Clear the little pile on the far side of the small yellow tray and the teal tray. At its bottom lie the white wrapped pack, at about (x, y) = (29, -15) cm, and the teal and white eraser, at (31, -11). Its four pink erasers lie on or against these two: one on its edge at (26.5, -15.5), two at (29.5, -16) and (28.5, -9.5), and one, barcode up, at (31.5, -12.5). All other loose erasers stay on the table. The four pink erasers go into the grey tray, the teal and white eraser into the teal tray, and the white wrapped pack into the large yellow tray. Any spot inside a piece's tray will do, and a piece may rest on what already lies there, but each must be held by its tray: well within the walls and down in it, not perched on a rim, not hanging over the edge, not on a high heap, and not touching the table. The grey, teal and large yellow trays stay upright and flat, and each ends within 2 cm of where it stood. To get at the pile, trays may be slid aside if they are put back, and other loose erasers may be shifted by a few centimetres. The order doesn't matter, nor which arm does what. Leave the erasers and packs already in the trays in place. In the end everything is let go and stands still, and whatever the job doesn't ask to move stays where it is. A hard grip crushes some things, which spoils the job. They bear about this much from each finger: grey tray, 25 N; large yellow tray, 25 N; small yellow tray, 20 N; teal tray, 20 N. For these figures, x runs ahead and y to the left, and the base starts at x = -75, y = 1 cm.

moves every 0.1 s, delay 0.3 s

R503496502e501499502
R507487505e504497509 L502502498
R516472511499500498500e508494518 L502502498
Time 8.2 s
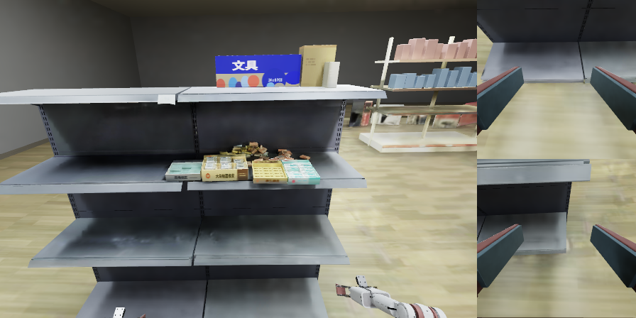C522 R595696406500565576600503497079e599658259 L395710389500568574600500500078e388661241 E500523

R525458515499501496500e512491526 L501501498
R534442518500502496500e516487533
R539432517500502497500e519482538
R543422514500503497500e522477542
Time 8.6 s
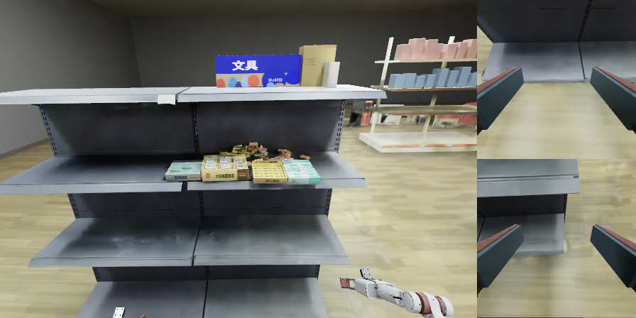C522 R600688409501566575600502497079e602656264 L395710389500568574600500500078e388661241 E500523

R545414507500504497500e524473543
R545409500500504497500e524468543
R546406492500504497500e525464543
R543407483500505498500e525461539
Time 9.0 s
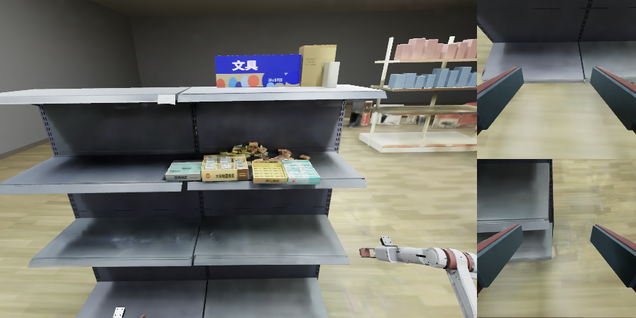C522 R618658415507567574600499492079e610648280 L395710389500568574600500500078e388661241 E500523

R539411475500505500500e525459535
R534419471501504501500e523460530
R529428467501504501500e521462524
R523437464501504501500e519464520
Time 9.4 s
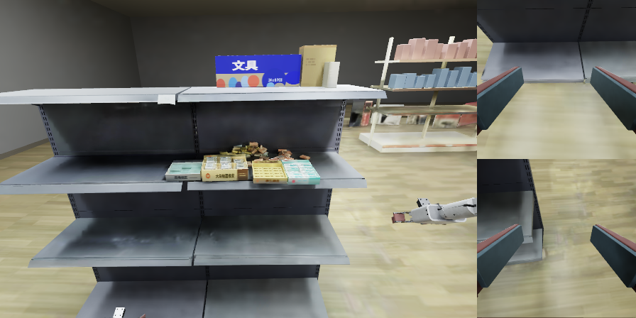C522 R637620409513568572599497485079e621633297 L395710389500568574600500500078e388661241 E500523

R518448466501503501500e517468515
R514460471500502501500e513473511
R509473478500502501500e509480508
R504484487e505489504
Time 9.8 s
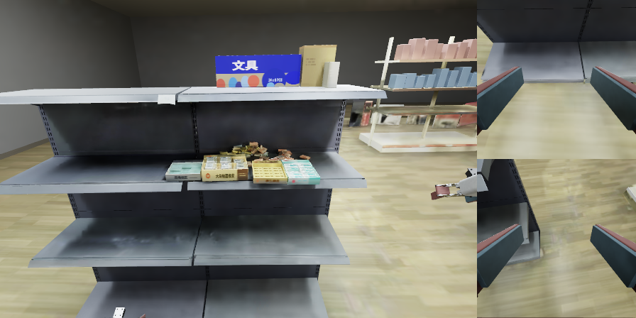C522 R649591394515568572598500479079e630618307 L395710389500568574600500500078e388661241 E500523

R500495496e501496501
hold
R499502500
R499502500
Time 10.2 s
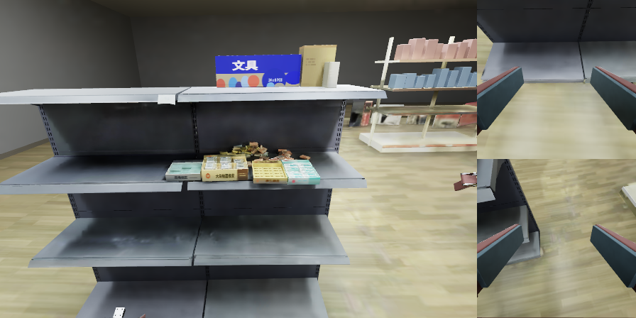C522 R653580387516568572597501477079e634610310 L395710389500568574600500500078e388661241 E500523

hold
E357530
E357530
E401512
E472501
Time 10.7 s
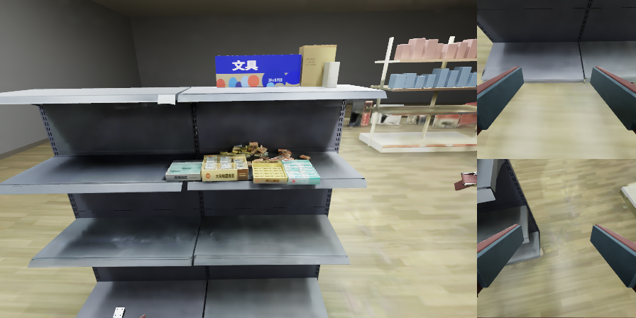C522 R653580386516568572597501477079e634610310 L395710389500568574600500500078e388661241 E493524

hold
hold
B503504502
B507508504
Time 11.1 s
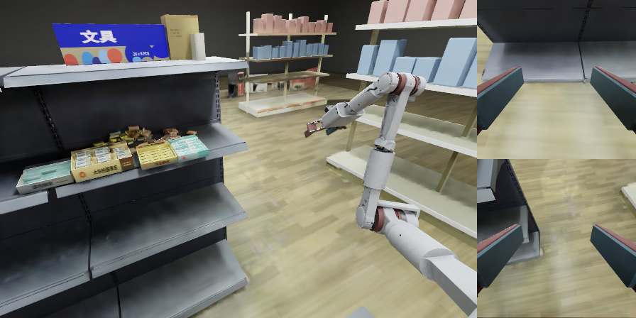C528 R571574447479568571596501527079e592603371 L345704324465568564588500548078e410655192 E471529

B510511505
B513514506
B513514507
B514514507
B514514507
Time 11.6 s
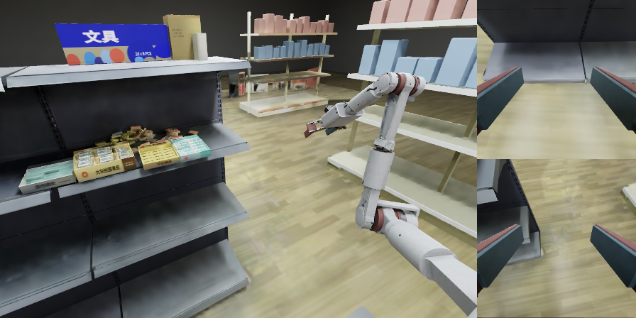C528 R568578446479568571596501527079e588608370 L341709322464568564587500548078e407659191 E471529

B514514507
B514515507
B513515508
B513515508
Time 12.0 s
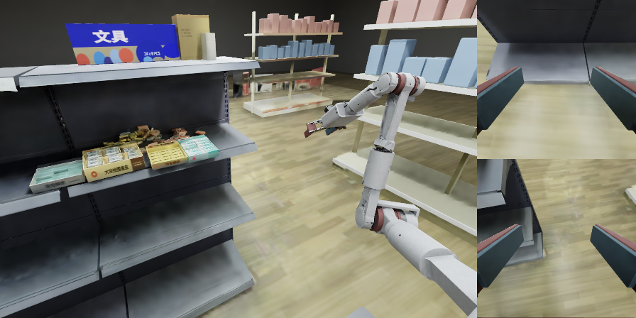C528 R566580444479568571596501527079e587610368 L340710322465568564588500548078e405661190 E471529

B513514507
B514514507
B514514507
B514514507
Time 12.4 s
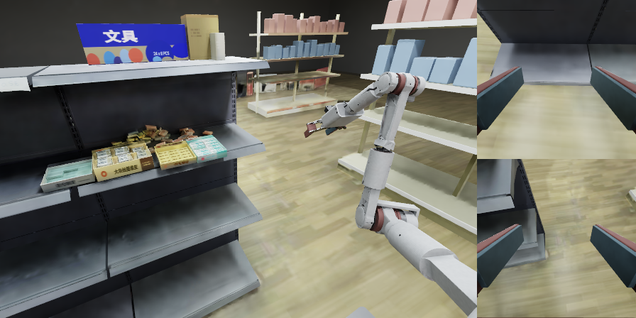C528 R569579445480568571596501527079e589608369 L342709323465568565588500548078e407660191 E471529

B514515508
B514515508
B514515508
B514514507
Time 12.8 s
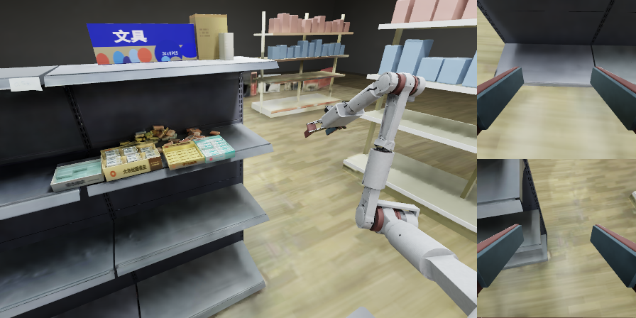C528 R568579446479568571596501527079e588609369 L341710323465568565588500548078e406661191 E471529

B514514507
B513514507
B513514507
B513514507
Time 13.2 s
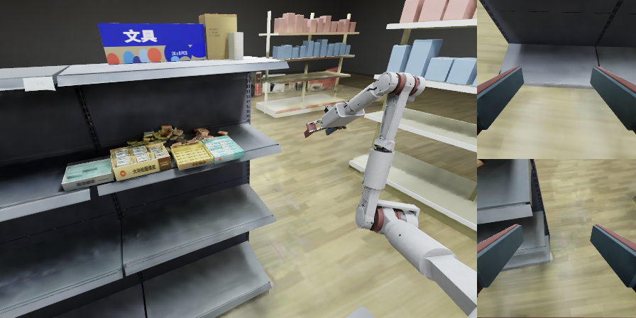C527 R572574446480568571597501526079e591604369 L344704326465568565588500547078e408655193 E471529

B514514507
B514514507
B514514507
B514515508
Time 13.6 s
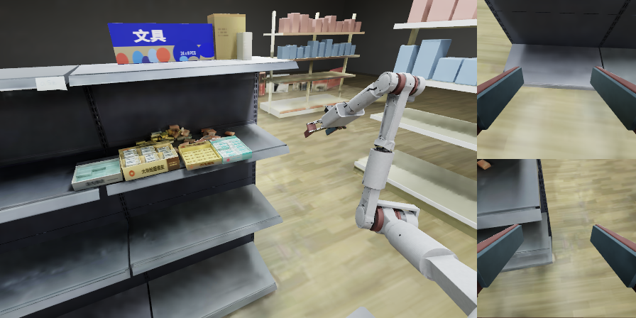C528 R567576444480568571596501527079e587606368 L340707323465568565588500548078e405657190 E471529

B514515508
B514515507
B514514507
B514514507
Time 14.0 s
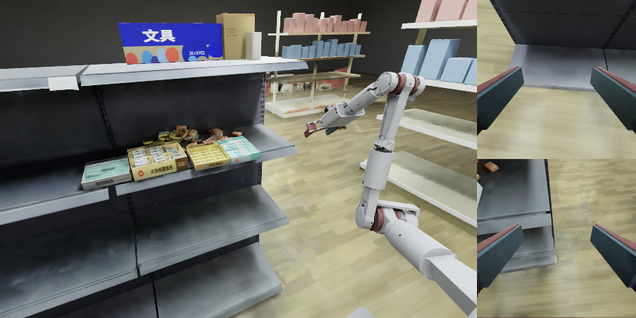C528 R565578448479568571596501527079e586608372 L339708325464568564588500548078e404659193 E471529

B514514507
B514514508
B514514508
B514514507
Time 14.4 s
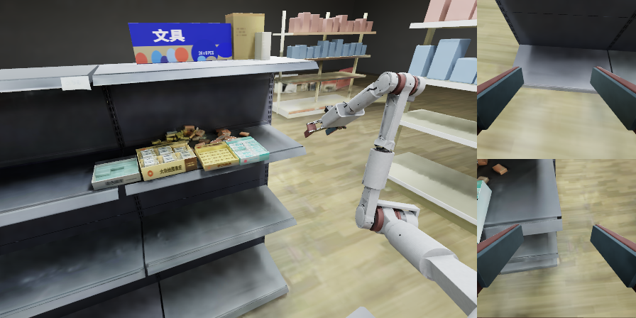C528 R566580445479568571596501527079e586610368 L339710321464568564588500548078e405661189 E471529

B513514507
B513515507
B513515507
B514515507
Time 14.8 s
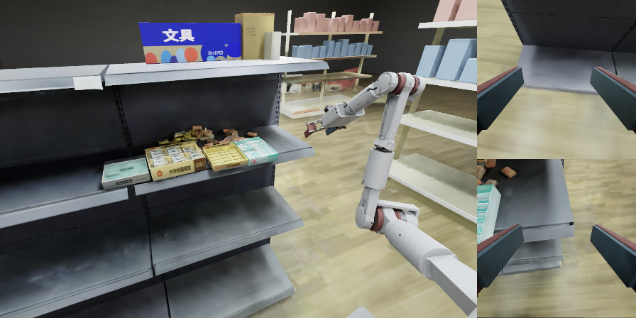C528 R569579446479568571596501527079e589609370 L342709324465568565588500548078e407660191 E471529

B514514507
B514514507
B514514508
B514514508
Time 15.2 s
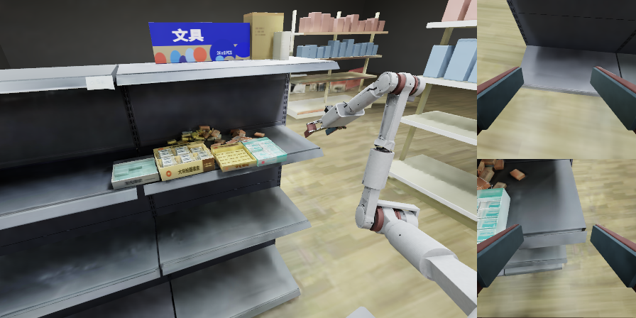C527 R569582449480568571596501527079e589612373 L342712327465568565588500548078e407663195 E471529

B514514508
B514514507
B514514507
B514514507
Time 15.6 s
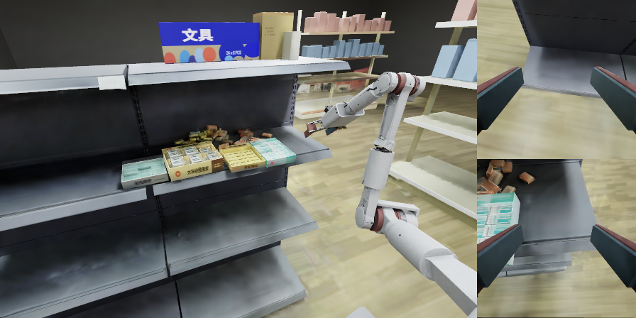C528 R569578441479568571596501527079e589607365 L342708319465568564588500548078e407659187 E471529

B514514507
B514515507
B514515507
B514515507
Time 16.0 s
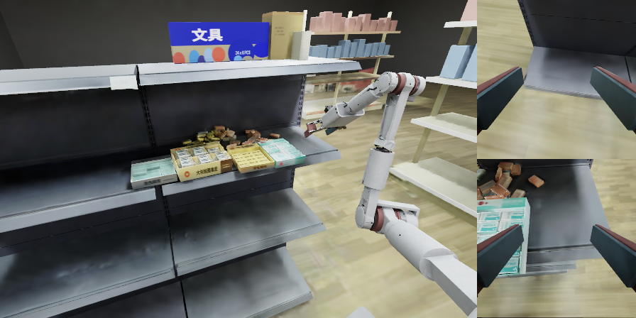C528 R565579444479568571596501527079e586609368 L338709322465568565588500548078e403660190 E471529

B514514507
B514514508
B513514508
B513514508
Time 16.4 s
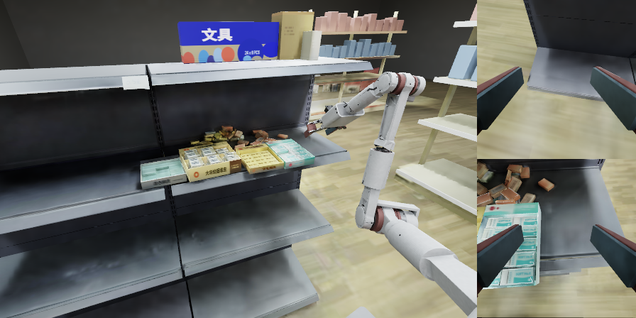C527 R567578445479568571596501527079e587608368 L340708322464568564588500548078e406659190 E471529

B513514507
B514514507
B514514507
B514514507
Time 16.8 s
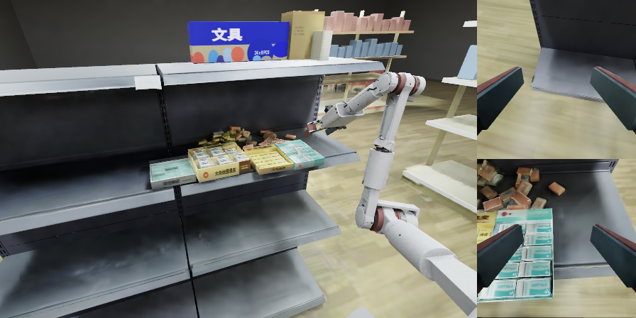C528 R567583446478568570596501529079e589612370 L342713320463568564587500549078e410664189 E471529

B514514507
B514514507
B514514507
B514515507
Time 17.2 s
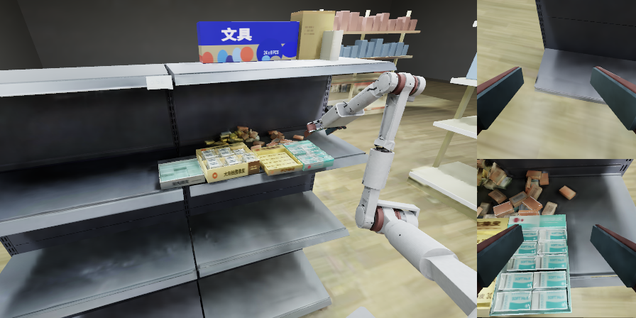C528 R565580444480568571596501526079e585610368 L337710323465568565588500547078e401661191 E471529

B514515508
B514515508
B511511505
B507507503
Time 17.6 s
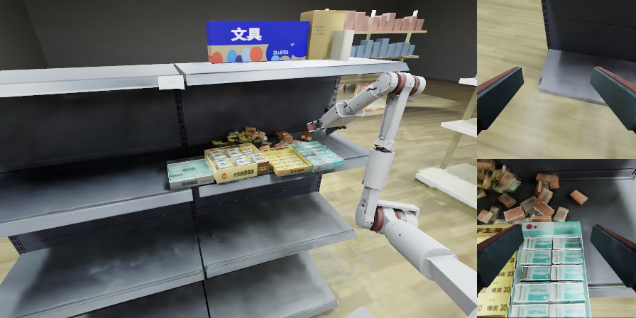C529 R568581444479568570596501528079e589610368 L342711320464568564587500549078e408662188 E471529

hold
hold
hold
hold
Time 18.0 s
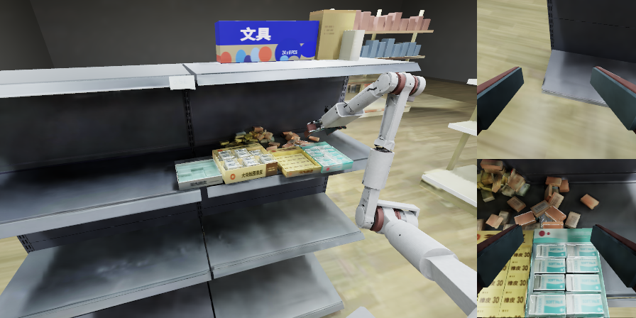C528 R566579445479568570596501528079e587609369 L340709321464568564587500549078e406660190 E471529

R497504504498500499490
R495509508496499499490
R493512512495498499481
R493513513495499498487
R494512512496499498485
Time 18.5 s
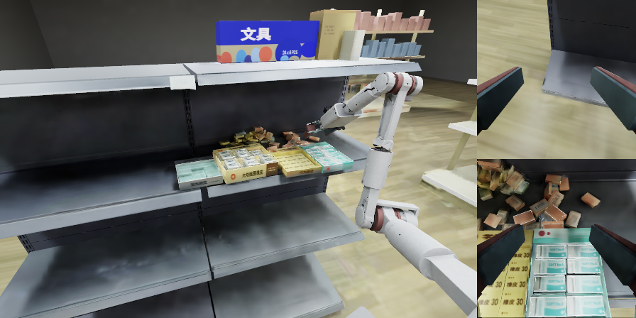C528 R566581447479570568596501528070e587608369 L340709321464568564587500549078e407660190 E471529

R494512511496499499493
R496510508
R497507506
R498507505
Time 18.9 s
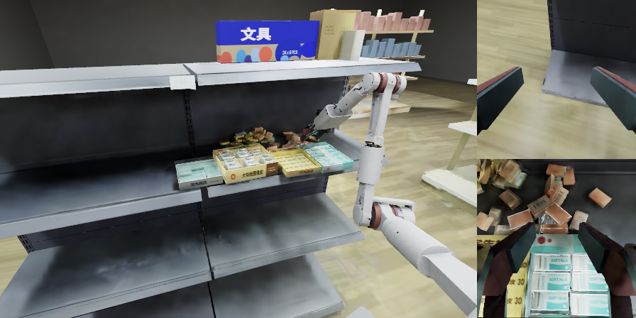C528 R563587452480575563596501529050e585607370 L340709321464568564587500549078e407660190 E471529

R498507504
R499507504499500499500
R499507505
R498507505
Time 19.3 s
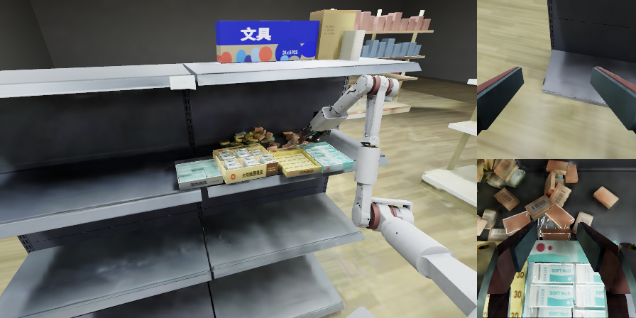C528 R562589454480575563596501529050e585608370 L340709321464568564587500549078e407660190 E471529

R498507504
R499504502499500500481
R500501500499500500481
R500500500500500500488
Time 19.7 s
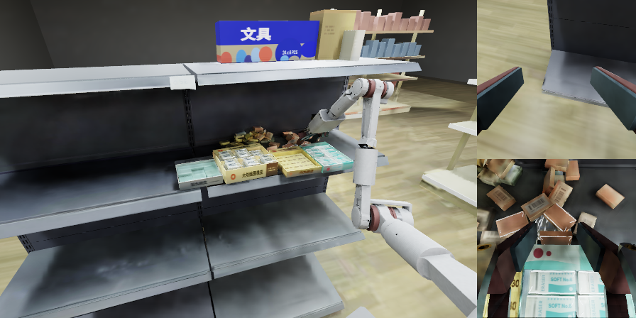C528 R561592456481576562596500529050e585609369 L340709321464568564587500549078e407660190 E471529

R500499500500500500492
R500500500500500500492
R500500500500500500492
R500494500502500501490
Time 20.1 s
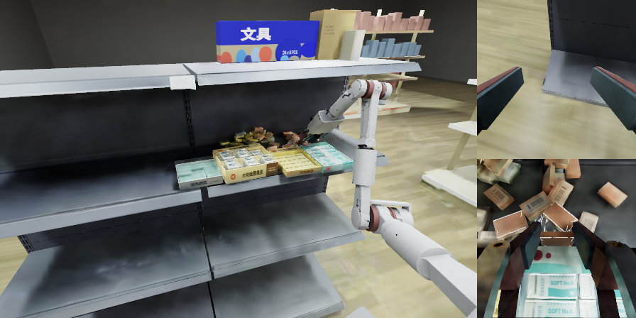C528 R561592457481576562596501529040e585609369 L340709321464568564587500549078e407660190 E471529

R500488499504500501490
R501480497508500502490
R502474495510500503490
R503466491512501504490
R504460488514503504490
R504464487512504504490
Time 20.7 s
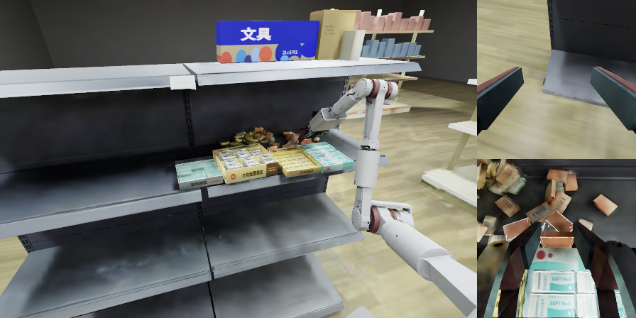C528 R561586456479570568596500530040e585610369 L340709321464568564587500549078e407660190 E471529

R504468487511504503490
R503477491508503502490e505500499
R502486494504502501490e506499500
R502493497
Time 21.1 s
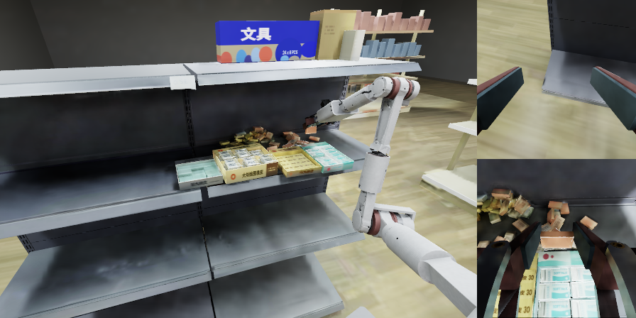C528 R563569450479553582597500525040e585611368 L340709321464568564587500549078e407660190 E471529

R501498499
hold
hold
R487502499499498500490e493501500
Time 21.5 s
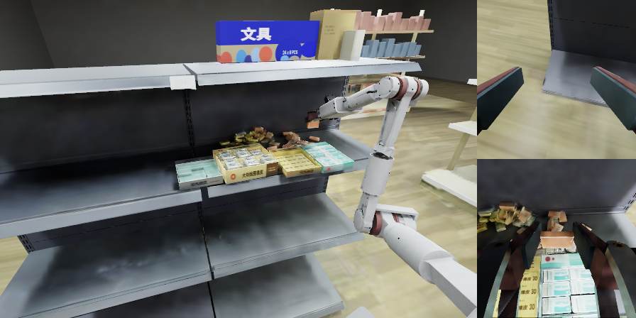C528 R564566449480550584597501523040e585611368 L340709321464568564587500549078e407660190 E471529

R452509495497493501490e473501500
R410515486494487501490e447501499
R374517471492482500490e426497495
R355512453492480498490e415492489
R350506435493478497490e411488481
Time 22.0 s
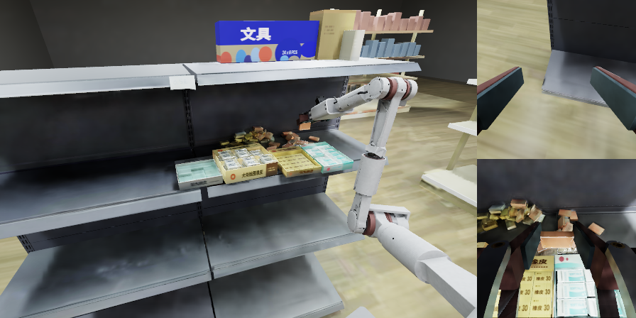C528 R550568447474553581596502529040e578611367 L340709321464568564587500549078e407660190 E471529

R364499424496479496490e417486474
R383496420498481496490e427485470
R415494432499485496490e447487473
R450495455500491497490e468490483
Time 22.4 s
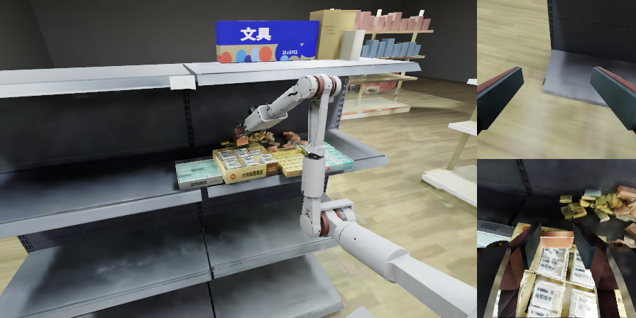C528 R492573425455562564583504555040e545608362 L340709321464568564587500549078e407660189 E471529

R481497482501497499490e488497493
R497500497
hold
hold
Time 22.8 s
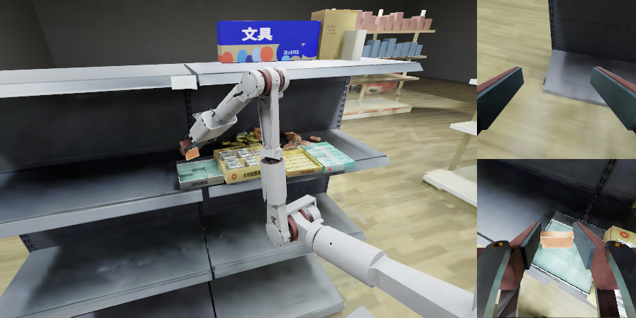C528 R461571400447565554572500570040e525603353 L340709321464568564587500549078e407660190 E471529

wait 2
R501504500498501499490
R501507499496502498490
R501510499496503497490
R501511499496504496490
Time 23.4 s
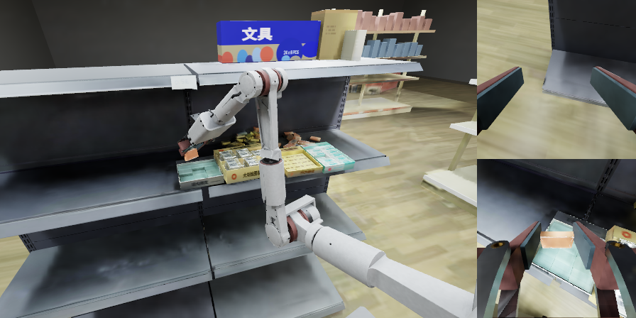C528 R461572400448566554572500569040e524603352 L340709321464568564587500549078e407660190 E471529

R501511499495504496490e491497494
R501510499495503496490e488498491
R500511497495503496490
R500512497495504497490
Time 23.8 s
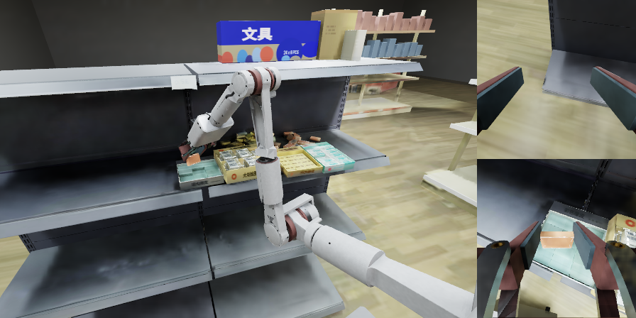C528 R462577400455573552576501565040e522602351 L340709321464568564587500549078e407660190 E471529

R501511498495504497490
R502511499495503496490
R499512497496502497490
R499513498496503498490
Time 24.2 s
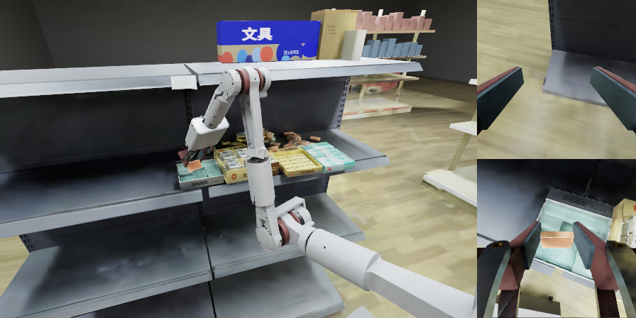C528 R463582400461578549580501561040e518601348 L340709321464568564587500549078e407660190 E471529

R500512499497502498490e505503503
R500509499e507505504
R502505501500500500514
R501502501500500500508
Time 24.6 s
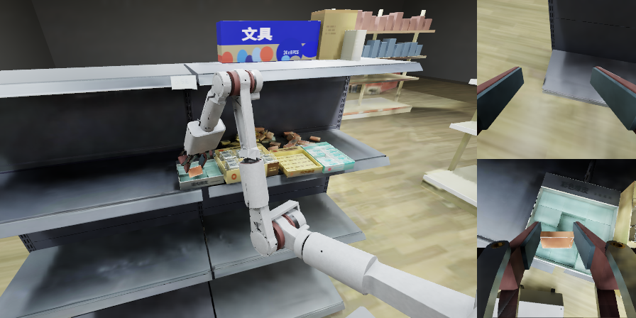C528 R462587399466582546582501557040e515601345 L340709321464568564587500549078e407660190 E471529

R500500500500500500505
hold
hold
hold
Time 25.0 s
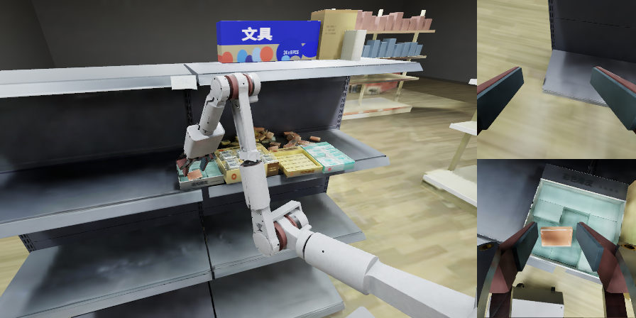C528 R463589399467583545582501557049e516602346 L340709321464568564587500549078e407660190 E471529

R500492500501500501500
R500484500503500501500
R499477502507501504495
R497475503510502507495
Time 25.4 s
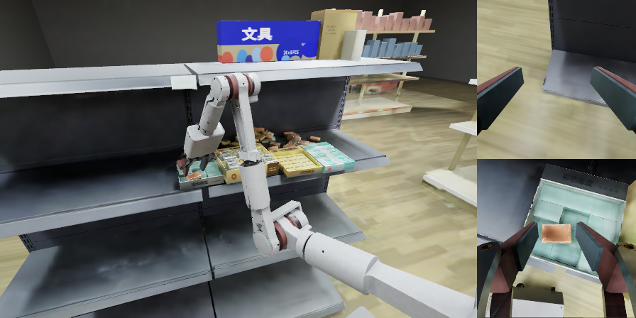C528 R463588399467583546582501557048e516602345 L340709321464568564587500549078e407660190 E471529

R497476503512503509492
R498477503514503509494
R498480503513503508492
R498483503511502507495
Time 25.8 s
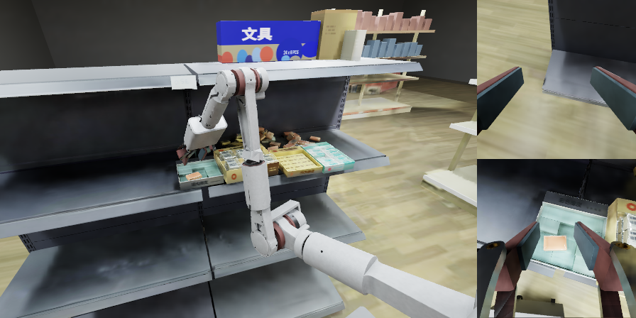C528 R462579400462574556583501555043e515602344 L340709321464568564587500549078e407660190 E471529

R499488502508502504500e508508502
R500493501505501503500e507504504
R500496501
hold
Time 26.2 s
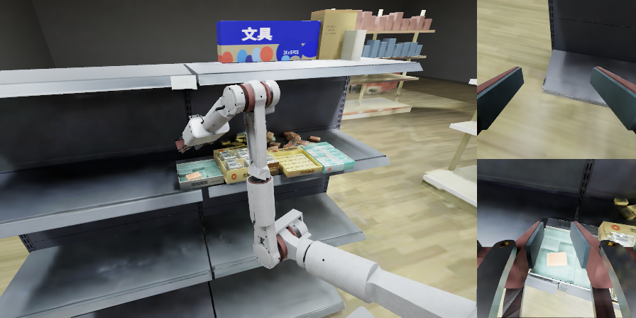C528 R461570401457557570586501552034e517608342 L340709321464568564587500549078e407660190 E471529

hold
hold
R502500503499502500500e499499500
R508499513499506502500e499499500
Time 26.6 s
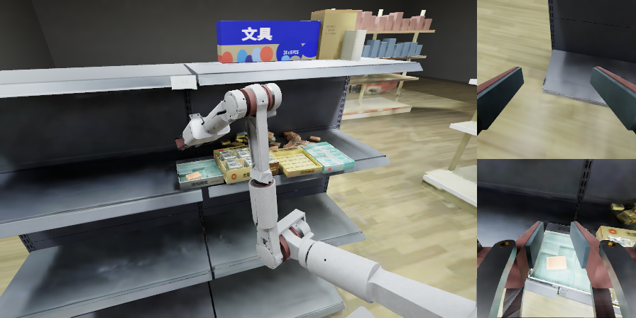C528 R461568402456554571586501552034e518609343 L340709321464568564587500549078e407660190 E471529

R517498527499511504500e500500499
R527500539498516505500e499500499
R536502545498520505500e499500498
R546505550498523505500e499500498
R555509552498525505500e499500498
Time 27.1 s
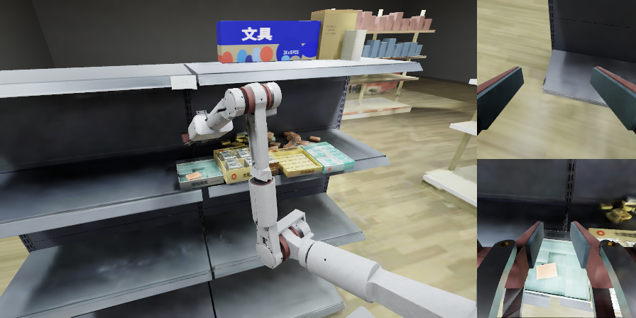C528 R468568413465554577593507537034e518608343 L340709321464568564587500549078e407660190 E471529

R562513551498527503500e498500498
R566515546499527501500e498499498
R570517540500526499500e499500497
R571519533500525497500e499500498
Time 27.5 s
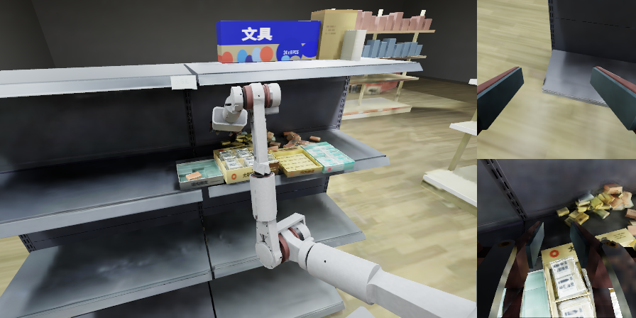C528 R488570433489554584599513505034e518608342 L340709321464568564587500549078e407660189 E471529

R568518526500523496500e499499498
R562516519500521495500e499499498
R555513513500518494500e499499499
R546511510500514493500e499499499
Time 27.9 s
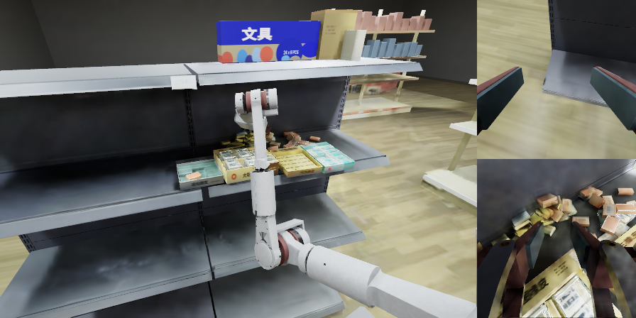C528 R519577450524553582593511466034e517608341 L340709321464568564587500549078e407660189 E471529

R535508506500510494500e499500498
R524506504500507496500e499500499
R513504502500504497500e500500500
R505502500e500500500
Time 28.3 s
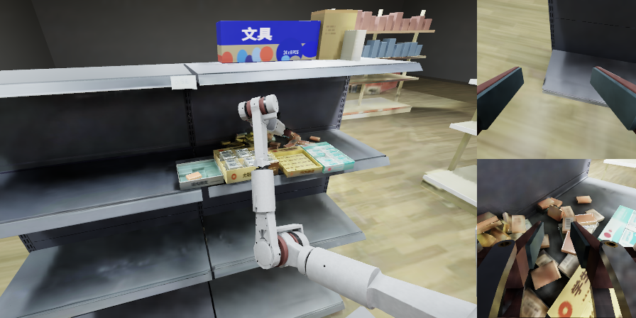C528 R542582455548549573582503444034e517608341 L340709321464568564587500549078e407660189 E471529

hold
hold
hold
hold
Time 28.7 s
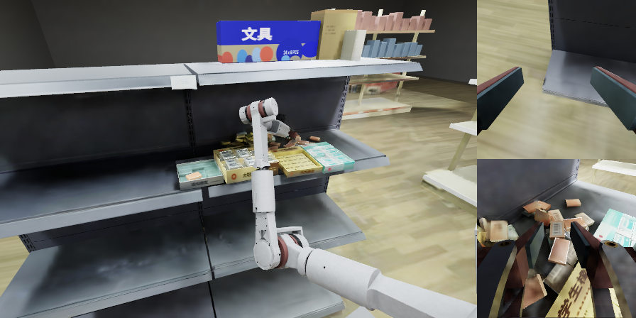C528 R547583456553547570579500439034e517608341 L340709321464568564587500549078e407660189 E471529

R503504504498500502500
R506509507497501503500
R507511509496501503500e516499517
R508513510496500503500e520500520
R511508509497500502500
R507507506497501503500
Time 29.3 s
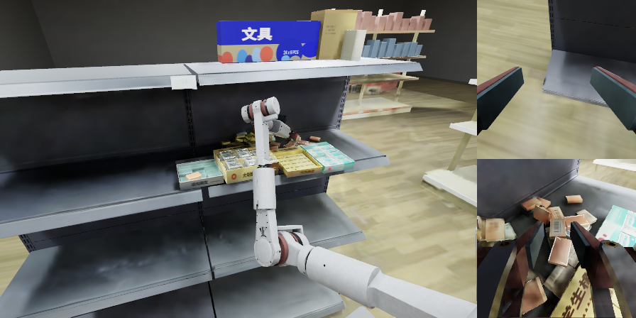C528 R548587458552551568579501439034e518607342 L340709321464568564587500549078e407660189 E471529

R503507505498500502500
R503506504498500501500e512501509
R502503502499500501483e511501508
R503499501500500500483
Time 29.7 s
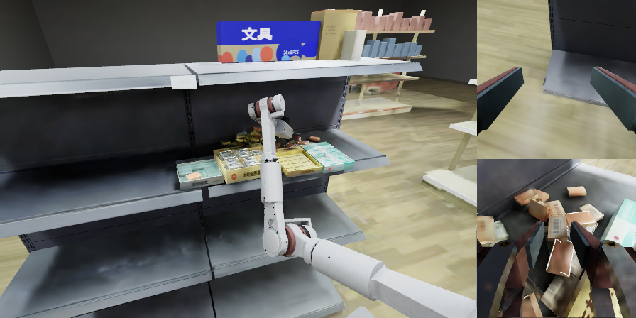C528 R550591461550556566579501439034e523607348 L340709321464568564587500549078e407660189 E471529

R501500500500500500490
R500500500500500500492
R500500500500500500492
R500499500500500500492
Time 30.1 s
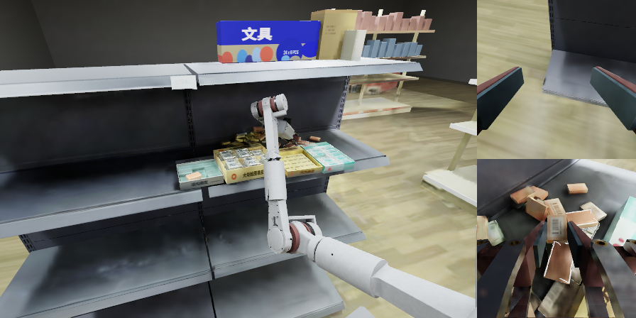C528 R552592462550558565579501439025e525607350 L340709321464568564587500549078e407660189 E471529

R500495500502500499490
R500490500504500497490
R499483499506500495490
R498477498508500493490
R497475496508498493490e508512498
R495474494508495494490e509513498
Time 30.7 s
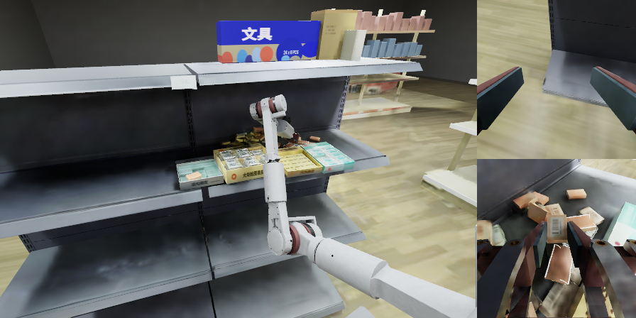C528 R552588462552552568579501439025e526609349 L340709321464568564587500549078e407660189 E471529

R498479495506496496490
R498488496503497498490
R498495498
hold
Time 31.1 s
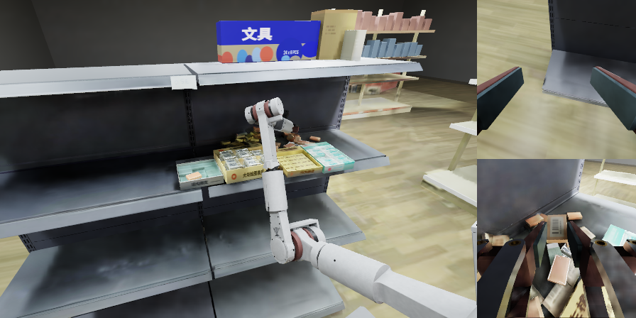C528 R550578460553540575582501442025e527613348 L340709321464568564587500549078e407660189 E471529

hold
hold
hold
R495500499500498501490e500500500
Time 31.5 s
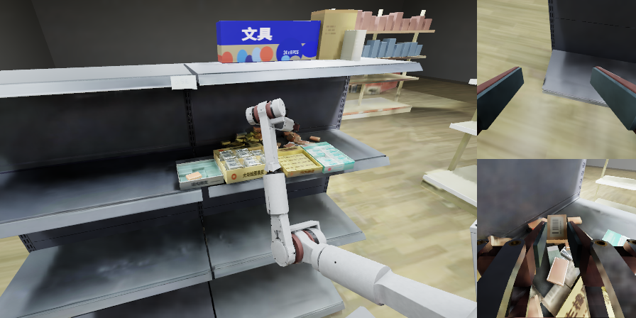C528 R550576460552538577583501444025e528614347 L340709321464568564587500549078e407660189 E471529

R480499496499494503490e499500499
R461498490498489505490e499500499
R444497483498484505490e499501499
R428495475498479505490e498502498
R419496466497476505490e498501498
R414496455496473503490e498501498
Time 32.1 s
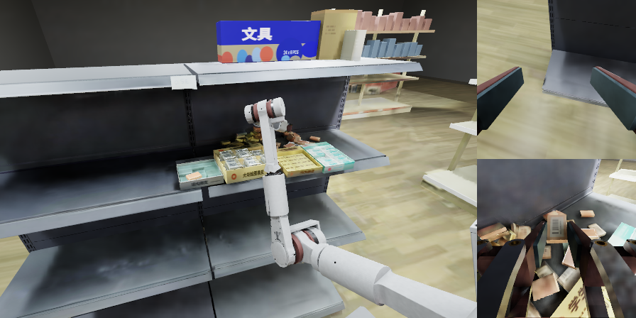C528 R537576457539542582589504455025e528614347 L340709321464568564587500549078e407660189 E471529

R415497446496471500490e498501498
R421499440497471497490e498502497
R435502441498473496490e499502497
R449505445499477495490e500502498
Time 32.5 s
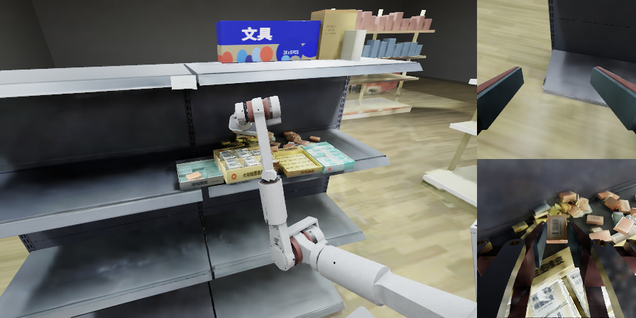C528 R502575440504549587599508491025e527615346 L340709321464568564587500549078e407660189 E471529

R462506455499483495490e500501499
R480503474500490497490e499500499
R493501491500496499490e500501499
R499500498
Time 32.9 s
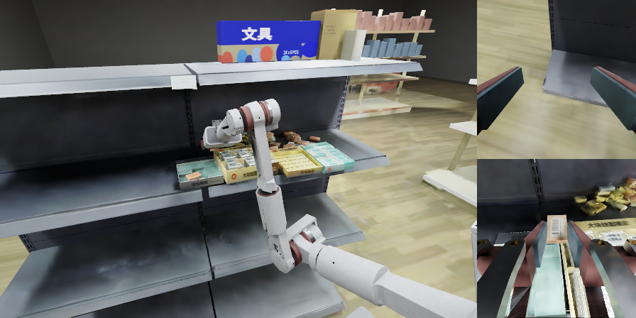C528 R473577413473553580595501532025e526616345 L340709321464568564587500549078e407660189 E471529

hold
hold
hold
R499506500
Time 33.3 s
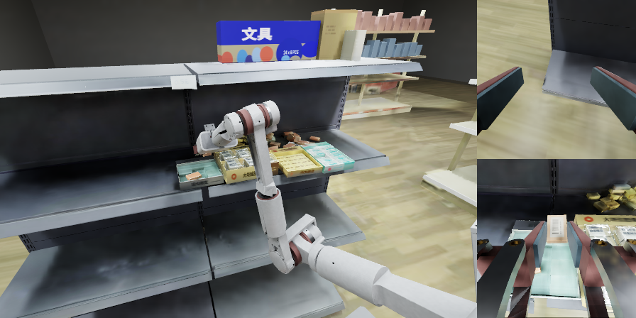C528 R472577410470553579594501535025e526616345 L340709321464568564587500549078e407660189 E471529

R499512501498500499490
R499518501497499498490
R499519500498499499490
R500517500498500499490
R500514500
R500510500e499507492
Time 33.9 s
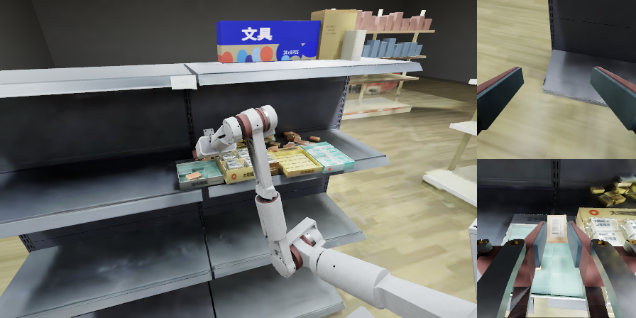C528 R471582410470555578593500536025e527618344 L340709321464568564587500549078e407660189 E471529

R500509500499500500490e498505493
R499505499498500500514
R500501500499500500508
R500500500500500500505
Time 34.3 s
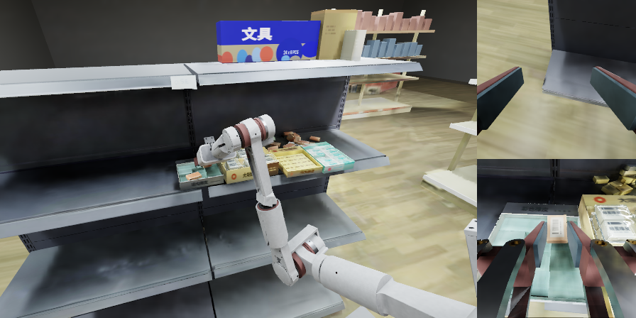C528 R471588410471557577593500536025e528622341 L340709321464568564587500549078e407660189 E471529

hold
hold
hold
R500493500501500500500
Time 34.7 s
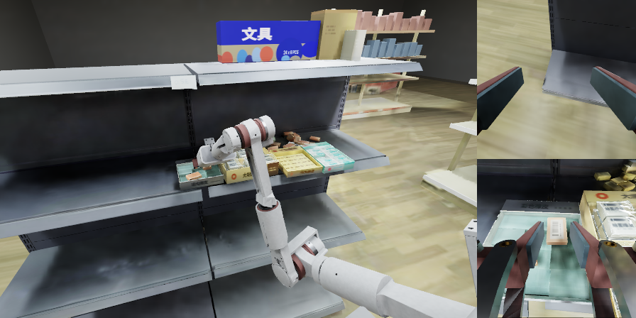C528 R471589410471557576593500536034e528622341 L340709321464568564587500549078e407660189 E471529

R500486501503500501500
R500477500504500502511
R501472498504500501511
R501476498503500501515
R500483499502500501509
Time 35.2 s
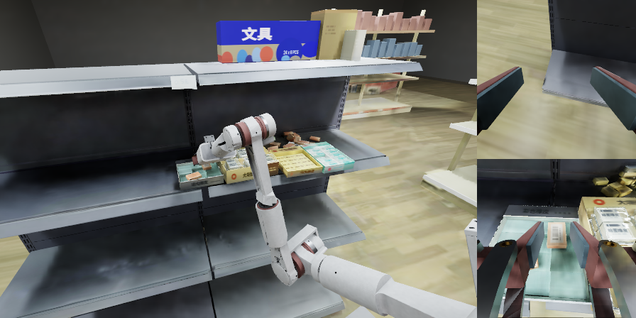C528 R471585410470555578593501536035e527621342 L340709321464568564587500549078e407660189 E471529

R500492499501500501505
R500498500
hold
hold
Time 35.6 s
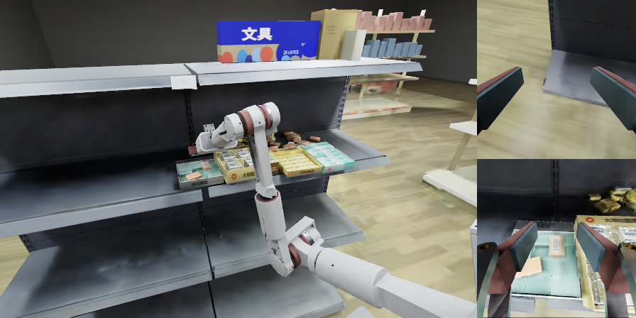C528 R471576410469552580593500536050e525616344 L340709321464568564587500549078e407660189 E471529

hold
R508499509500503500500e501499501
R530496532500511502500e504498504
R560496557499520504500e507498507
R589500572498528504500e510497510
R610506573498532503500e512496512
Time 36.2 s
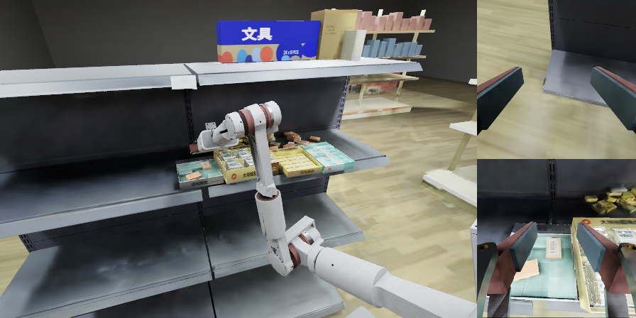C528 R474575413472551581595501532051e526616344 L340709321464568564587500549078e407660189 E471529

R624512566497533501500e514496512
R625518551496532499500e514496512
R613520534496527497500e513497510
R588517519496520497500e510498508
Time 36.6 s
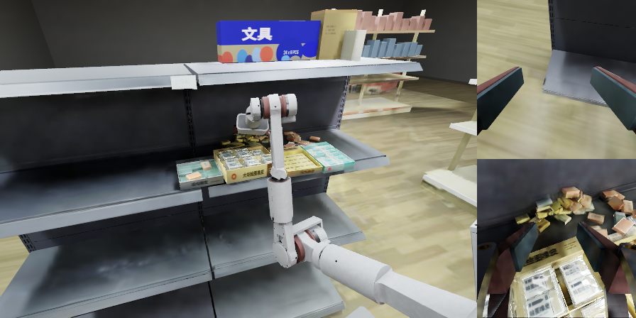C528 R515576443506552585599506489051e529615348 L340709321464568564587500549078e407660189 E471529

R551511508497512499500e506498505
R519505503499505500500e502499502
R503501500
R500500500
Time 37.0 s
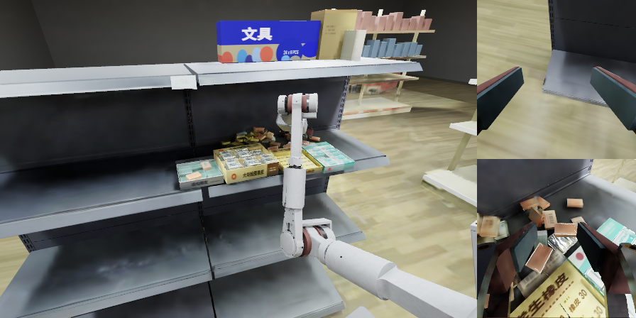C528 R560584457538556573588501453051e534613352 L340709321464568564587500549078e407660189 E471529

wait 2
R502504504498499500500
R504509508496499501500
R505511511496499502500
R506512512496499502500
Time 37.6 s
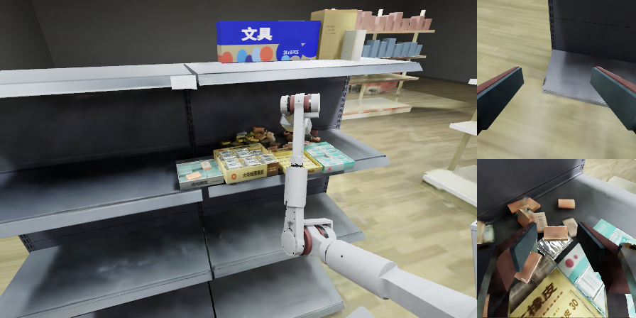C528 R560585457539557573588501453051e535613353 L340709321464568564587500549078e407660189 E471529

R505511510496500502500
R504509508497500502500
R503507505e509500505
R503506504e510502505
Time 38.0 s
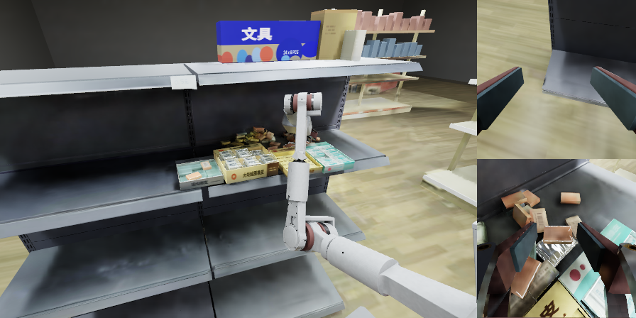C528 R562590461536562570589500454051e536611355 L340709321464568564587500549078e407660189 E471529

R503503502499500500481
R501500501499500500481
R500499500500500500488
R500500500500500500492
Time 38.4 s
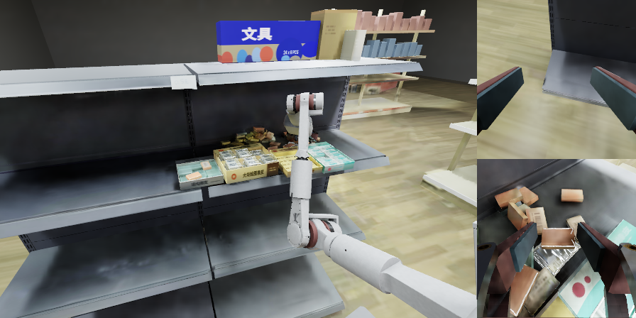C528 R563593464535564568589500454044e539611357 L340709321464568564587500549078e407660189 E471529

R500500500500500500492
R500499500500500500492
R500493500502500499490
R500488500504500498490
R499481499506500497490
R499475498508500496490
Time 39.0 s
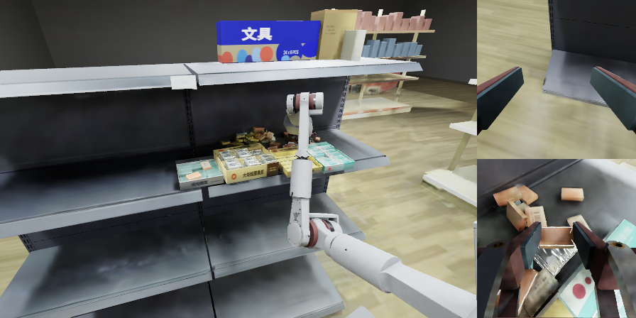C528 R563592464535564568589500454040e539611357 L340709321464568564587500549078e407660189 E471529

R498474496508497496490
R496475494507495496490
R497481495505496497490
R498489497503497499490e506503501
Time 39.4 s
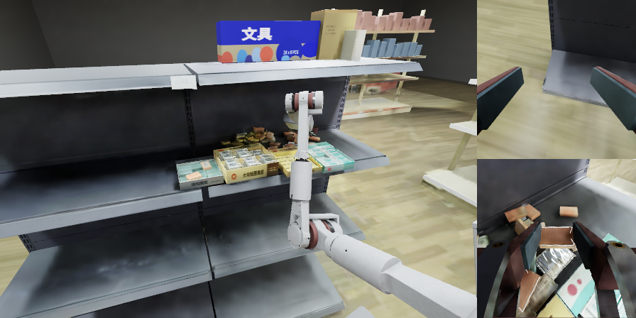C528 R563583463538555574589501455040e539612357 L340709321464568564587500549078e407660189 E471529

R499495499e506502502
hold
hold
hold
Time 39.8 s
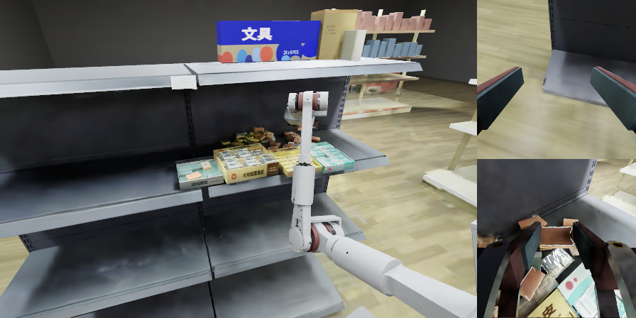C528 R561576462535549580592501460040e540613356 L340709321464568564587500549078e407660189 E471529

R473500497499495501490e493499497
R405500484498483502490e476497488
R334500458497470503490e457496476
R386498467498479501490e470497482
R378498446497476500490e467495478
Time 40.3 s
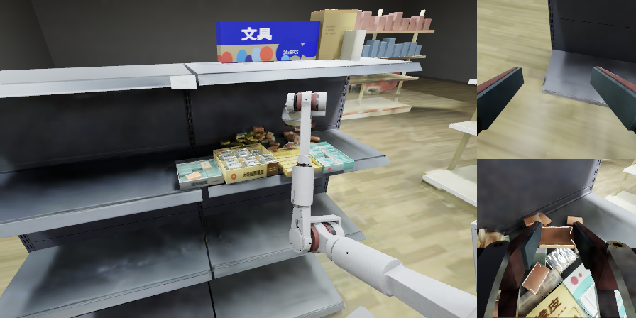C528 R545576459525550583595501470040e537613354 L341709322464568564588500548078e407660190 E471529

R334501406495466500490e456492468
R396499435498478499490e472495478
R425500440499483498490e479496481
R433502440498484498490e481496482
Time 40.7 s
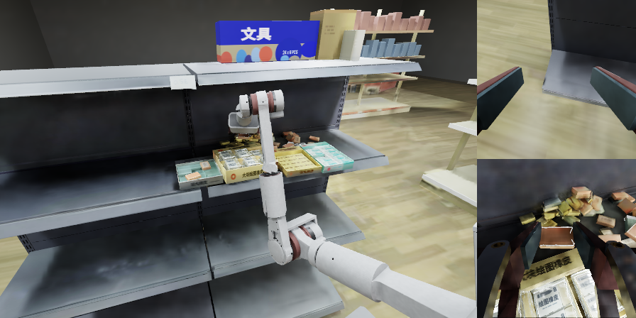C528 R491577437494555584600503506040e524612346 L340709321464568564587500549078e407660189 E471529

R464499467500491499490e489497489
R495500495
hold
hold
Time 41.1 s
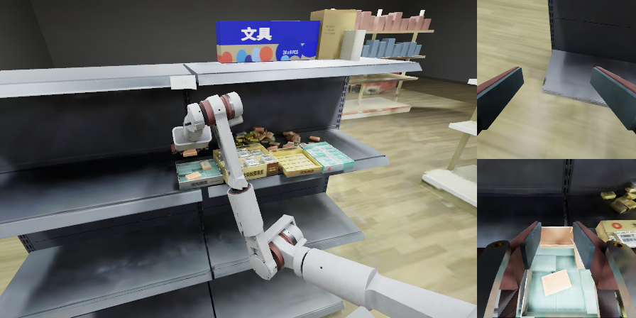C528 R457577411474557578595501532040e514610337 L340709321464568564587500549078e407660189 E471529

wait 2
R500506501498500499490
R500512502496500499490
R500516502496500499490
R500519502496499498490e508503506
R500518501496499498490e509503508
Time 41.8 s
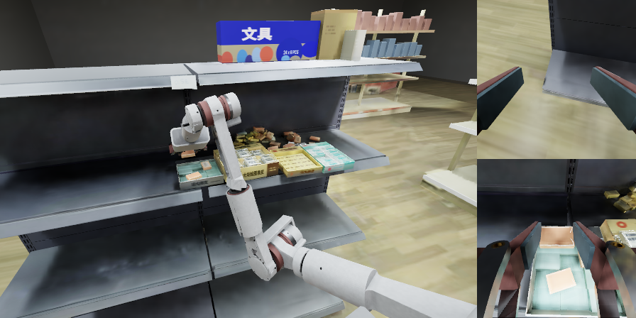C528 R457578411474558577595501532040e514610337 L340709321464568564587500549078e407660189 E471529

R501514502497500499490
R500510501
R500509500
R500505500500500499514
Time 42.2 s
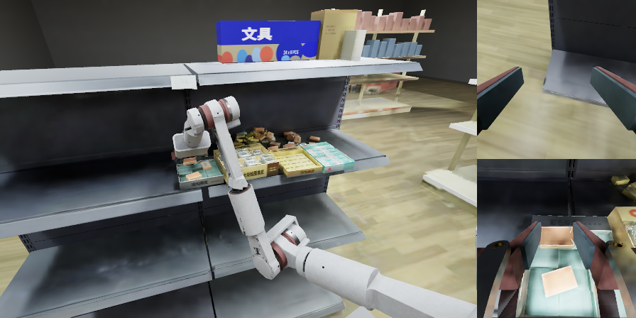C528 R457586412474564573594501533040e516612338 L340709321464568564587500549078e407660189 E471529

R500501500499500499508e503498505
R500500500500500500505e503498505
hold
hold
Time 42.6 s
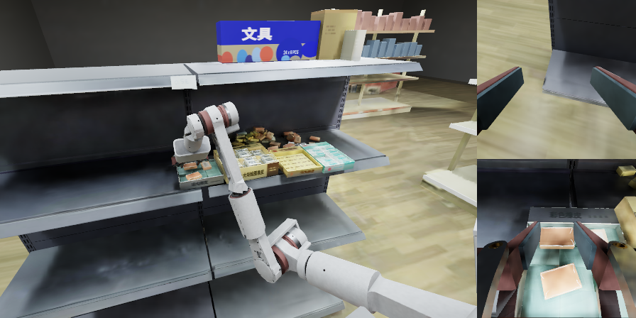C528 R457589412475565572594501533045e517613338 L340709321464568564587500549078e407660189 E471529

hold
R500494500
R500487500502500501500
R500478500505498502500
R500474499506495502500
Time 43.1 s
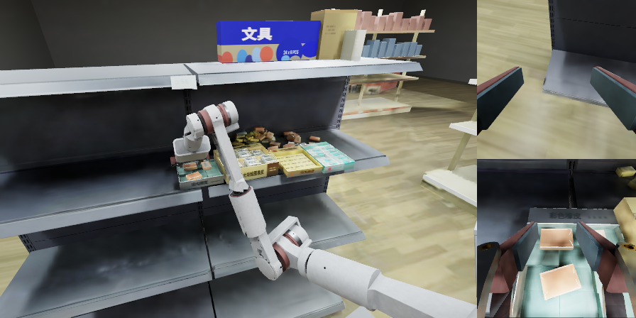C528 R457588412475564572595500533048e517612339 L340709321464568564587500549078e407660189 E471529

R500472499507492503500
R500471499508490504500
R501475499507491504500
R501480499506493503500
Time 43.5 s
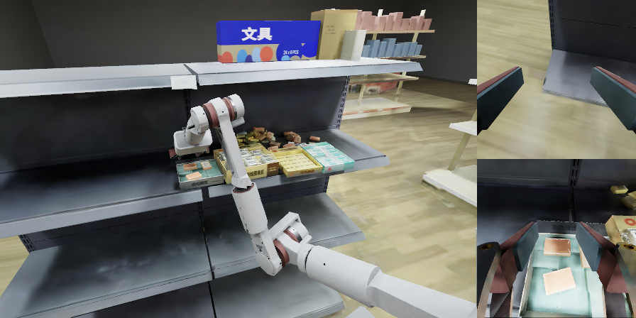C528 R457580411469559575592500538048e518611341 L340709321464568564587500549078e407660189 E471529

R501485499504495502500
R501490500503497502500
R501495500
R501500500
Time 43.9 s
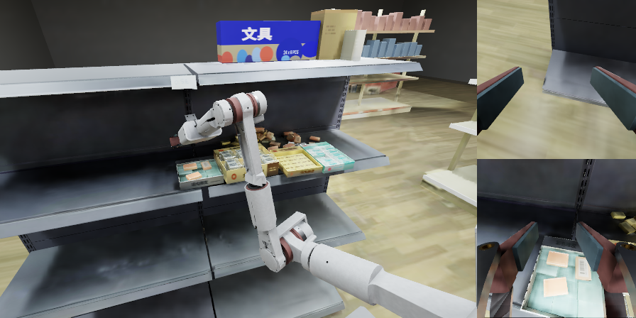C528 R457569411457549575587501549048e520611343 L340709321464568564587500549078e407660189 E471529

hold
hold
hold
R506501505499500499500e502499502
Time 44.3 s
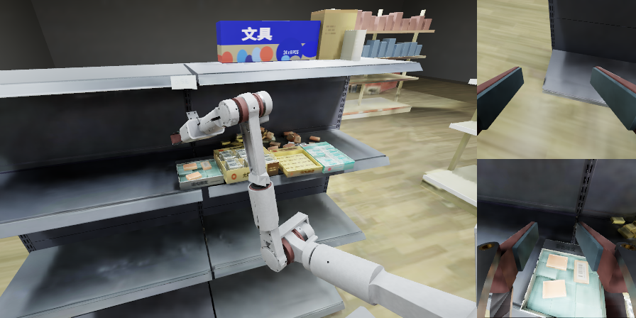C528 R457567411455547576586501551048e521612344 L340709321464568564587500549078e407660189 E471529

R521502517498500498500e506498506
R543503533497501498500e512499511
R564506544496502497500e518498516
R579509549496502497500e522498518
R591510549495502498500e526497520
R601513546495502499500e529496522
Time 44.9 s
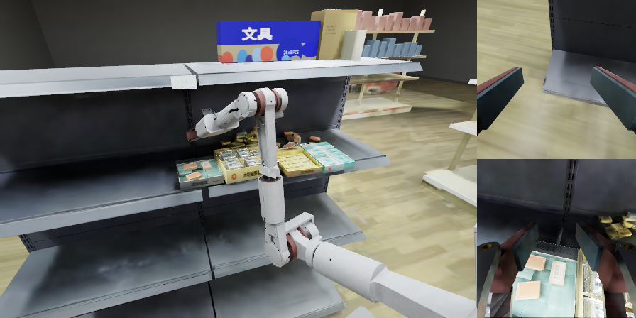C528 R473569423457552574586499551048e526611348 L340709321464568564587500549078e407660189 E471529

R602513540497502500500e530496520
R599514531498501501500e531496519
R588514521e529496516
R576512515e526496514
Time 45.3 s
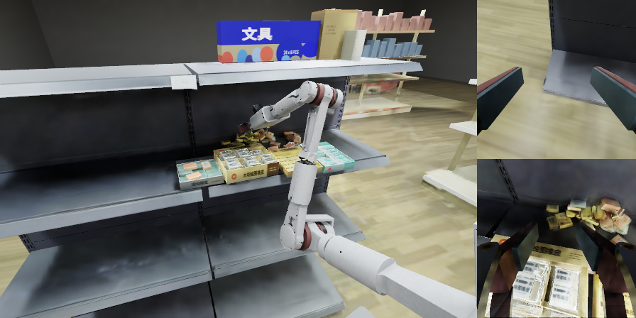C528 R514575443460557571587499550048e537610356 L340709321464568564587500549078e407660189 E471529

R557509509500500501500e520496510
R534505504e512497506
R513502501e505499502
R503500500
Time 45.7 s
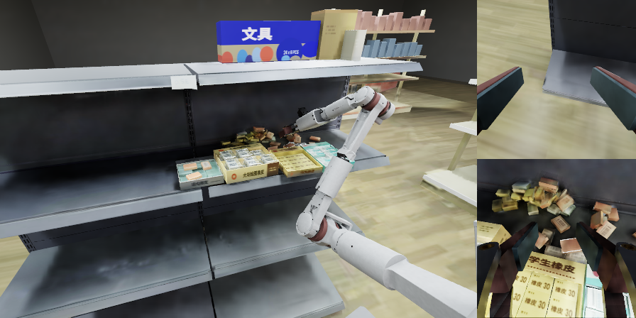C528 R543579450459557571587500550048e546609361 L340709321464568564587500549078e407660189 E471529

hold
hold
hold
R498503502499498500500
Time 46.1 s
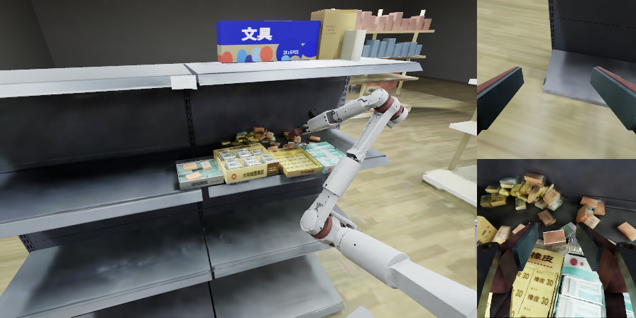C528 R550580450459557571587500550048e549608363 L340709321464568564587500549078e407660189 E471529

R497507503497497499500
R496510504496496498500
R496510506496495497500e518501506
R496510506496495497500e521502506
R498512505495496497500
R496512505495496497500
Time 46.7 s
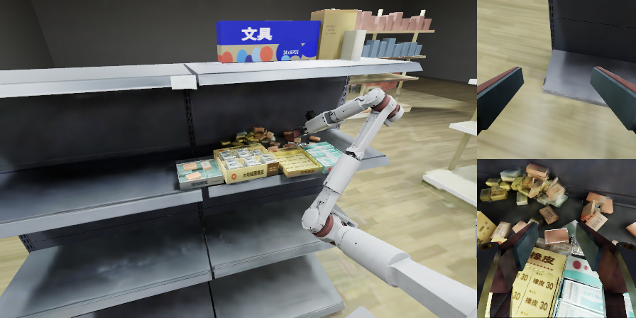C528 R548583452456561566584501555048e551607364 L340709321464568564587500549078e407660189 E471529

R496510506496495497500
R496510505497496498500e514501503
R496510505498498498500e514505501
R498509505
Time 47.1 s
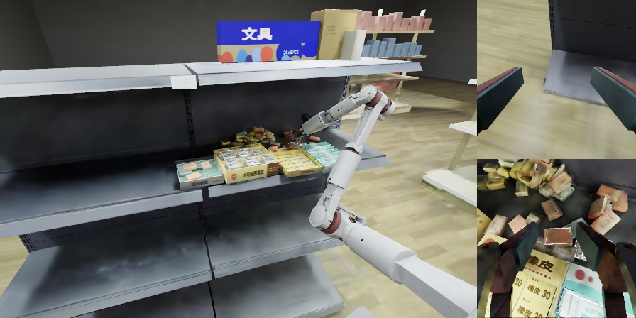C528 R546588454455567559580501560048e556607366 L340709321464568564587500549078e407660189 E471529

R498507504
R499504502499501500483
R499501501499501500483
R500500500500500500490e505501501
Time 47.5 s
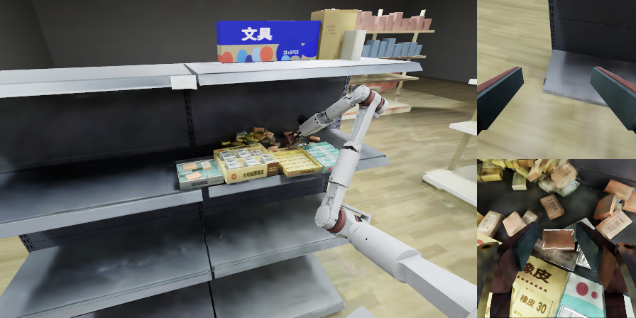C528 R544592456455570556578501563048e560607367 L340709321464568564587500549078e407660189 E471529

R500500500500500500492e505502500
R501500500500500499492
R501500500500500500492
R500494500502500502490
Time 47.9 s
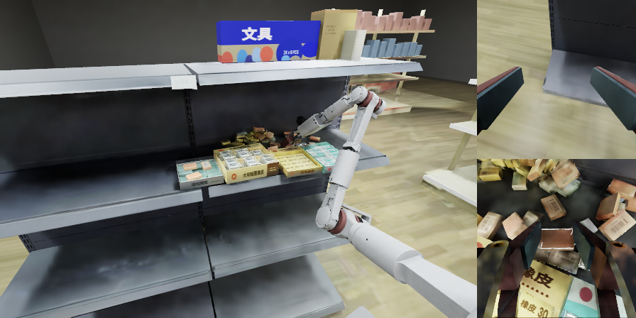C528 R544593456455570555578501563040e560608367 L340709321464568564587500549078e407660189 E471529

R500488500503500502490
R501482500505502504490
R501479499508504506490
R503477496508507506490e503511494
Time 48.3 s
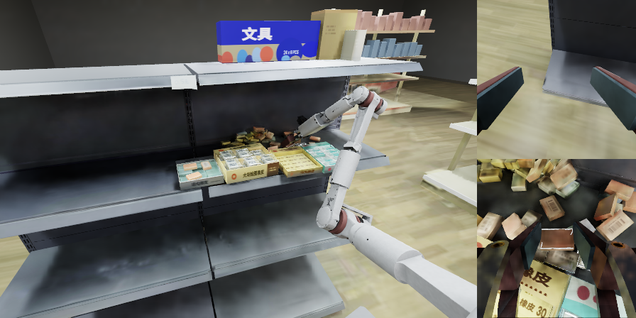C528 R544592456454569556578501562040e561608367 L340709321464568564587500549078e407660189 E471529

R504477494507509505490e504511494
R506480494506510503490
R506485495504509502490
R502490496503506501490
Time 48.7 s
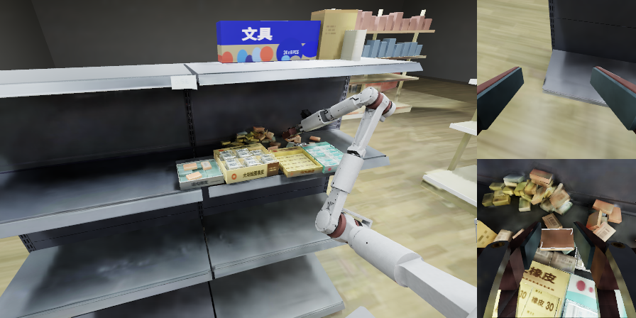C528 R545582455454558567583502556040e560610365 L340709321464568564587500549078e407660189 E471529

R501493497502504500490
R500496498e508503500
R500499500e510503501
hold
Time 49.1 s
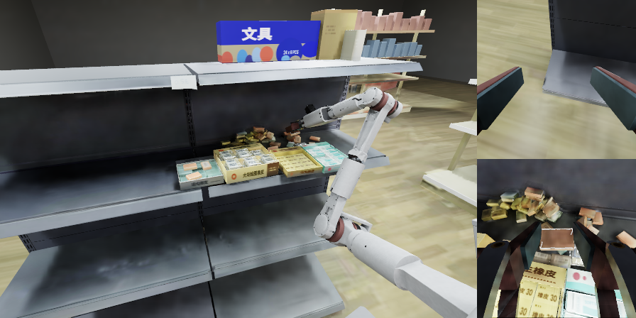C528 R547576454461553575589501546040e559612364 L340709321464568564587500549078e407660189 E471529

hold
hold
hold
hold
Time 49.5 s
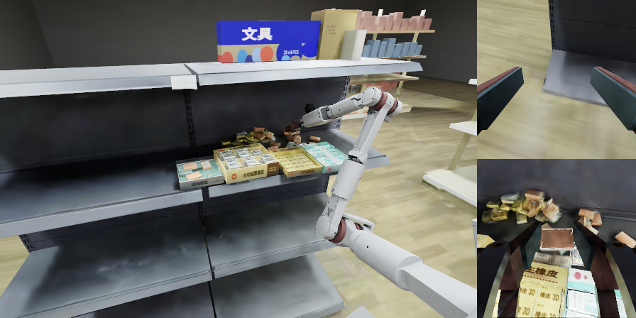C528 R547575453462553576589501545040e559613364 L340709321464568564587500549078e407660189 E471529

hold
R489500496499499500490e496500499
R461500486497498500490e485500496
R428500472496497499490e472500492
R403499456496496498490e461499488
R395500442496497497490e457498485
R393499431497497497490e455496483
R404498427500497497490e458495482
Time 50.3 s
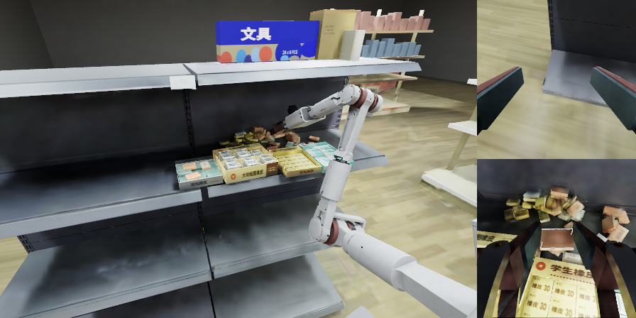C528 R526576445460557572589503546040e552613361 L340709321464568564587500549078e407660189 E471529

R419499430501498498490e463496482
R442499442e472496485
R466499464502499499490e483497490
R487499486e494500496
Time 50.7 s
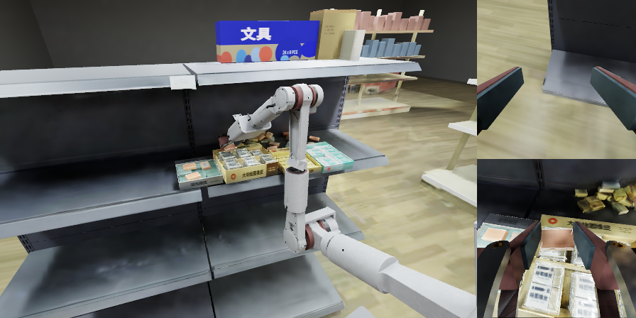C528 R481576412460561569587502549040e534612354 L340709321464568564587500549078e407660189 E471529

R498499497
hold
hold
hold
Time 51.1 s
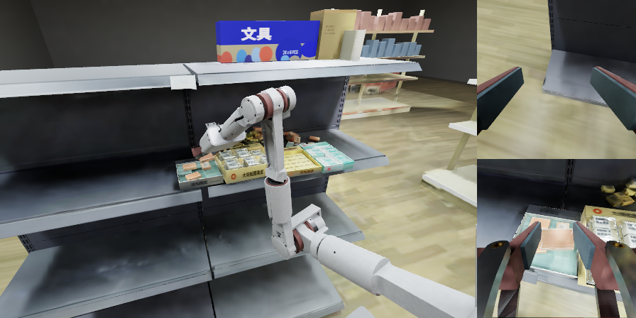C528 R472576403460560569587500550040e528611351 L340709321464568564587500549078e407660189 E471529

hold
R500504500498501500490
R500509499497503499490
R501512499496504498490
R501513498496505498490e490502490
R500512499496505498490e488502489
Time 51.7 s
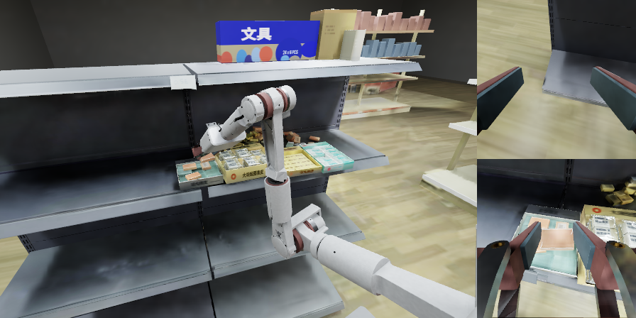C528 R472577403462561569588501548040e528611350 L340709321464568564587500549078e407660189 E471529

R499514497495504498490
R500514498496504498490
R500514499497503498490
R500512499498502499490
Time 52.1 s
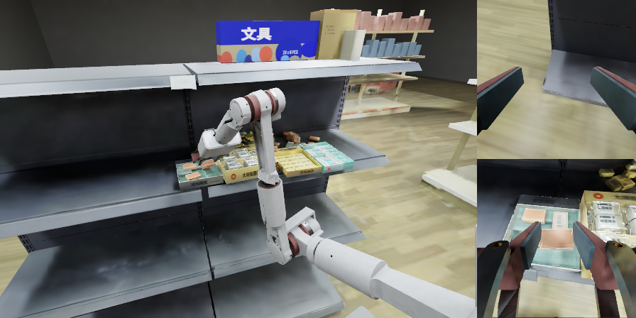C528 R473583402469567567591501541040e525611347 L340709321464568564587500549078e407660189 E471529

R500509499
R500505500499500499514
R500502500499500500508e497501496
R500500500500500500505e497501496
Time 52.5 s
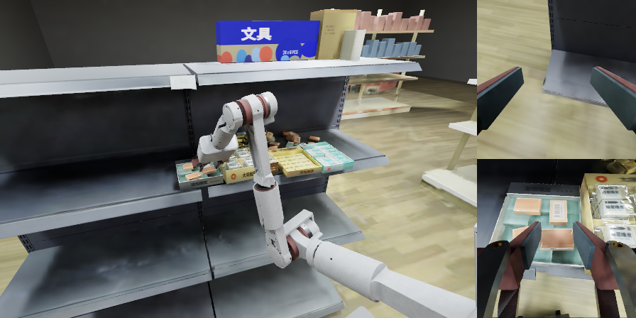C528 R473588402473570566593501537040e524613346 L340709321464568564587500549078e407660189 E471529

hold
hold
hold
R500493500501500501500
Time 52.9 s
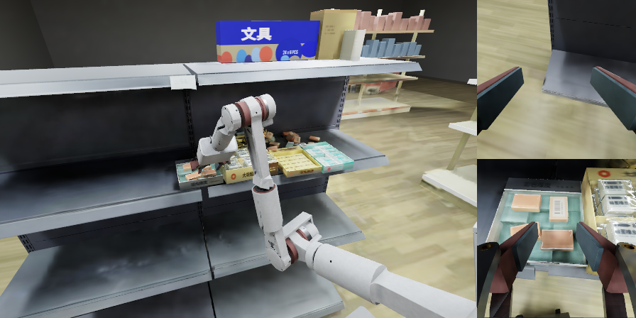C528 R473589402473571566593501537049e524613345 L340709321464568564587500549078e407660189 E471529

R500487500502500501500
R499482501504497502500
R498479503506494502500
R499480504507492503500
R498480504507490504500
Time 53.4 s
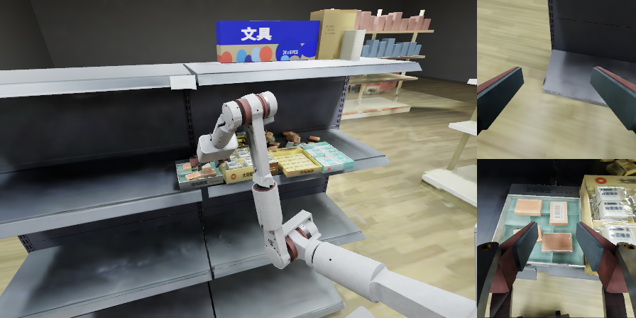C528 R473586402472569567592501538048e524612346 L340709321464568564587500549078e407660189 E471529

R499485504506491503506
R500488504505493503506e502505497
R500492502503495502505e499504495
R499495501502497502500
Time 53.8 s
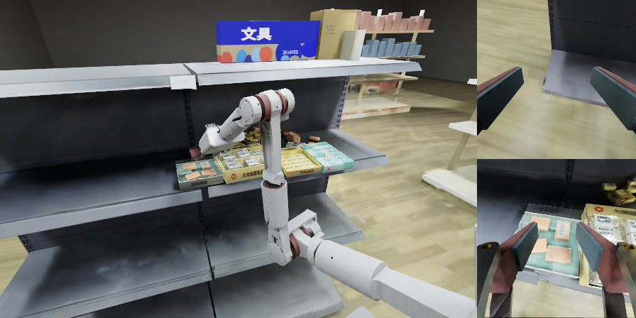C528 R471577403460560569586501550049e525612347 L340709321464568564587500549078e407660189 E471529

R500497501
hold
hold
hold
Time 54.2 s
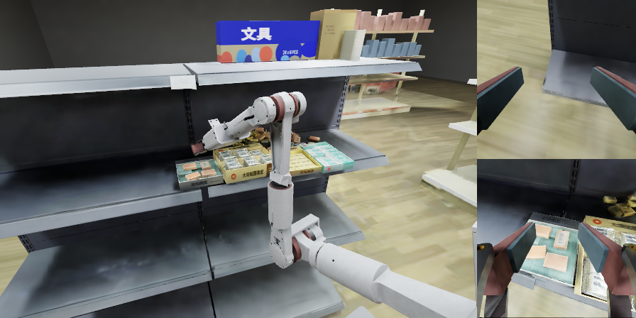C528 R471573404453555569583501556053e527613347 L340709321464568564587500549078e407660189 E471529

R508500509499501499500e502498503
R531501533499504498500e510497510
R562502560498507498500e521496518
R590506576496510498500e529493524
R614510583495512498500e536491528
R626513576495511498500e540490528
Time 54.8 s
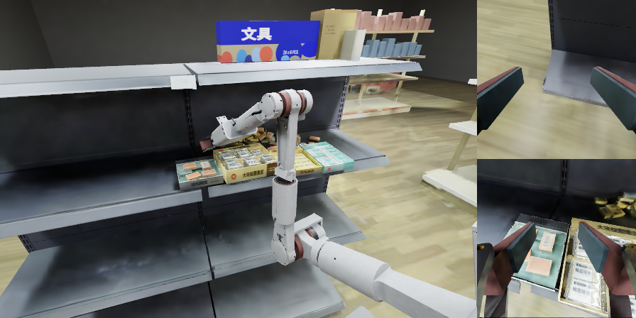C528 R480574414456557570585500553053e530613350 L340709321464568564587500549078e407660189 E471529

R627516563495510499500e541489525
R613518545496508501500e537490520
R591515529497506501500e530493515
R555510515498504501500e519495509
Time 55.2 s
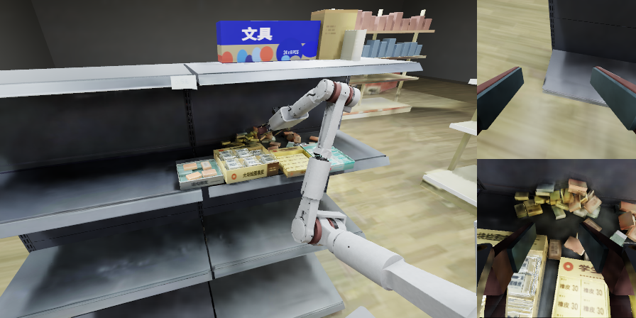C528 R535580450471564571592499539053e545609361 L340709321464568564587500549078e407660189 E471529

R521503506e508498503
R504500501
hold
hold
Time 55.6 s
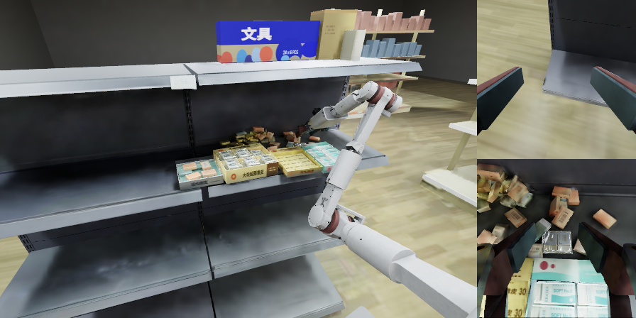C528 R560584458475565571594501533053e555607366 L340709321464568564587500549078e407660189 E471529

hold
R499506502498499499500
R497512504496498498500
R497515505495498498500
R497517506494498498500e515501503
R497515505495498498500e516503503
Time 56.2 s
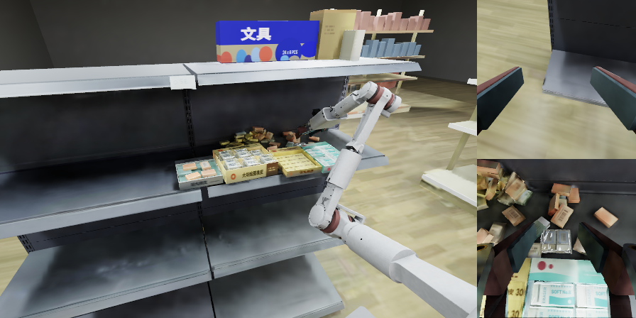C528 R560586459474567570594501534053e556607366 L340709321464568564587500549078e407660189 E471529

R500514504496499498500
R499511503
R500508502499500499500
R500505501499500499486e508503500
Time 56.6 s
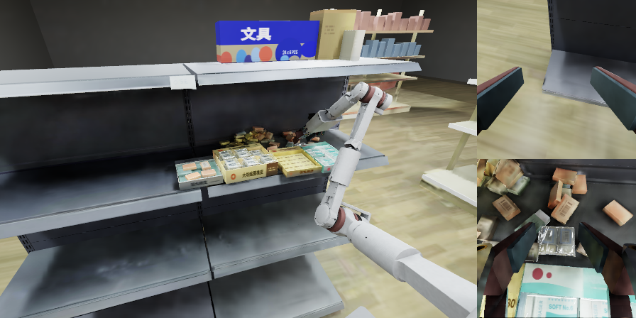C528 R558592461474573564593501537053e560607367 L340709321464568564587500549078e407660189 E471529

R500502501499500500486e508501501
R501500500500500500490
R500500500500500500490
R501500500500500500490
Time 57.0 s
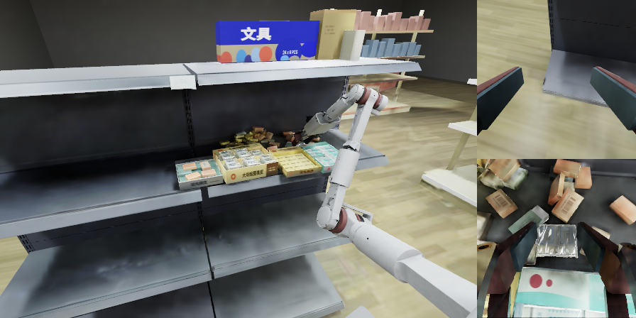C528 R558595462475574563593500537050e561608367 L340709321464568564587500549078e407660189 E471529

R501493500502500501490
R500486500504500501490
R501475498507500503490
R501466495510500504490
R504465491509502503490e507500501
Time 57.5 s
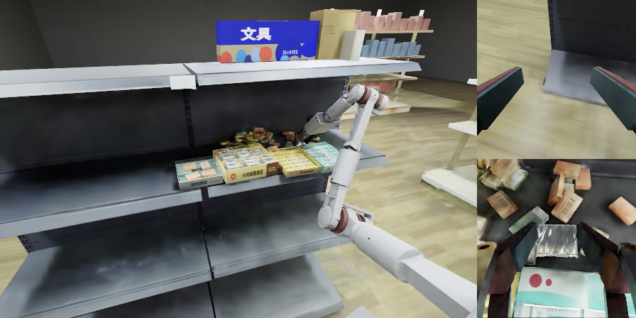C528 R558593462474572564593500537050e562608367 L340709321464568564587500549078e407660189 E471529

R505468487507504503490e510500502
R506478490505504501490
R504485493503502500490
R502493496
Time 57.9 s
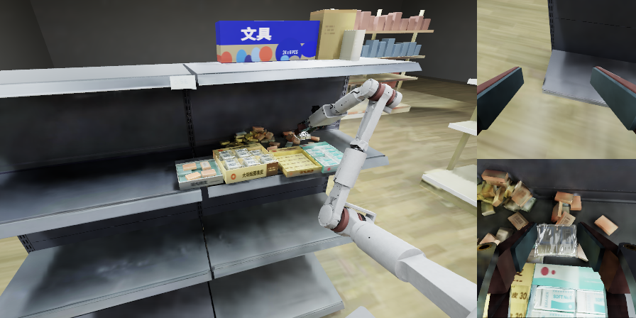C528 R559580459472563572594501535050e562607368 L340709321464568564587500549078e407660189 E471529

R501497499
R500500500
hold
R484499494499500500490e494500499
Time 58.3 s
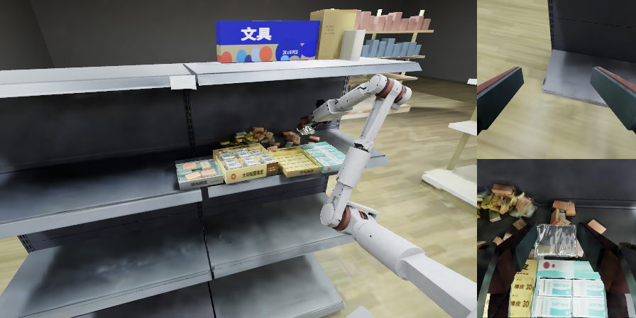C528 R560575456474560575594500533050e563607368 L340709321464568564587500549078e407660189 E471529

R444498478496498500490e479500496
R405499457494496499490e465499492
R392500442495495498490e459499489
R407502441496496496490e463499488
R440501458498498497490e475498492
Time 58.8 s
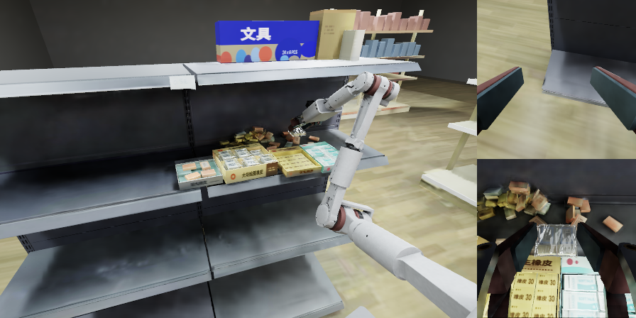C528 R545575449473564572594502533050e558606367 L340709321464568564587500549078e407660189 E471529

R478500484e491500496
R496500497
hold
hold
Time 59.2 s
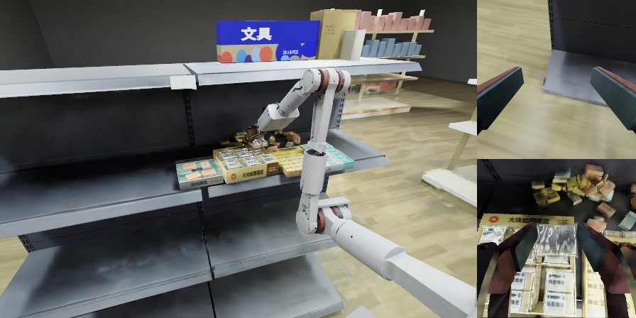C528 R513576429472569567593501538050e545606363 L340709321464568564587500549078e407660189 E471529

hold
R501505501498500499490
R501509502496500498490
R501512502495500498490
R502513502496500498490
R501512502
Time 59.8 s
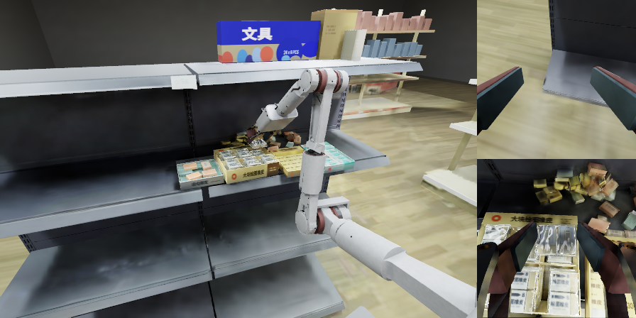C528 R512577429473570566593501537050e545606363 L340709321464568564587500549078e407660189 E471529

R500510501498500500490
R500505500499500500514
R500501500500500500506
R500500500e496500498
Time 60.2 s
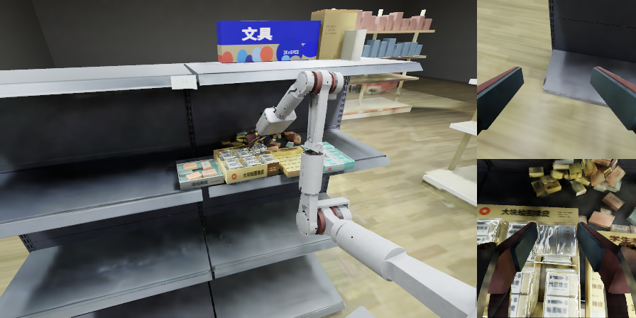C528 R513582430475574563593500537050e545607363 L340709321464568564587500549078e407660189 E471529

hold
hold
hold
hold
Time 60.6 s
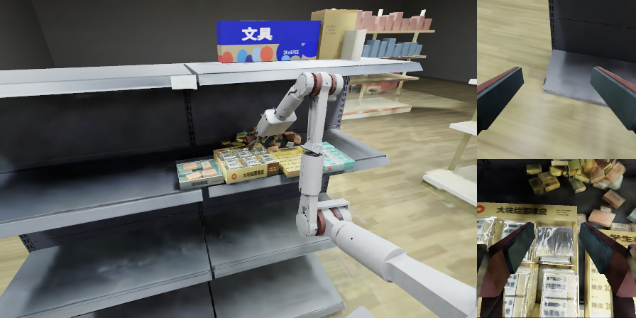C528 R514583430475574562593500537056e545607363 L340709321464568564587500549078e407660189 E471529

R500494500
R500488500502500501500
R500482500506502502491
R501481499508503503491
R500485498508503503484
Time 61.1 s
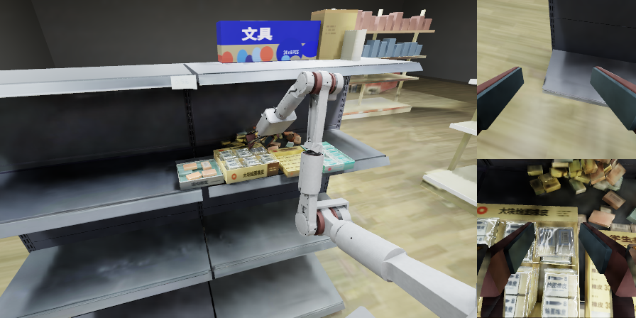C528 R513581430474573563593501537056e545607363 L340709321464568564587500549078e407660189 E471529

R500489499508504502489
R500493499505503502489
R500496499503502501495e493504494
R500498500e493503495
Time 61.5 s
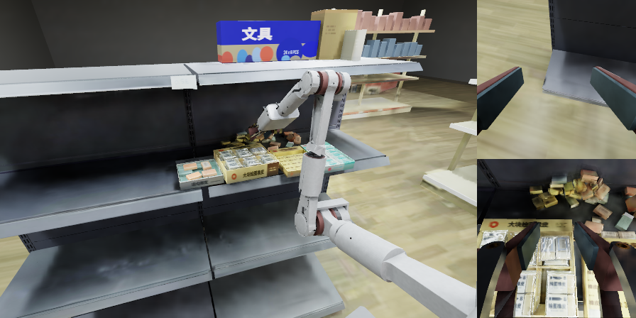C528 R514574430475565572594501533040e544607362 L340709321464568564587500549078e407660189 E471529

hold
hold
hold
R507502508500505501500e501502499
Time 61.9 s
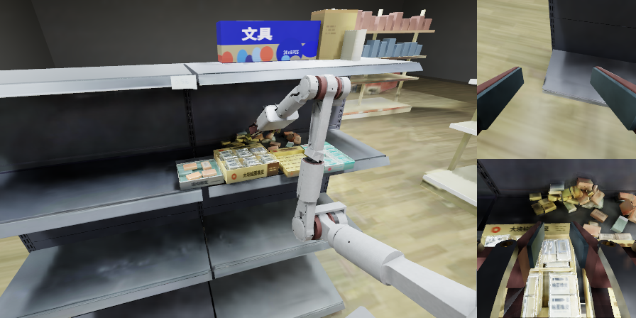C528 R514572429476562575595500530033e543609361 L340709321464568564587500549078e407660189 E471529

R523510528499516502500e502504498
R543519547498528503500e504507497
R558524553500534501500e506509497
R563523548502534498500e506509497
R558519537504528496500e505508497
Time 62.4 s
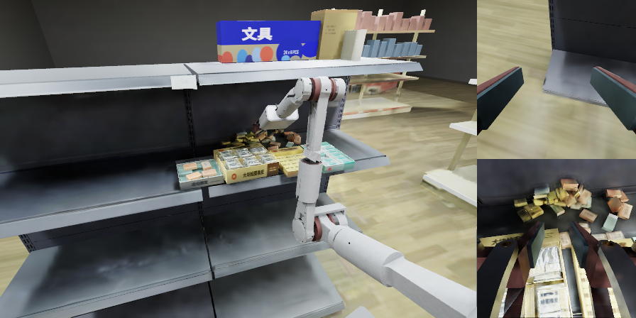C528 R521575438488561578599503513033e543610360 L340709321464568564587500549078e407660189 E471529

R535511520503516496500e504506498
R512507506500506498500e502502499
R502501501
hold
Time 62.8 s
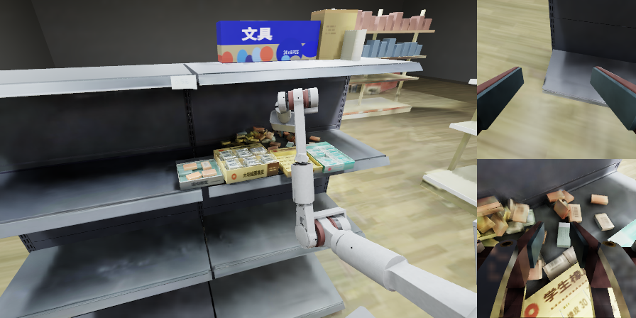C528 R546584457527558577594501466033e545613359 L340709321464568564587500549078e407660189 E471529

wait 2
R501505503498501501500
R503511507497501501500
R504515509496501502500
R505516509495501502500
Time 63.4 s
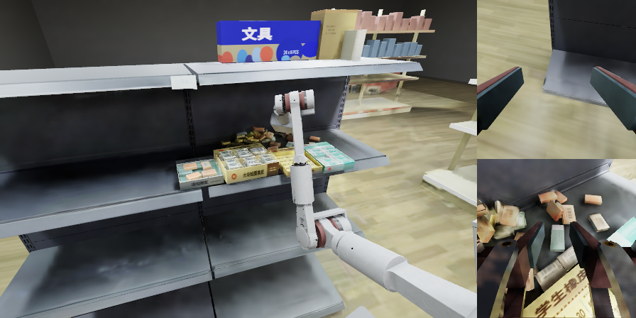C528 R547585458528558576594501465033e545614359 L340709321464568564587500549078e407660189 E471529

R504514507496501501500
R503511505497501501500
R502509504
R502507503498500501500
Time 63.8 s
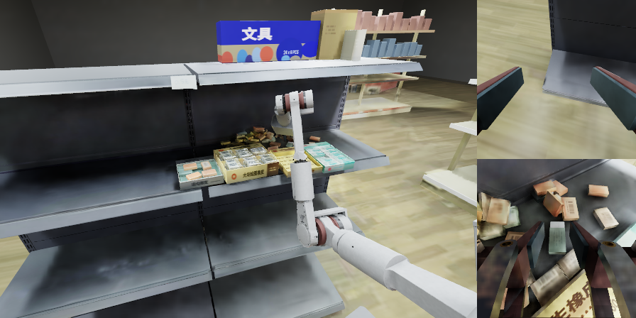C528 R548591461528563572593500464033e546613360 L340709321464568564587500549078e407660189 E471529

R501504501499500501482
R500501500500500500482
R500500500500500500489
R500500500500500500492
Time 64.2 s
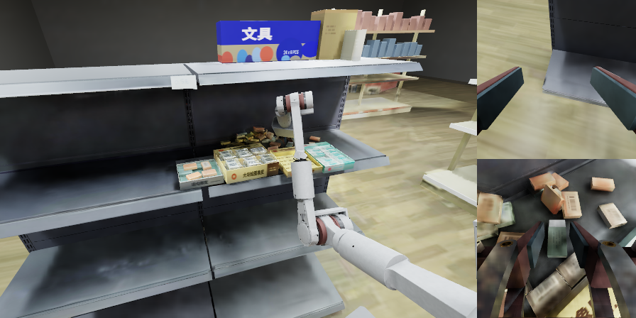C528 R549594463527565570593501463029e546612360 L340709321464568564587500549078e407660189 E471529

R500500500500500500492
R500500500500500500492
R500494500501500499490
R500488500503500499490
R498480496505500498490
R497475492507499497490
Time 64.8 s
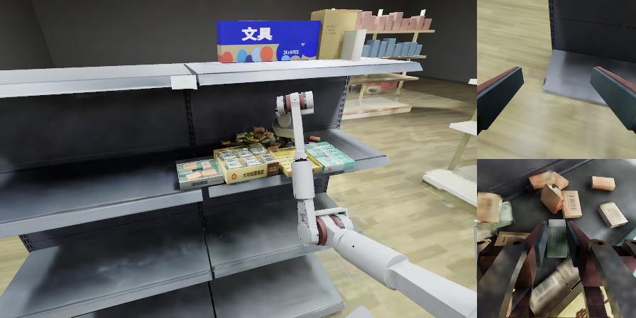C528 R549594463527566570593501463024e546612360 L340709321464568564587500549078e407660189 E471529

R495475489507497497490
R494479486505495498490e493503494
R495486488503496499490e493503495
R495491491502497500490
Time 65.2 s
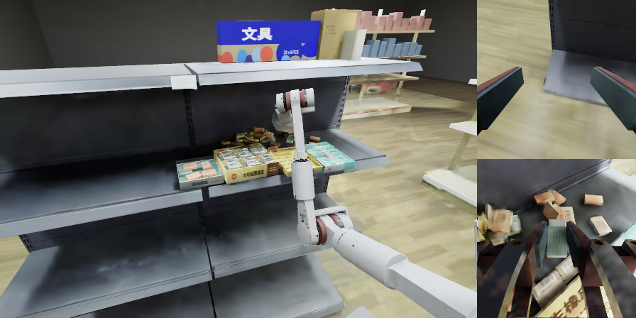C528 R549585461529558576593501464024e546612360 L340709321464568564587500549078e407660189 E471529

R498495496
hold
hold
hold
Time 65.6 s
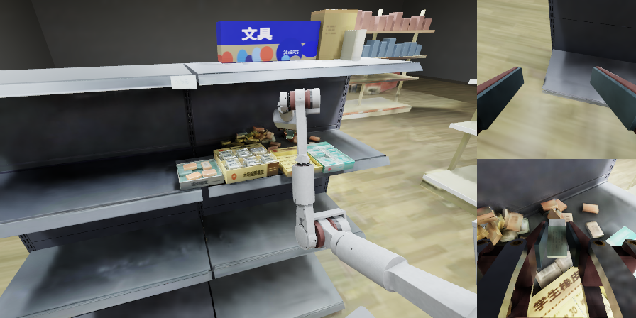C528 R547579457526554580595501469024e545614358 L340709321464568564587500549078e407660189 E471529

R508502497499499501490e506501502
R528506488496497503490e523503508
R549507477494494504490e543504513
R560502467494492503490e557504514
R558497461496491501490e559502512
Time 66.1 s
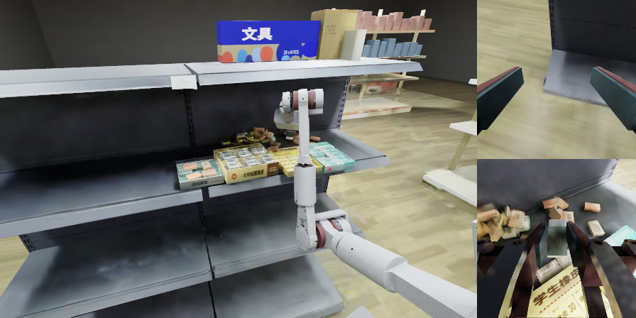C528 R549580455522556580596501472023e548614359 L340709321464568564587500549078e407660189 E471529

R548495462498491499490e551501507
R531495475500494497490e533501503
R514497491e514501501
R503500498
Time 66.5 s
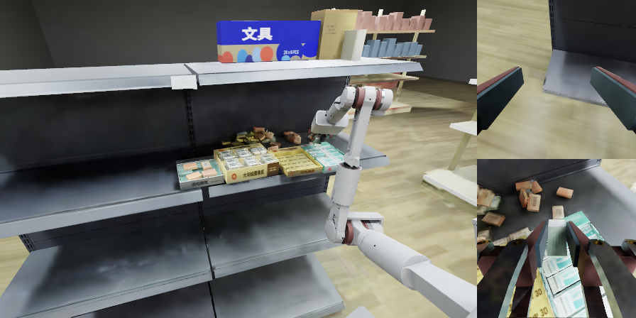C528 R571581440510563577599502485023e567615364 L340709321464568564587500549078e407660189 E471529

hold
hold
hold
R498506500499500501490
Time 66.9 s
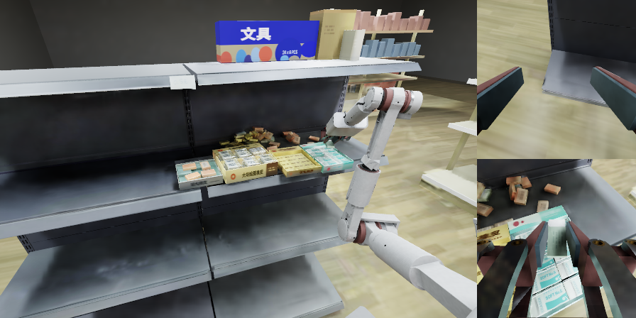C528 R577580436509563577599500489023e575616365 L340709321464568564587500549078e407660189 E471529

R497511500
R497508500
R498507500
R499508500499500500490
R499508499
R499505500e507502499
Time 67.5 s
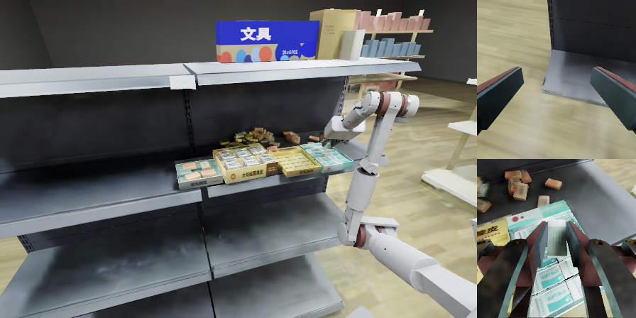C528 R576584436508564577599501489023e575618363 L340709321464568564587500549078e407660189 E471529

R499504500499500501490e507501500
R501504500
R500504500
R500505500
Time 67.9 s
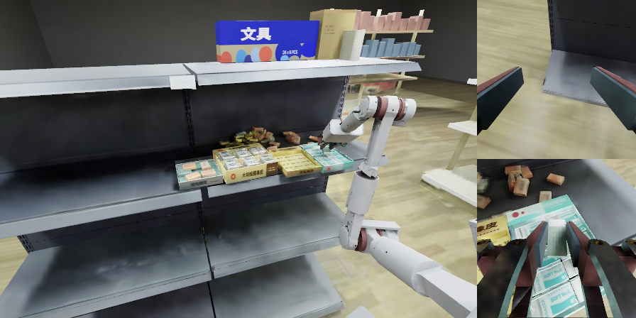C528 R575586436507564576599501489023e576620362 L340709321464568564587500549078e407660189 E471529

R500503500
hold
hold
hold
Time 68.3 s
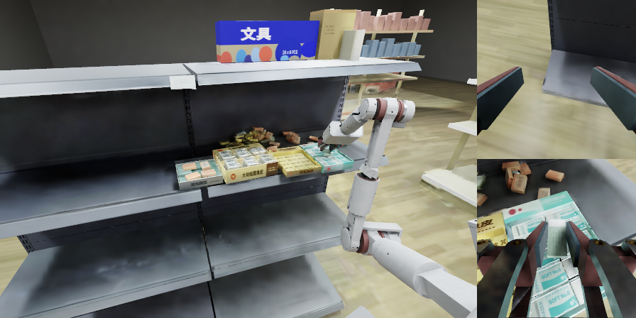C528 R575588436508565576599501489023e577621361 L340709321464568564587500549078e407660189 E471529

hold
R500500500499500500514
R500500500499500500508
R500500500500500500505
hold
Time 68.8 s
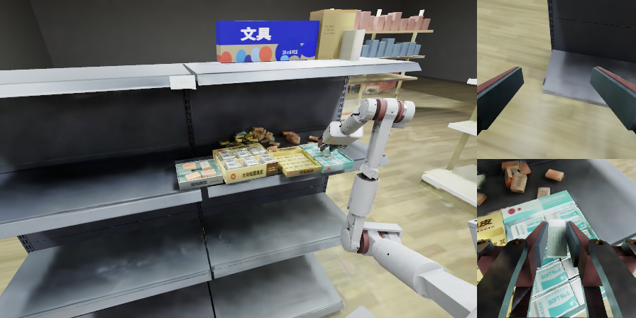C528 R575588436508565575599501489024e577621361 L340709321464568564587500549078e407660189 E471529

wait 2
R500493500501500499500
R500486500502499499500
R499475498506499499514
R500468497509500499514
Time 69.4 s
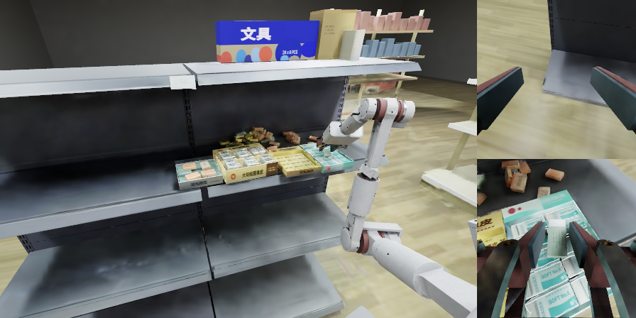C528 R575588436507565575599501489032e577620362 L340709321464568564587500549078e407660189 E471529

R500466496510500499528
R499468495510500499520
R499476496508500499519
R500485498505500499509e508496503
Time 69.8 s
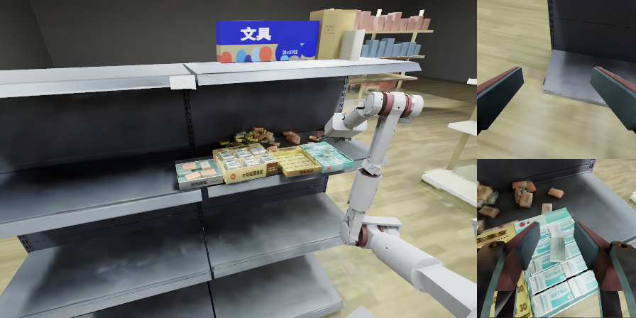C528 R575576434508556582599501490051e576617364 L340709321464568564587500549078e407660189 E471529

R500493499502500499506e508497502
R501498500
hold
hold
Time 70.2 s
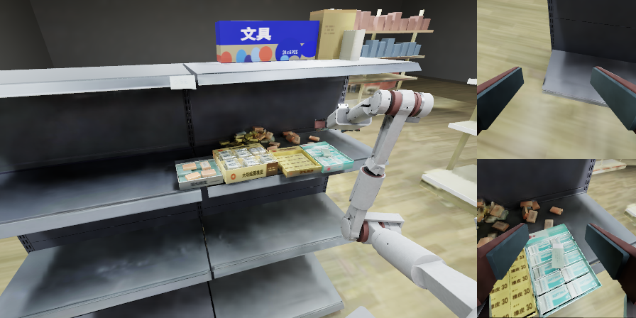C528 R575569433508549587599501490069e577615365 L340709321464568564587500549078e407660189 E471529

hold
hold
hold
hold
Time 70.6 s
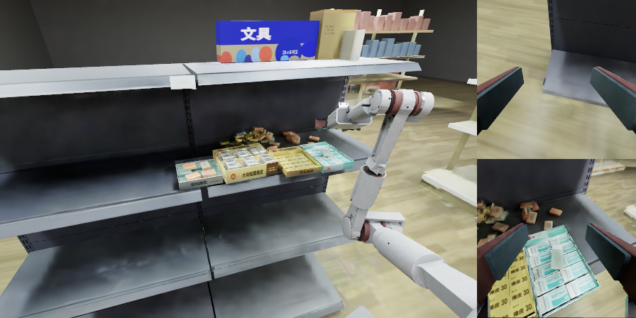C528 R575568433509549587599500490070e578615366 L340709321464568564587500549078e407660189 E471529

hold
hold
hold
hold
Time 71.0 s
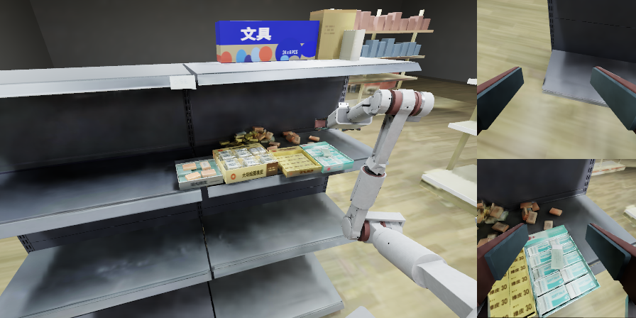C528 R575568433509549587599500490070e578615366 L340709321464568564587500549078e407660189 E471529

hold
hold
hold
hold
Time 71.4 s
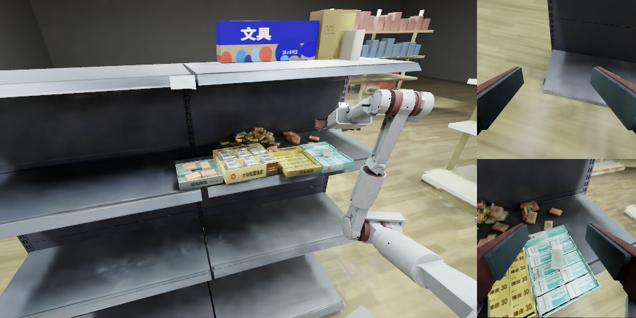C528 R575568433509549587599500490070e578615366 L340709321464568564587500549078e407660189 E471529

done
